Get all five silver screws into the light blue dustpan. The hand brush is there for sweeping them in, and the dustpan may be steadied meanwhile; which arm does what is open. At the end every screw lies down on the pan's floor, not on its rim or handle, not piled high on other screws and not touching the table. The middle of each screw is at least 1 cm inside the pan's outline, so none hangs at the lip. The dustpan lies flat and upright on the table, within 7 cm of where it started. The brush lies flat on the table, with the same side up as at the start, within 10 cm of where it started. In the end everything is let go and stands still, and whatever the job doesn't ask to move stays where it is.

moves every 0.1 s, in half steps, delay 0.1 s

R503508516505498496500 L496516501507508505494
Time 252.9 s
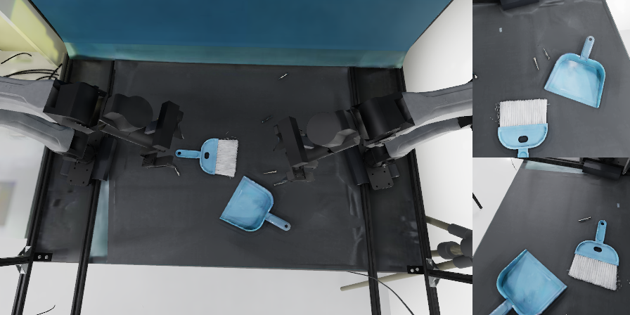C574 R527672295428567483478501598074 L466673302569571489484500401073

R506518533508494494500 L490534503513514513494
R510530557514490489494 L485556507521524519491
R516544571516486482494 L479580509525532528500
R525556575520480477493 L472600510529538536489
R533568573520476471500 L463616509530542543500
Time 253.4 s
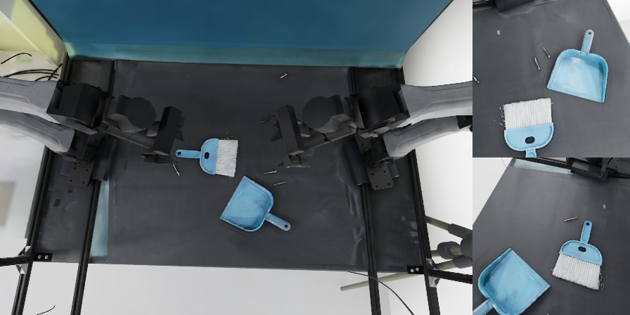C574 R526672306428568488478494597067 L467676304567574489474509404059

R538578570521474465494 L454620506528546547490
R540586568520472461500 L450620505526548548500
R541590567517472458500 L446616503523548548490
R543586566516472459500 L444614504520548548500
R543580566514470463493 L443608502518548545491
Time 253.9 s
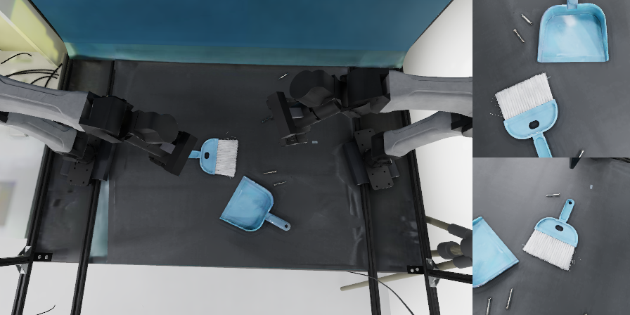C574 R529681323438578492468485593062 L464692306550586489451518415039

R540574565512470464493 L444602501514548543500
R538572567512470464495 L444596501511546542500
R537572565511470466500 L446590500510544541500
R534564565509470467494 L444586501509540539500
R531558567509472470500 L443582502507538538500
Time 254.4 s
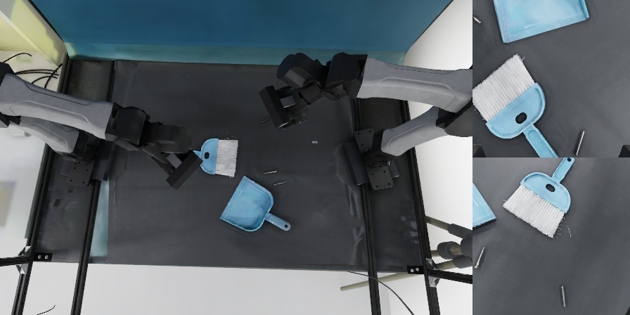C574 R533691340452588494454481587050 L461704307534593488430517431036

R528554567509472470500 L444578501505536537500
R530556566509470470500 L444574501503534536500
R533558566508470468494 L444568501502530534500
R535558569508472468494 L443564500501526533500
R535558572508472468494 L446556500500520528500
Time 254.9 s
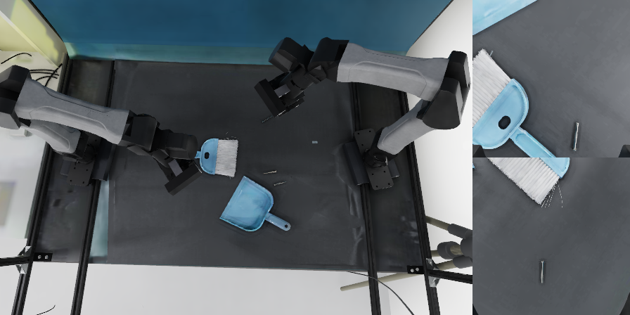C574 R534699355464593495441481579039 L459712308523597487418512445036

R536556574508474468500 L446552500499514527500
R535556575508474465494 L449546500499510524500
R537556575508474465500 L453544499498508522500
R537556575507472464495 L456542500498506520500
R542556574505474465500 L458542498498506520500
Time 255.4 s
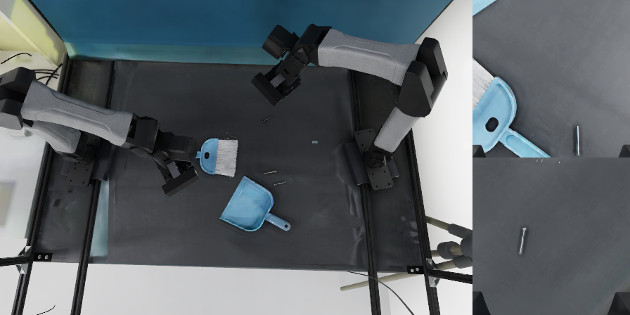C574 R536706371476597497429484569035 L456715308518597487415509449036

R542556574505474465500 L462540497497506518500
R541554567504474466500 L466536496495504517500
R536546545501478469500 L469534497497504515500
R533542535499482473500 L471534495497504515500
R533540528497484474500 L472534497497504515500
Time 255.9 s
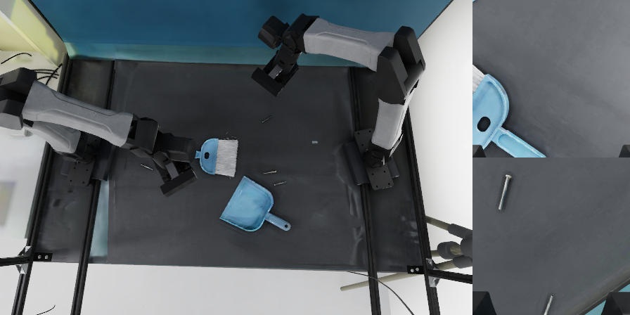C574 R539713385487599501420489560031 L455716308517598487414508449036

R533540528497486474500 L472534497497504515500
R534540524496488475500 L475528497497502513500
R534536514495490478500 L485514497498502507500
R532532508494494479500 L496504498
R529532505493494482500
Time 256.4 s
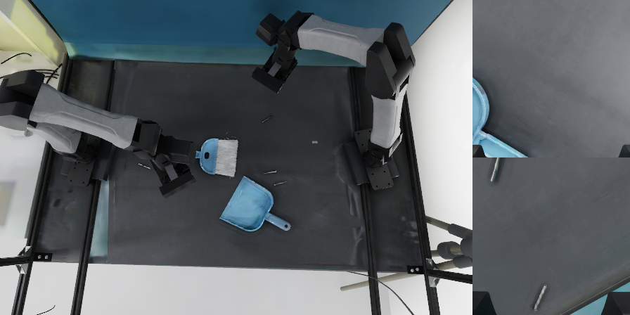C574 R540716391492600503417492555031 L451720308510598486413502451036

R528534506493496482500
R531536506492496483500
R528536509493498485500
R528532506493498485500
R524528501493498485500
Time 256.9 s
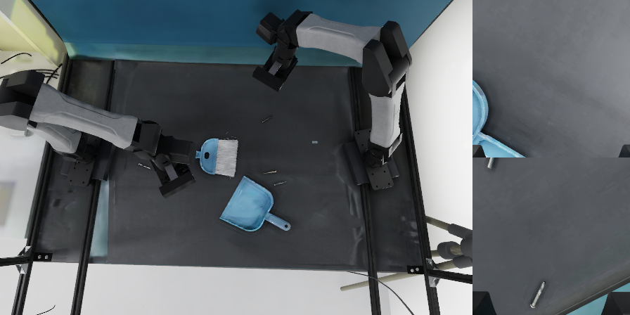C574 R541718393494600502416494554031 L451720308510598486413502451036

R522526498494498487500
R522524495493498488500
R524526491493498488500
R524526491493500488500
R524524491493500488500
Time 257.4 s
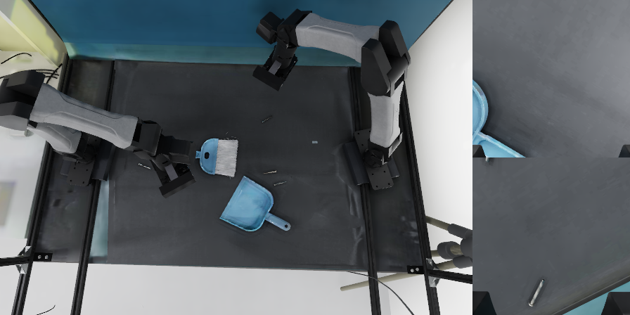C574 R541718394495600502415494553031 L451720308510598486413502451036

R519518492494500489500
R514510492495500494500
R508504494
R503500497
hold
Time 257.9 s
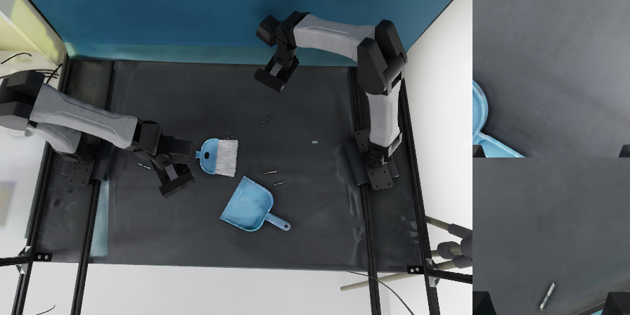C574 R543721393500600500415500553031 L451720308510598486413502451036

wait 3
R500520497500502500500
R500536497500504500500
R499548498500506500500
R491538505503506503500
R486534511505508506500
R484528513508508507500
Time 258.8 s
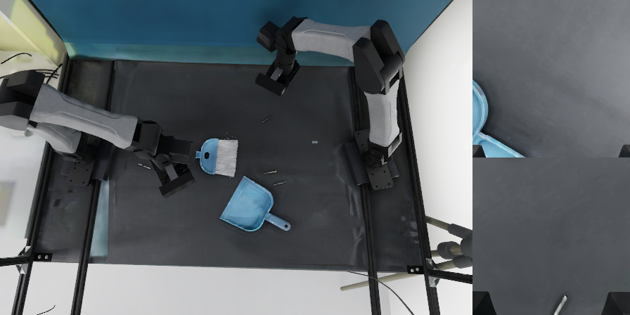C574 R546726391503600497415504553031 L451720308510598486413502451036

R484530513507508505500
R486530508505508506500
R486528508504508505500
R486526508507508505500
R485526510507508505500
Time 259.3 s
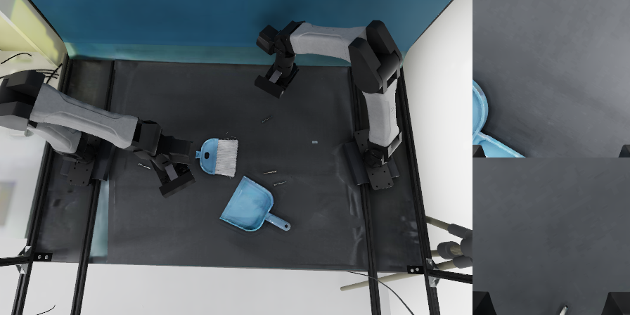C574 R545730391502600497416504555031 L451720308510598486413502451036

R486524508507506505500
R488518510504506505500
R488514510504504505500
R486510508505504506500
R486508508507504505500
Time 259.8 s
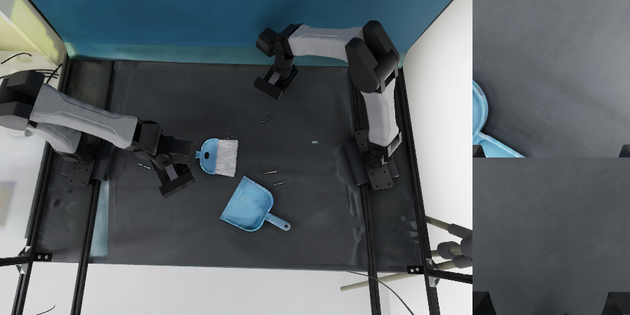C574 R545732392502600497417504556031 L451720308510598486413502451036

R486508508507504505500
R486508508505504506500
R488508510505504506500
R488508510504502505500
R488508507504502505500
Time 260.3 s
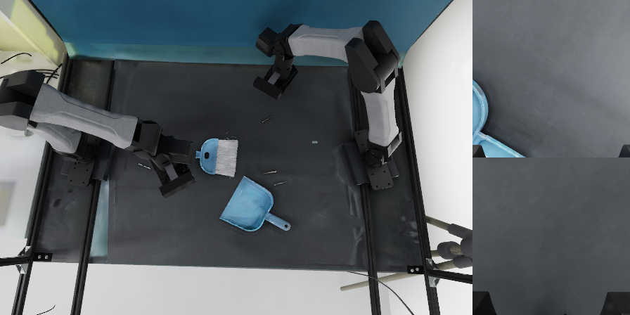C574 R545732391502600497418503557031 L451720308510598486413502451036

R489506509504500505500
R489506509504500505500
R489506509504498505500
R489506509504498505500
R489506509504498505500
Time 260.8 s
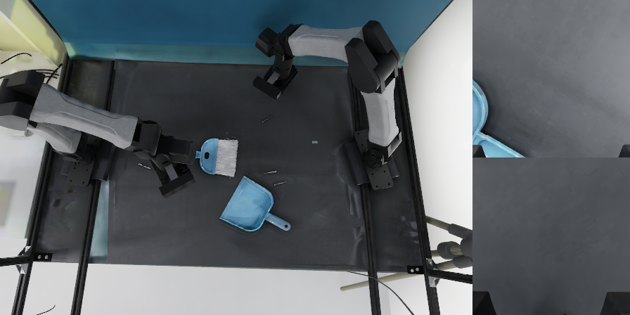C574 R545732391502600498419503558031 L451720308510598486413502451036

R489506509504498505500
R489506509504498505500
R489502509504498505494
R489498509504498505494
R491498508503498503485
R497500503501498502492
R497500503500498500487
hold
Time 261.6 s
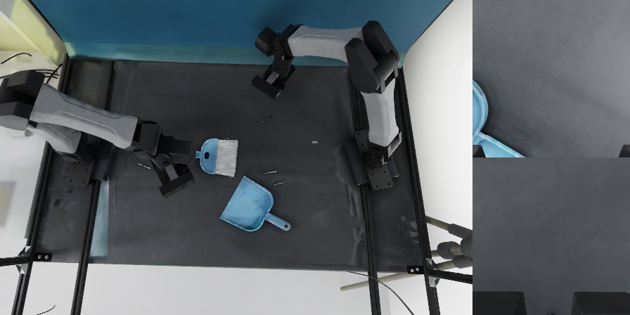C574 R543732393499600500419499558011 L451720308510598486413502451036

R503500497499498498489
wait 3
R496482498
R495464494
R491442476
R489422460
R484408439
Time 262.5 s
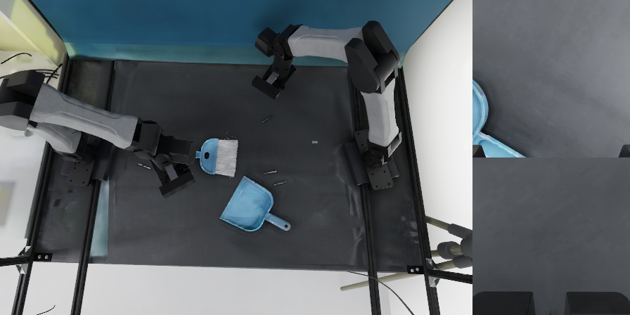C574 R544732392500600500419500558002 L451720308510598486413502451036

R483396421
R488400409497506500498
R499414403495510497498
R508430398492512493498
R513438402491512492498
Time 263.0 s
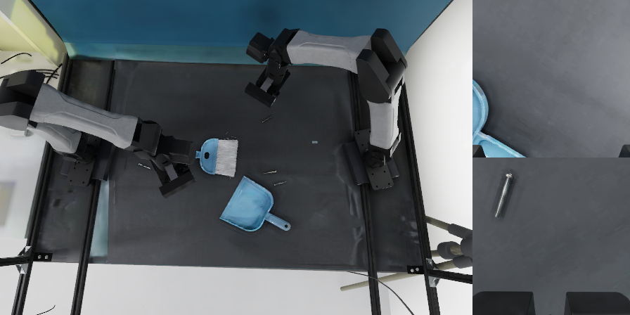C574 R535720379496600503417495555002 L451720308510598486413502451036

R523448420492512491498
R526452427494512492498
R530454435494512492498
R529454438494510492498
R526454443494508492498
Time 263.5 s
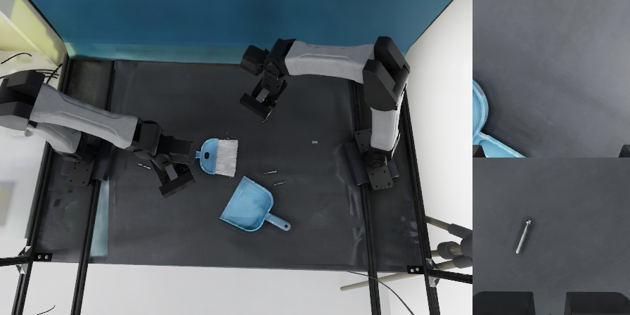C574 R532717369497600502418496557002 L451720308510598486413502451036

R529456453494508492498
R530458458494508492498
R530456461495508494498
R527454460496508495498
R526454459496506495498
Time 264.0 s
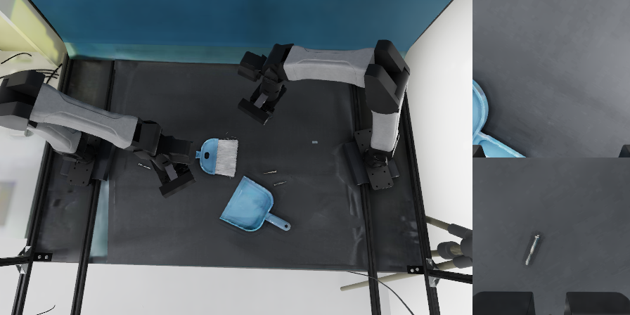C574 R531716364497600501418497558002 L451720308510598486413502451036

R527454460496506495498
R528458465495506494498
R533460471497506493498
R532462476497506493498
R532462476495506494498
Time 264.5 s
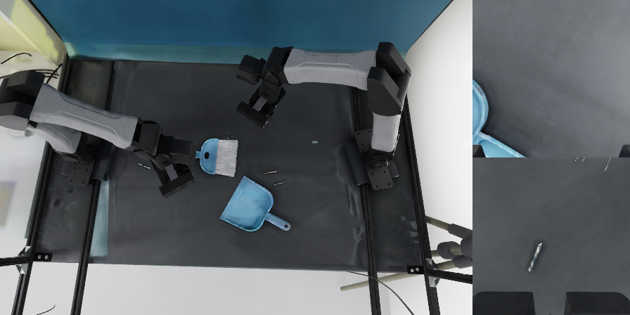C574 R531715362497600501418497558002 L451720308510598486413502451036

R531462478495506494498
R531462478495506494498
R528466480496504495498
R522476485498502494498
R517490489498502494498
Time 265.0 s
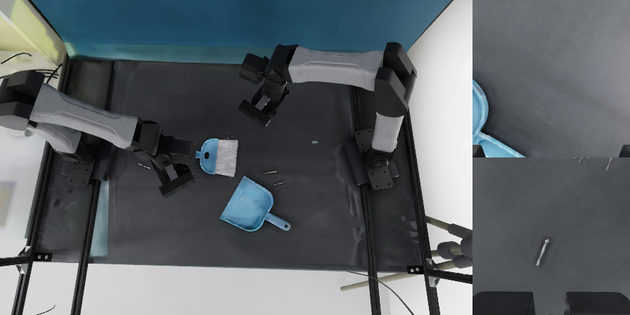C574 R533710360497600501420497560002 L451720308510598486413502451036

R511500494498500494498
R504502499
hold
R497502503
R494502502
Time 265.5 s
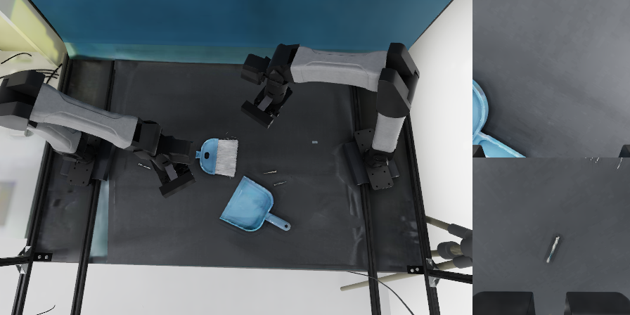C574 R535710359500600500420500560002 L451720308510598486413502451036

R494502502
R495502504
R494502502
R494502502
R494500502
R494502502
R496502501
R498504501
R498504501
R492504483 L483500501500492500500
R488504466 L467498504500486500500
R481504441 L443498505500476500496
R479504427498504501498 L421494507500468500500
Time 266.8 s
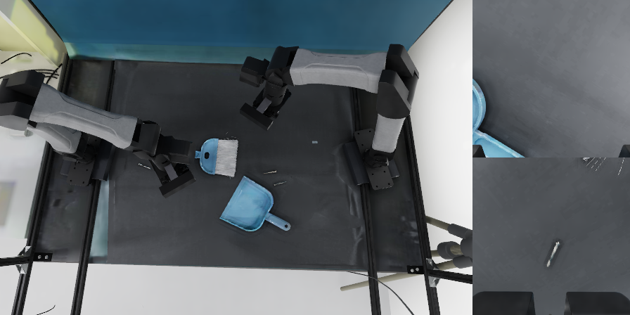C574 R533710355500600500418500558002 L448721308509599486415501447036

R480504418498508501498 L415492507499462498495
R483504419498510501498 L417494505500460497500
R483504419500512500498 L416500504499460498500
R483504419500512500498 L418506504499460498500
R482504420500512500498 L432516501499464498500
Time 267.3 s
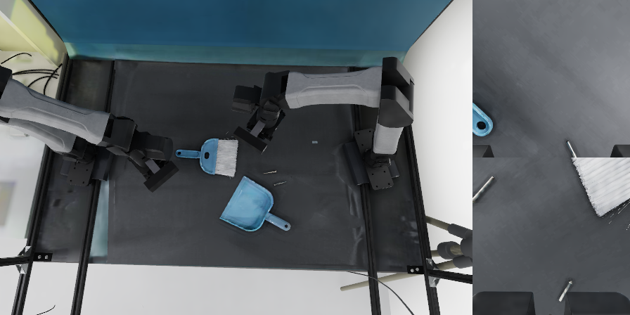C574 R528710338500600500418500557002 L432720310513598488429501429030

R478504422500514500498 L446526500499468498500
R480506421499514498498 L466534496499476498500
R483508421497514497498 L482536494499482496500
R487508420499512496498 L497534493498490494500
R490508421498512494498 L504534492498494494500
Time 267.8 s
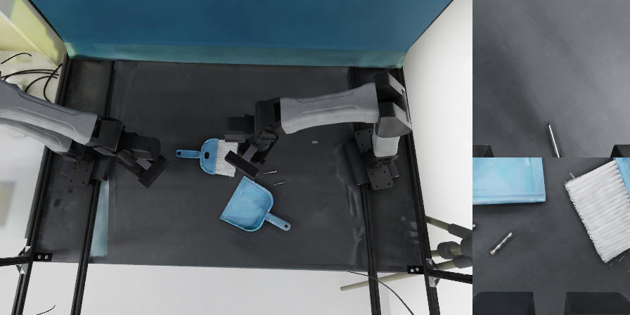C574 R522709321497600499419498558002 L425725310513599490440500420030

R493506421499512493498 L504532492
R496506421501512492498 L501530492
R497508423501512492498 L498526494
R500512423500512490498 L495524494
R499520426501512489498 L493520495
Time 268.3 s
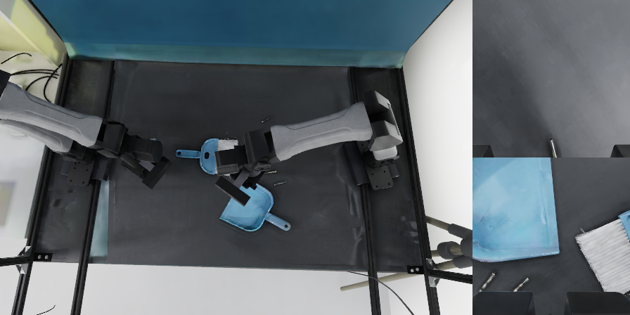C574 R516710303495600499419497559002 L427729310516598490442501419030

R501526428501512489498 L491518495
R502540432501512489498 L491516495
R503550436501510489498 L491516495
R508540462502510490498 L489514496
R504544473502510493498 L487512497
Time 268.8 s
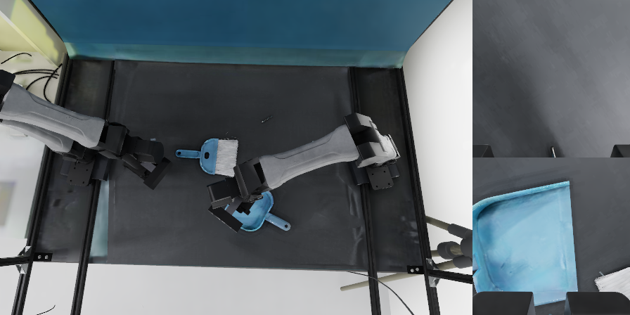C574 R514716289498600499420499560002 L427731309516598490442501419030

R500542477502510496498 L487512497
R494546477500508497498 L485512497
R491550476500506500498 L487510497
R491544479 L492508499
R490536485 L492508499
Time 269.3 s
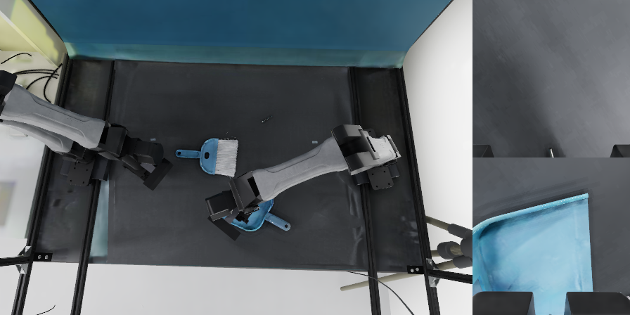C574 R514722285500600500421500562002 L427731309516598490442502419030

R494536489 L492508499
R498536491 L492508499
R502536493 L492508499
R503538495502504496498 L492508499
R503538495502504496498 L492508499
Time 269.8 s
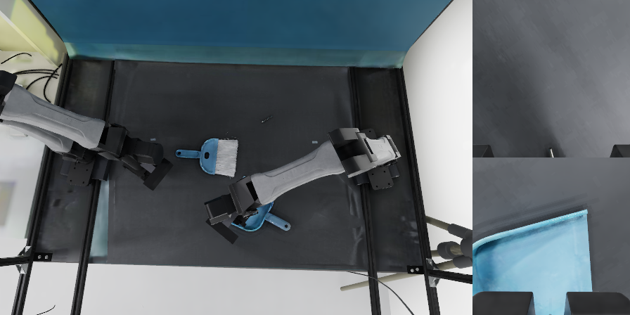C574 R512725283498600499422499562002 L427731309516598490442502419030

R505536496502504496498 L492508499
R506528498 L492508499
R504522499 L492508499
R504520499 L492508499
R506520501 L492508499
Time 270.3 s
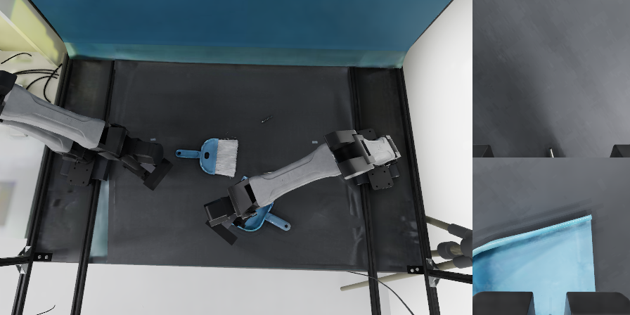C574 R512727283499600499422500562002 L427731309516598490442502419030

R507520499 L490508500
R508518501 L492508499
R508516501 L492508499
R507510502 L492508499
R504504502 L490508500
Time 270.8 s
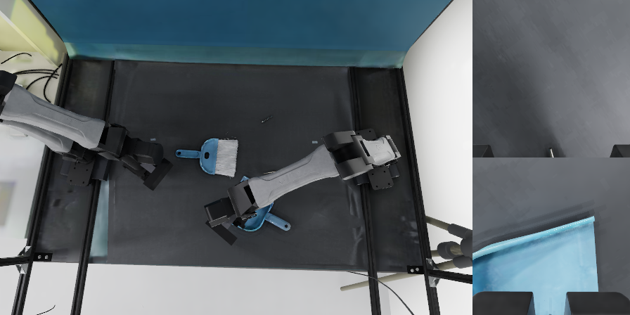C574 R512729282500600499423500564002 L427731309516598490442502419030

L492508499
L492508499
L492508499
L492508499
R500498500500500500514 L492504499501502502493
R500498500500500500512 L492498499501502502493
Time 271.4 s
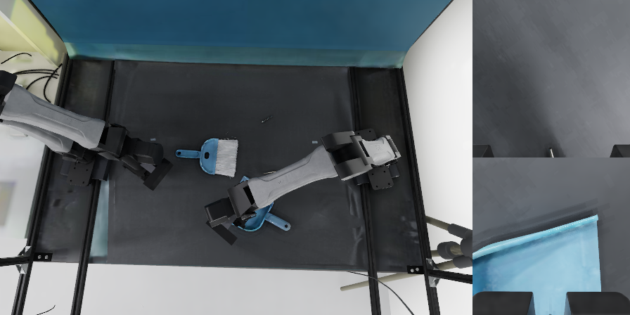C574 R513730282500600500423500564002 L427731309516598490442501419026

R501480504500500500511 L493498501501502502488
R502462506 L494500505501500502494
R506442523500504500500 L495500504501500502488
R511422542500506500500 L495500504
R513414561500510503508 L493500501498502501490
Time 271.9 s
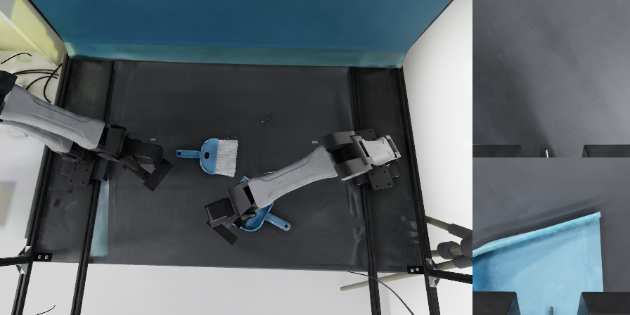C574 R514729283502600500423502564013 L427731309516598491442502418002

R514412581498512504508 L494500502
R521426593498510504512 L494500502
R528446595500508500507 L493500501
R531464593502506499512 L496482498
R526470590500504500507 L499464496
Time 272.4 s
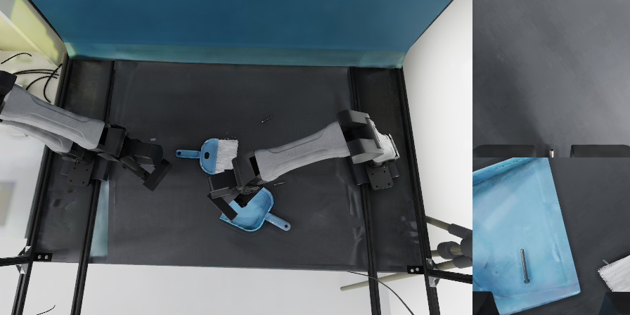C574 R517721300502600500431501572031 L426731309516598491442502419002

R520472589498504504505 L516444487
R512468588499502508500 L539428479496502498498
R506468587499502511500 L566430467495500494498
R503468587500502513500 L571444461495500497498
R502472588500502513500 L567468456496500501498
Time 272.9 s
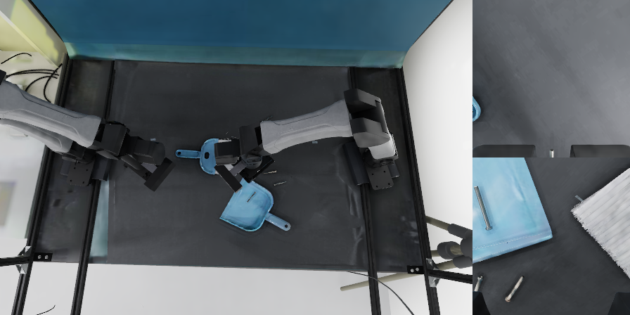C574 R523720317505600500436504577036 L435721306520597490440504420002

R505472589500502513500 L566480454495498504499
R505474589500502513500 L572486452494496502499
R506472587502502512500 L578486450494496499499
R506474590502502512500 L582488449493496498499
R506476590502502512500 L584490448492496496499
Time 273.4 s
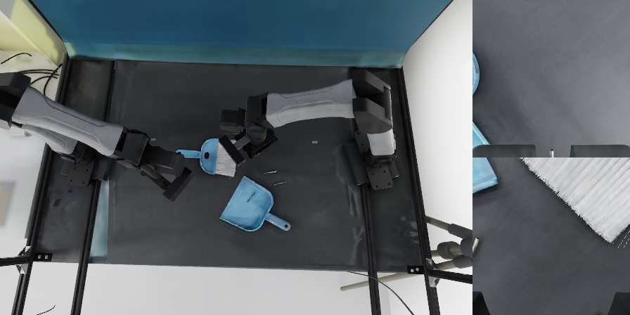C574 R527720334505600499442503581036 L448720299519598489439503421002

R507482589500502510500 L585490447493496495498
R508486586502502509500 L587490445492496493498
R505500570502500509500 L587490445492496493499
R501514556502500509500 L588490447491496495498
R499526537503498507500 L588492447492496496499
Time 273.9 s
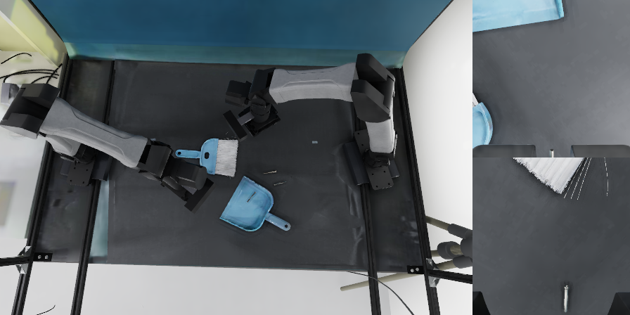C574 R530722348503600499447503585036 L464719291522597487439503421002

R494534525502496506500 L584492445492498496499
R492534519502496506500 L579494444492498499499
R491536518 L571496445493498501499
R494532515 L571498448494498502499
R494530515 L568498448493498503499
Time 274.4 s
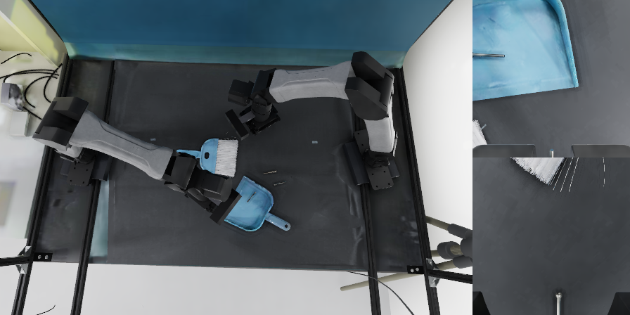C574 R530728350501600499447501585036 L482719282528595484439504421002

R494522512 L567502449493498503499
R494518512 L565506450494498505499
R496512511 L537508463495498507498
R497510513 L531514465495498507499
R499510511 L523516468496498508499
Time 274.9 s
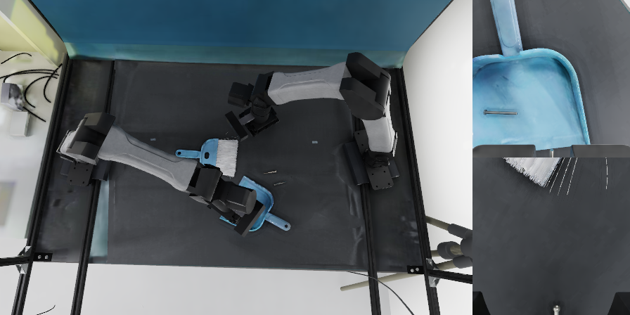C574 R529731350500600500447500585036 L496719276530594482439504421002

R500510510 L534518465495498507499
R503510510 L528522467494498505499
R503508510 L516524472495498507499
R502506512 L510522474495498507499
R500506510 L511520476497500505499
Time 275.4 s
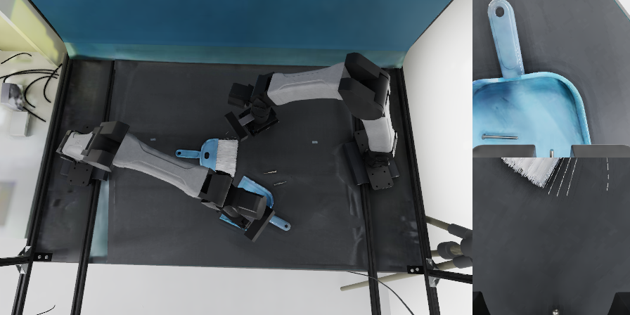C574 R529732350500600500447500585036 L502722272530594482440504420002

R500506510 L507516477497500505499
R500506510 L504516479497500505499
R500506510 L502518480497498505499
R500506510 L503522482497498505499
R500506510 L503520482497498505499
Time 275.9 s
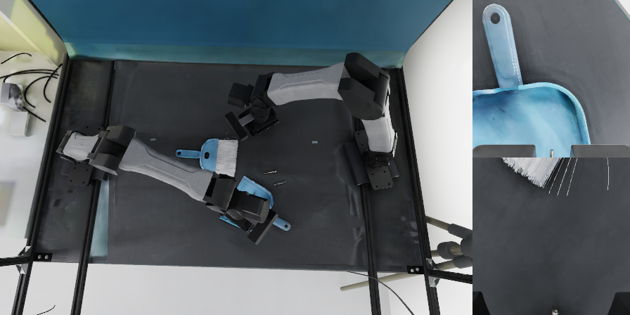C574 R529732350500600500446500584036 L504725271530594482439504421002

R500506510 L502516483495498504499
R500506510 L502510483495498504499
R500506510 L502506483
R500506510 L502506483
R500506510 L502506483
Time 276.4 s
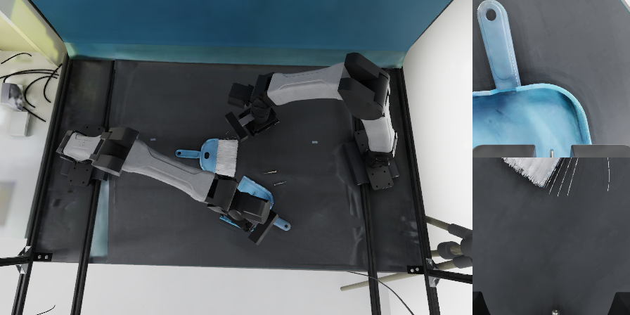C574 R529732350500600500446500584036 L504726271529594482439503421002

R500506510 L499506486
R500506510 L495504491
R500506510 L496502495
R500506510
R500506510
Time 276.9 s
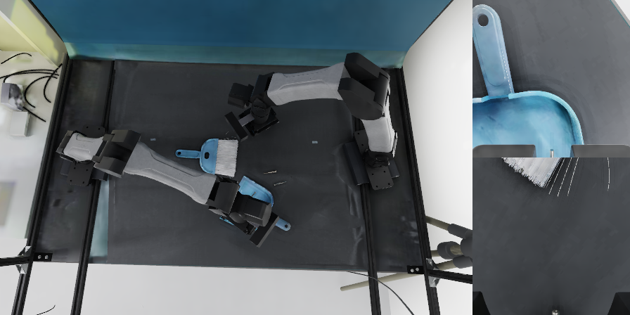C574 R529732350500600500446500584036 L504727269528594480440501420002

R500506510
R500506510
R500506510
R500506510
R500504510500498500478 L501500502500500500514
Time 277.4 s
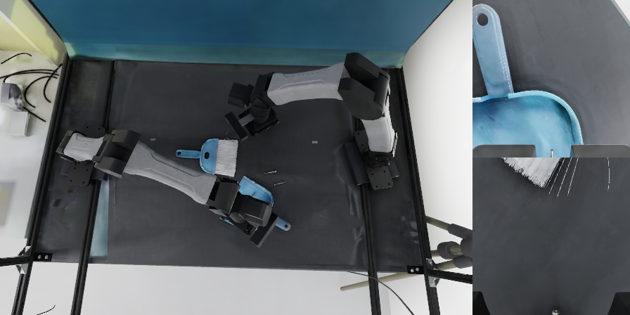C574 R529732350500600499446500584036 L504727269528594480440501420002

R500502510500498500478 L501500502500500500512
R499502511500498500482 L497482503500502500511
R500502510 L491464502
R502502506500500497490 L473446501502504499500
R501502507 L456428500502508499500
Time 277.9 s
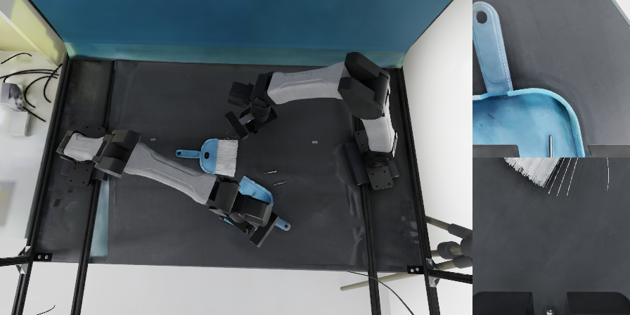C574 R529732351499600499445501584002 L503726269526594481440500420013

R501502507 L435420499503510497510
R501502507 L422412499502512496510
R501484504 L418420500502514493514
R501466504 L416434501502514493507
R498440494502496499498 L418450504502514493514
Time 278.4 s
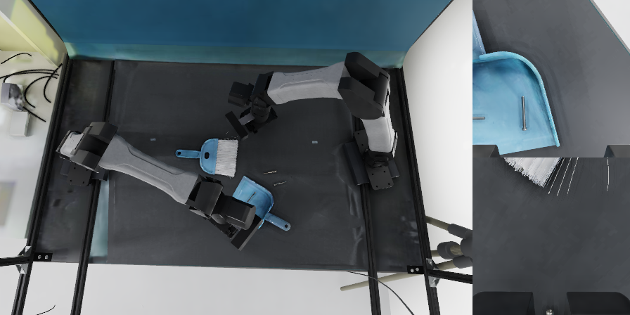C574 R529732351499600498445501584002 L487717268521596481435499424032

R496416485502494499498 L423458503504514492508
R491404466503490500498 L429458501501514489506
R488396450501490502498 L433458497500514484500
R485402430503488503498 L436456497499514483500
R483412421503490503498 L438458496499514483500
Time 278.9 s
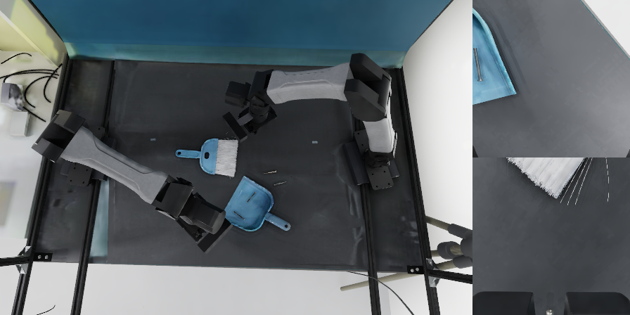C574 R527724347501600498442502581002 L469715269514597482430497429041

R485430417503492503498 L438460499500512484500
R486442416501496502498 L436464500500512484500
R485450417503496503498 L433466503500510484500
R482454417503498503498 L431468504500510487500
R481460415503498503498 L431470504500508487500
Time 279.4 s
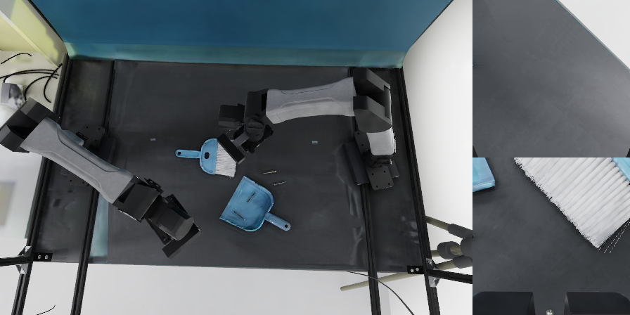C574 R523719331501600498434502575002 L452710267512597481423497436041

R481466415501498502498 L431472504500506487500
R483474419502498499498 L427474508501506489500
R486482419500498497498 L425476509502506490500
R490486418502498496498 L425476512502504493500
R489484416502498496498 L421480517503504495500
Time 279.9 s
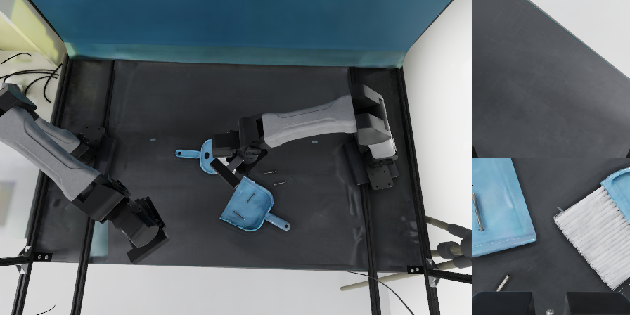C574 R516716313499600498429500570002 L435706265513597479417499444041

R488488415502498496498 L421482520505504496500
R488492418502498496498 L422484522505504496500
R491502422502498496498 L428484519505502496500
R494510425502498496498 L432486521505502496500
R501504450 L456492522505498496500
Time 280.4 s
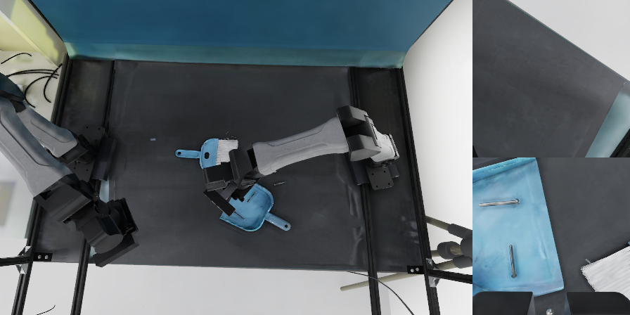C574 R512719296499600498425500566002 L420703264510597479414498449041

R500510459503500497498 L463494524505498496500
R498512466502500499498 L470496524506496495500
R492514465 L468496521505498493500
R491516466501498502498 L472494520503498495500
R488512469 L482496522503498495500
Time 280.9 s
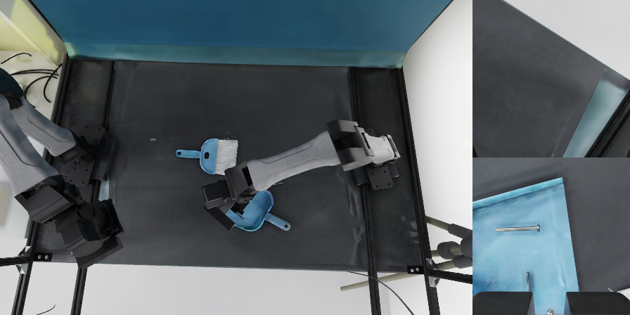C574 R513725290503600499423503564002 L413702265509598480413498451041

R483508473501500507498 L488496523503496495500
R480504478499500508498 L489498522502498493500
R479500481499502508498 L491498520502498493500
R481500482499502508498 L492498519502498493500
R482500481499502508498 L492498519502498493500
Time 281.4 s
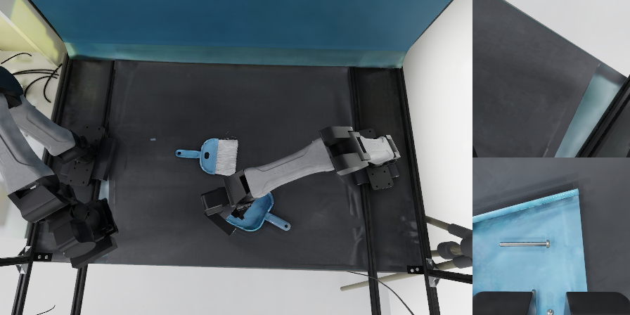C574 R512729289504600500423503563002 L411702265508598481413498451041

R484502480499502508498 L492498519502498493500
R484502480499502508498 L494498521501498494500
R488498482501502507498 L496498521499498493500
R490496485499502506498 L498498520499498493500
R493494488 L499498518502498493500
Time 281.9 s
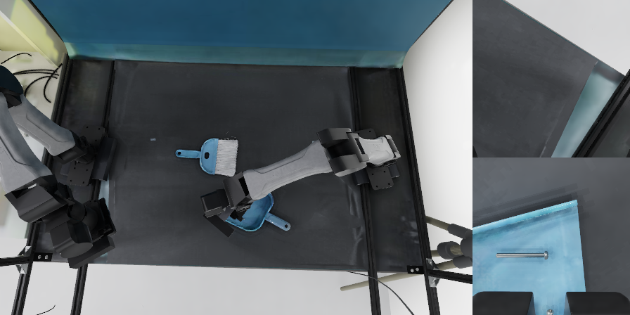C574 R511730287502600499422502563002 L410701265508598481413498451041

R491492489 L501500517502498493500
R493492488 L501500517502498493500
R494492489 L500500516
R492492491 L500498510
R492492493 L501500504
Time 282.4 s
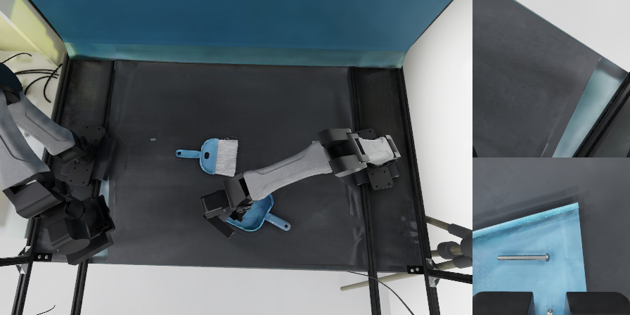C574 R511730286502600499423502563002 L409701267511598481413500450041

R492492496
R494496499
hold
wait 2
R500498500500500500514
R500498500500500500512
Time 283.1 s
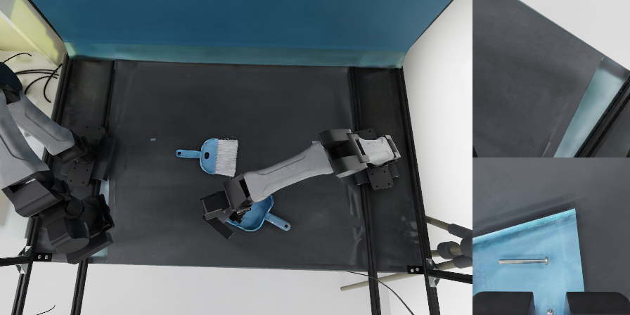C574 R510730286501600499423501564002 L410701268512598482413501450041

R501480502500502500511
R504464502
R516442513500518500500
R533424525500534497500
R555422543501546494508
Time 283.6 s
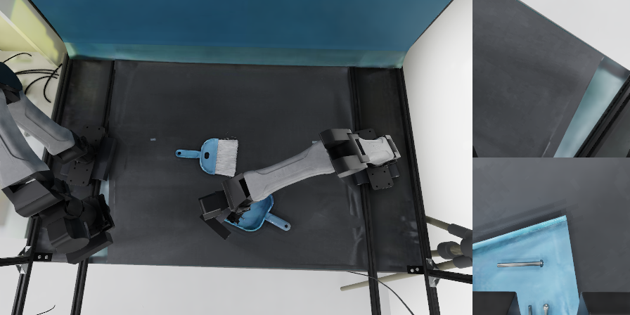C574 R510727285499600499426500568013 L410701268512598482413501450041

R568416556500554497508
R581436571500558497512
R589460575501558494507
R585488570501558494512
R573504562499558498507
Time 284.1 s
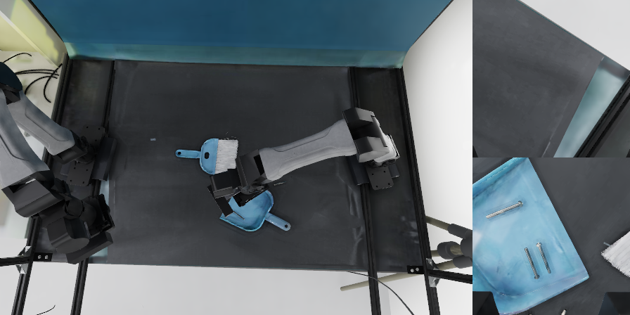C574 R523718296501600500453501588031 L410701268512598482413501450041

R550524547498554504505
R531532532498550507500
R511524517498536510500
R501524507498524510500
R498522504498514510500
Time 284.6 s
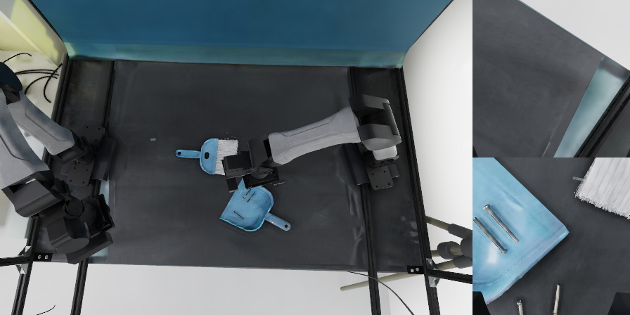C574 R530725302503600500478501597036 L409701268512598482413501450041

R502524506498510507500
R506524508498508504500
R508522509500506503500
R508522509
R512522508
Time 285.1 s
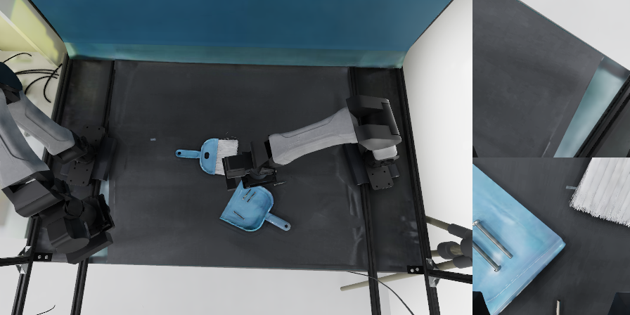C574 R529729302498600499481500598036 L409701268512598482413501450041

R513524510
R516526510
R519526511501502494500
R519522511499502493500
R522518511499502493500
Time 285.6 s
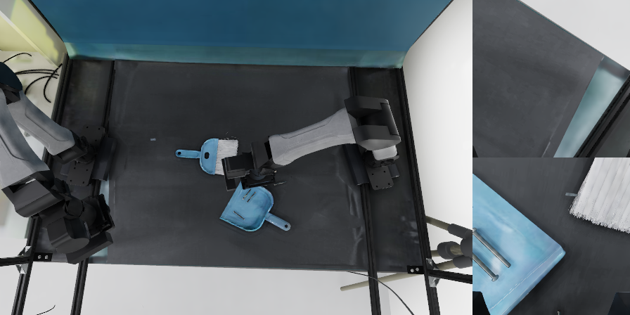C574 R528731302497600499481500598036 L409701268512598482413501450041

R522514511499502493500
R522512511499502493500
R522512511499502493500
R519510508501502494500
R513506503
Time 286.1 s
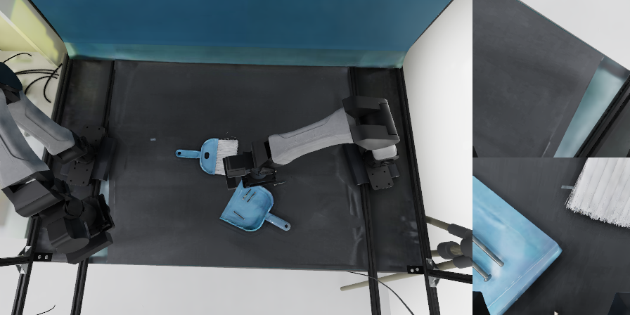C574 R529732303498600499482501598036 L409701268512598482413501450041

R513506503
R511506504
R513506503
R513506503
R513506503
R513506503
R511506504
R513506503
R513506503
R513502503500500497493
R513498503500500497493
R511498504502500496481
R511498504502500496487
R511498504502500496484
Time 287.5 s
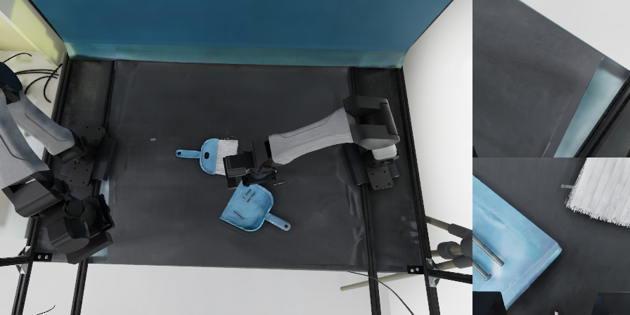C574 R529732303498600499482501598005 L409701268512598482413501450041

R508498504
R508498504500500497490
R510500502
R510500502
R510500502
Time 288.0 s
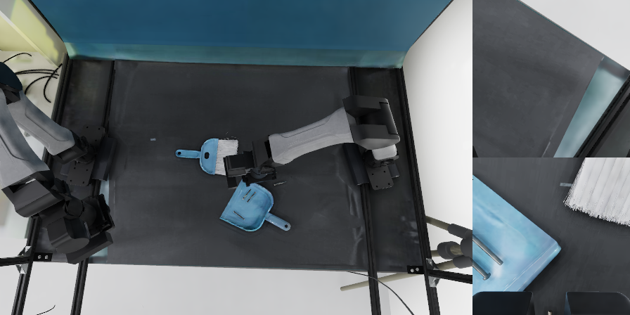C574 R529732303498600499482501598002 L409701268512598482413501450041

R508482501
R508464501
R505438493500496497498
R497414484502492499498
R477400465499488506498
R459396449499486511498
R457414427498484510498
R460436419498484507498
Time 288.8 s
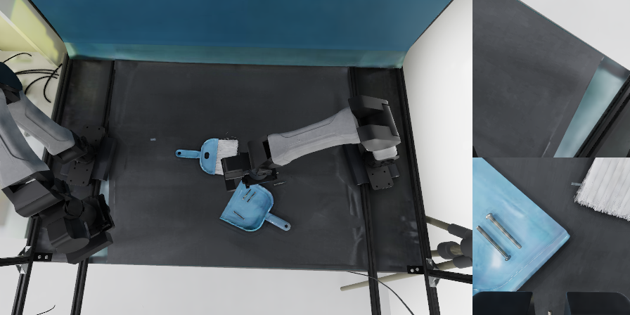C574 R528721298501600499477501597002 L409701268512598482413501450041

R466470417500488503498
R472504420500490497498
R485510446501494494498
R484516454500496497498
R480514459498496501498
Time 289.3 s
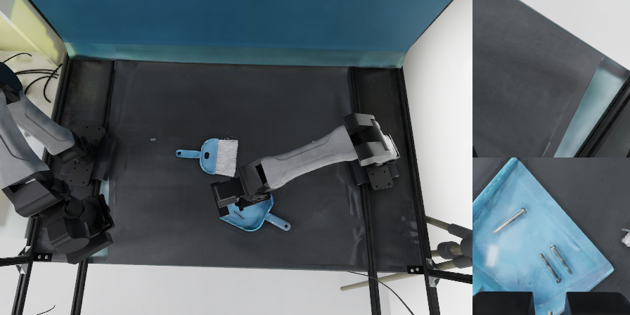C574 R523721286502600500469501595002 L409701268512598482413501450041

R475514456498496504498
R476518458497494505498
R476516460498494507498
R472514466496496508498
R466512468496498511498
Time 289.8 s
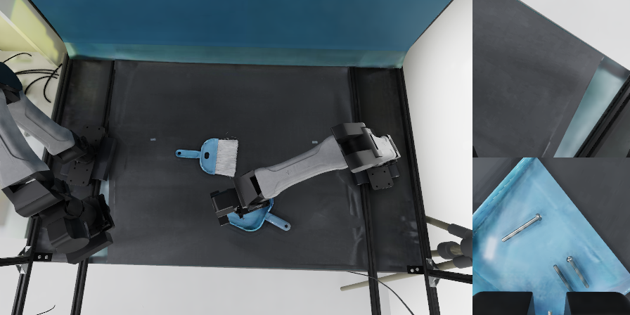C574 R524726283506600501467501594002 L409701268512598482413501450041

R465508469494498512498
R465510469494498515498
R464512468494498515498
R462518466494498515498
R469516468494498512498
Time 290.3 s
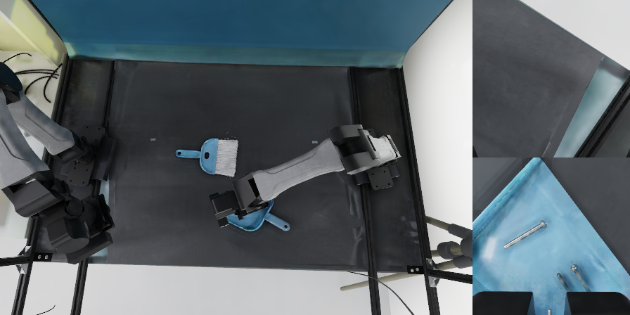C574 R522728282505600501466501594002 L409701268512598482413501450041

R473510473496498511498
R474502474496500511498
R476500476495500509498
R477500478496500508498
R477500478496500508498
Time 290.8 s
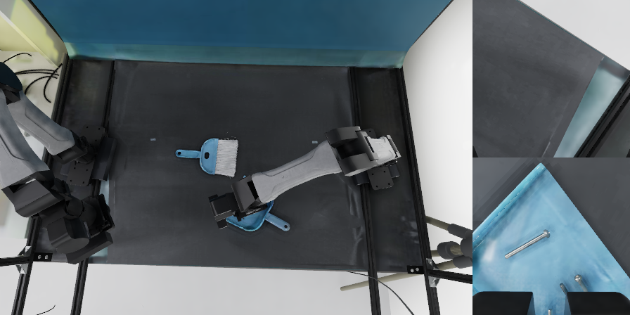C574 R522729281504600501466501594002 L409701268512598482413501450041

R477498478495498509498
R481494482496500508498
R487494490497500505498
R492494496
hold
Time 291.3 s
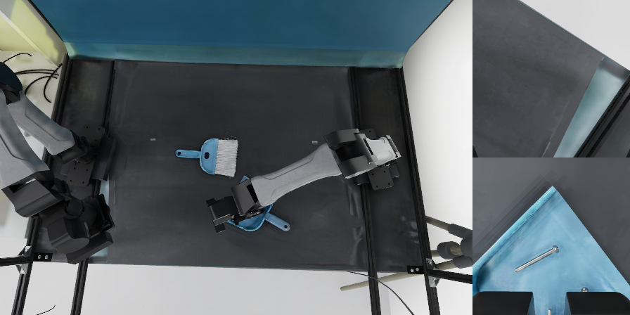C574 R519729278500600499466501594002 L409701268512598482413501450041

hold
R503500503
R503500503
R503500503
R503500503
hold
R504500502
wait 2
R504500502500500500514
R504498502500500500512
R504482502502500499511
R504466502
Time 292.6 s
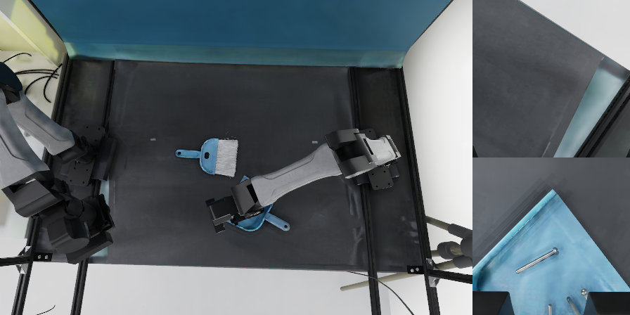C574 R519729278500600499466501594015 L409701268512598482413501450041

R507438505
R509414508500502500500
R518400513500504500508
R528388519500504500508
R541392531500504503512
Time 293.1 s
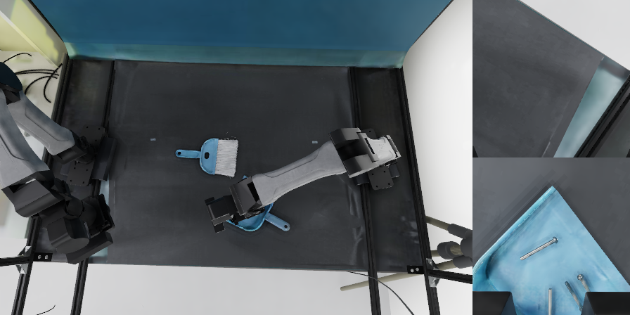C574 R520721279502600500466501594022 L409701268512598482413501450041

R551402544500506503507
R564432557501506502512
R577462564502504496507
R577498561502504496505
R565518555
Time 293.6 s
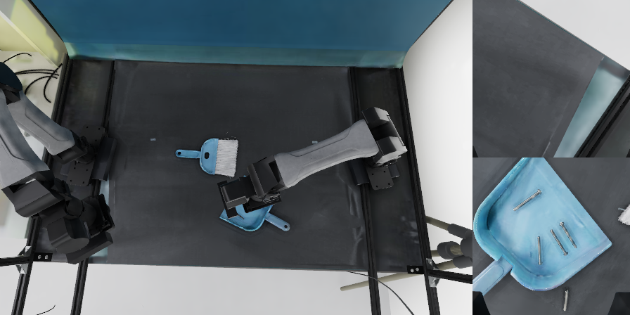C574 R532710288503600500470501595036 L410701268512598482413501450041

R538538541499500506500
R517550530497500513500
R497556518497498515500
R489554512497498515500
R480532504495498517500
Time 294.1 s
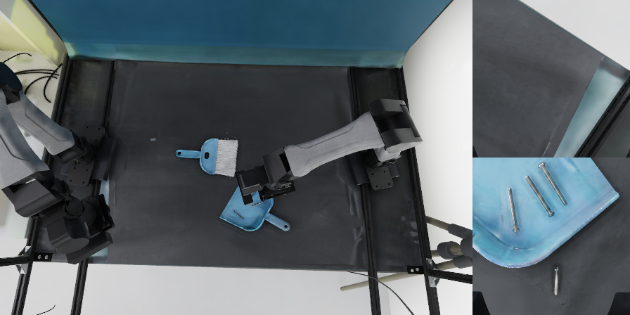C574 R541722295507600501473501596036 L410701268512598482413501450041

R478530502495498517500
R483530504497498513500
R489532506499498508500
R491528505498496507500
R494528505
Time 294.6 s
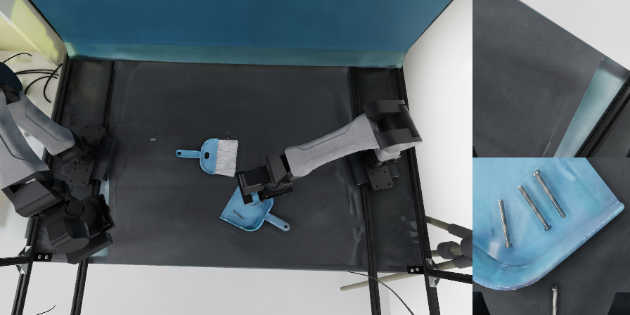C574 R539727295501600499473501596036 L410701268512598482413501450041

R498530507
R501528507
R501530507
R501528507
R501524507
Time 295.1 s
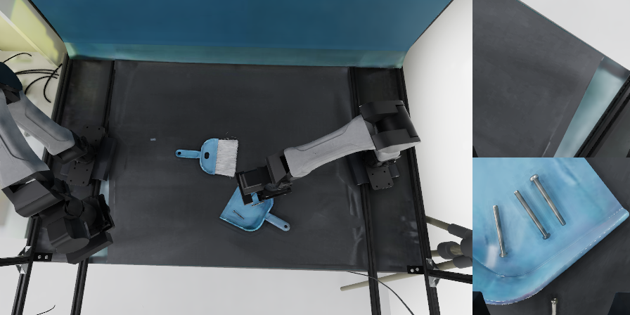C574 R539730295500600499472501596036 L410701268512598482413501450041

R502518506
R502514506
R503512507
R505512506
R506512508
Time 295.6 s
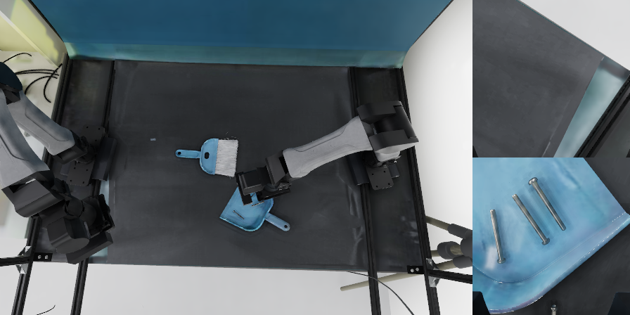C574 R538731295499600499472501596036 L410701268512598482413501450041

R505510506
R501506504
R500504503
R501504502
R501504502
R501504502
R501504502
R501504502
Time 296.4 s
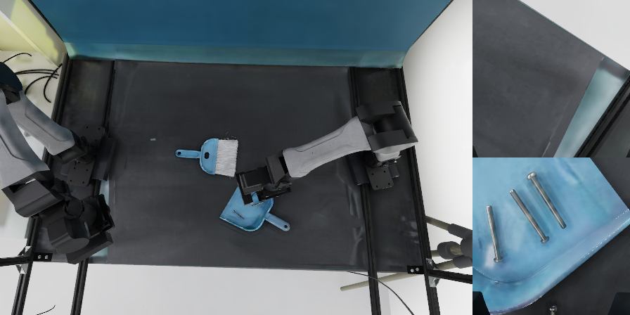C574 R539732295500600499471501596036 L410701268512598482413501450041

R501504502
R501504502
R501504502
R501504502
R501502502502502499478
R501502502502502499478
R503502500502502499480
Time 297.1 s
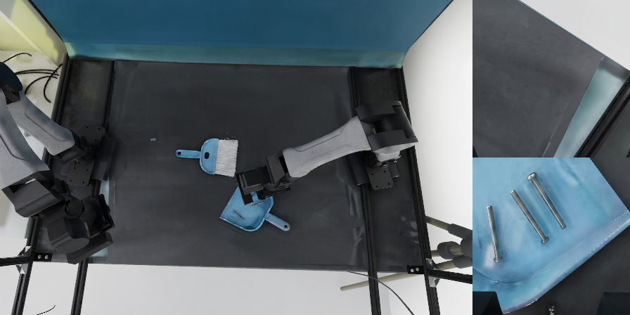C574 R538732295499600499471501596007 L410701268512598482413501450041

R506502501
R506500501500502497492
R507500499
R507500499
R506500501
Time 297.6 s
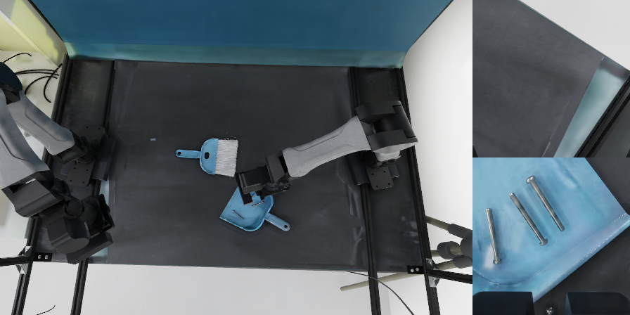C574 R538732295499600499471501596002 L410701268512598482413501450041

R504484499
R503466497
R496442488
R485420478500506497498
R466414461500508500498
R456420448500510500498
R461444436502512496498
R466460432501512492498
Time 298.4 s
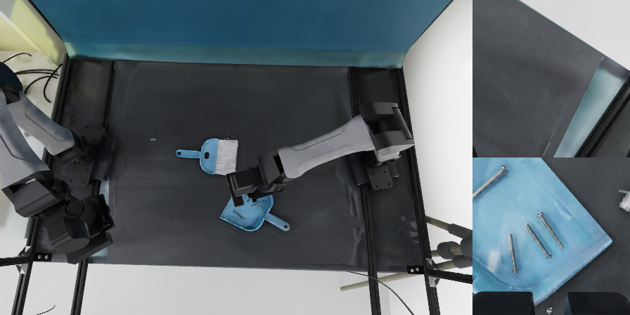C574 R529723289497600498473501596002 L410701268512598482413501450041

R467474434501514492498
R466478435502514493498
R481476454502512496498
R486482457502512496498
R490486465502510496498
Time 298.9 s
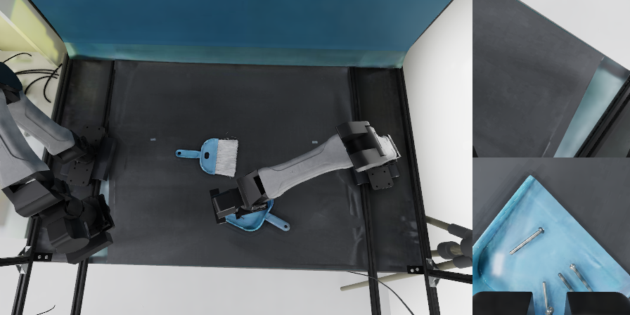C574 R521724280499600499476501597002 L410701268512598482413501450041

R483490463500510497498
R485494466500510500498
R493492469500508500498
R496490475500508500498
R493488475500506500498
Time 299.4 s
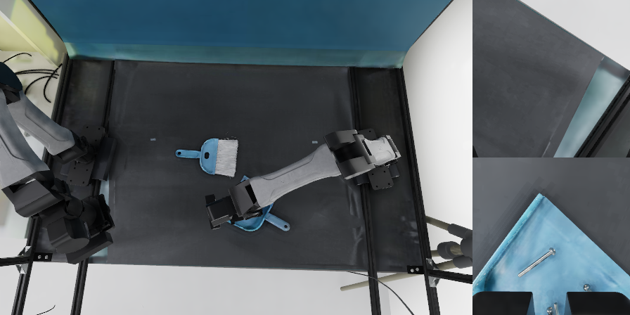C574 R519729276501600499480501598002 L410701268512598482413501450041

R491484476500506503498
R492482478
R494482479
R491488479
R491488479
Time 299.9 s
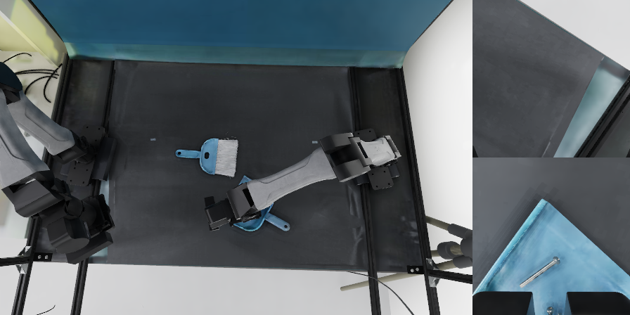C574 R518731275502600500481501598002 L410701268512598482413501450041

R488484479498504504498
R488484479498504504498
R488484479498504504498
R488484479498504507498
R488484479498504507498
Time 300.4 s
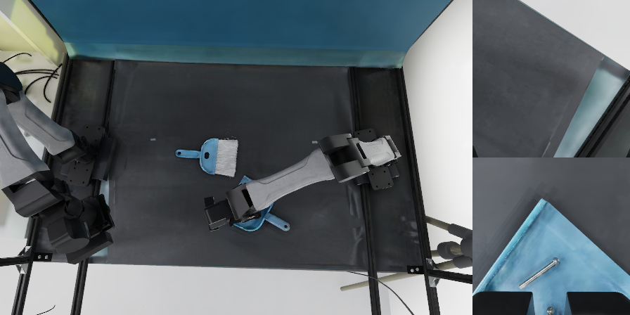C574 R518731275503600500481500598002 L410701268512598482413501450041

R489484480498502507498
R490486485
R495488494
R498492501
R498494504
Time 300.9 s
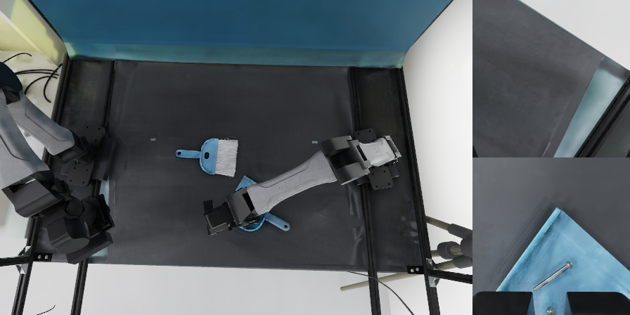C574 R517730272500600499482501598002 L410701268512598482413501450041

R498494504
R498494504
R500494503
R500494503
R500494503
R501494502
R501494502
R501494502
R501496502
R501496502
R500496500
R500496500
R501496502500500500514
R501494502500500500512
R501480502500500500511
R503468500
R503448500
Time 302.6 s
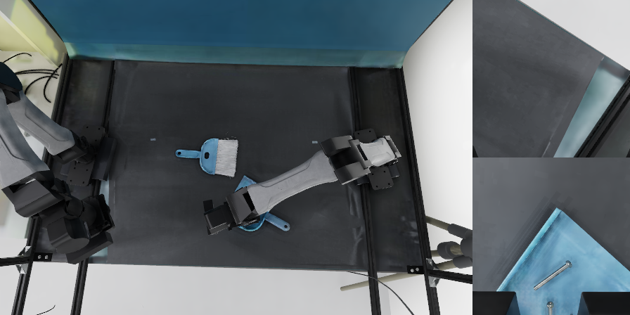C574 R517729272500600499482501598013 L410701268512598482413501450041

R503428500
R503414500500500497537
R507408502500500497537
R514414504502500493524
R521420506502500490500
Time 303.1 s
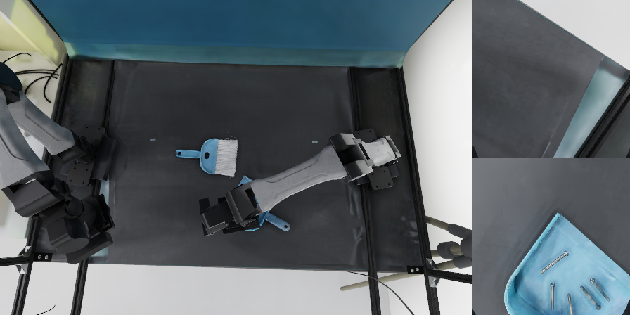C574 R514715271496600497482502598052 L410701268512598482413501450041

R523436507504502489500
R526454507504502486500
R528480509506500485500
R525498508506500485500
R525516508507502484500
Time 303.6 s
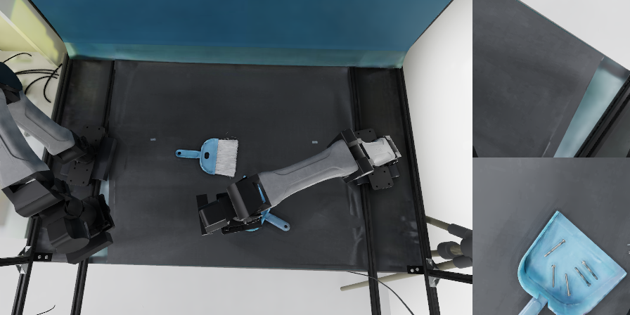C574 R514703271494600497482502598050 L410701268512598482413501450041

R519518508506502485500
R515518506506502488500
R510518502504502489500
R506518501502500493500
R503516500
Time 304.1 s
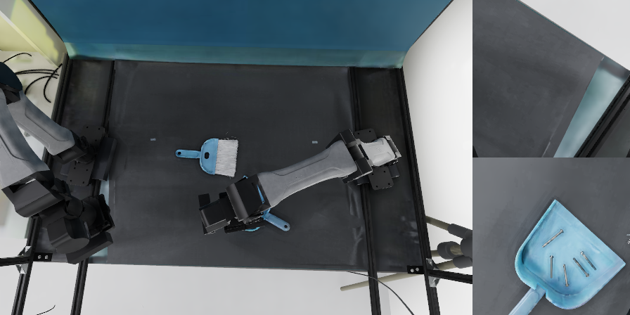C574 R516704272499600499482501598050 L410701268512598482413501450041

R500508500
R500506500
R502506499
R502506499
R502506499
R500504500
hold
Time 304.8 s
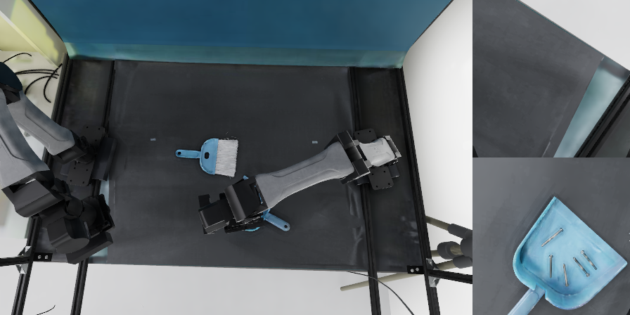C574 R517705272501600499482501598050 L410701268512598482413501450041

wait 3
R496500498
R496500498
R496500498
R496498498
R496498498
hold
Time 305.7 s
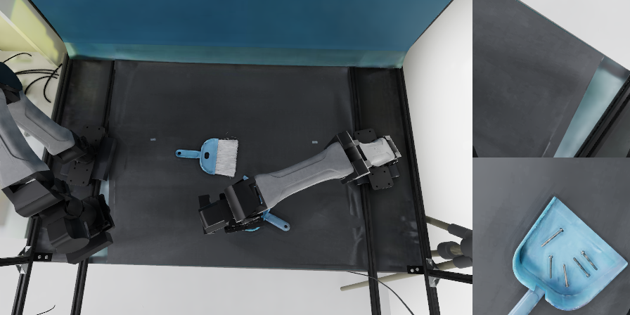C574 R517705272500600499482501598050 L410701268512598482413501450041

hold
hold
hold
hold
hold
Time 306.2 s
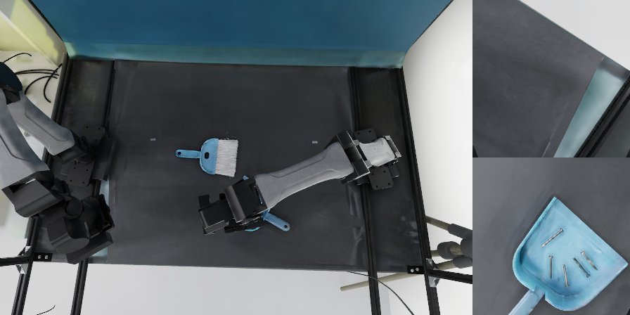C574 R517705272500600499482501598050 L410701268512598482413501450041

hold
hold
hold
hold
hold
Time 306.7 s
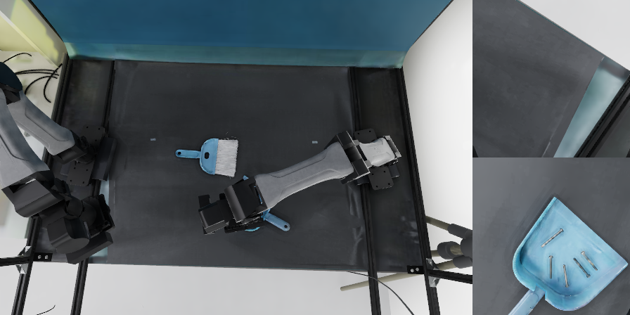C574 R517705272500600499482501598050 L410701268512598482413501450041

done
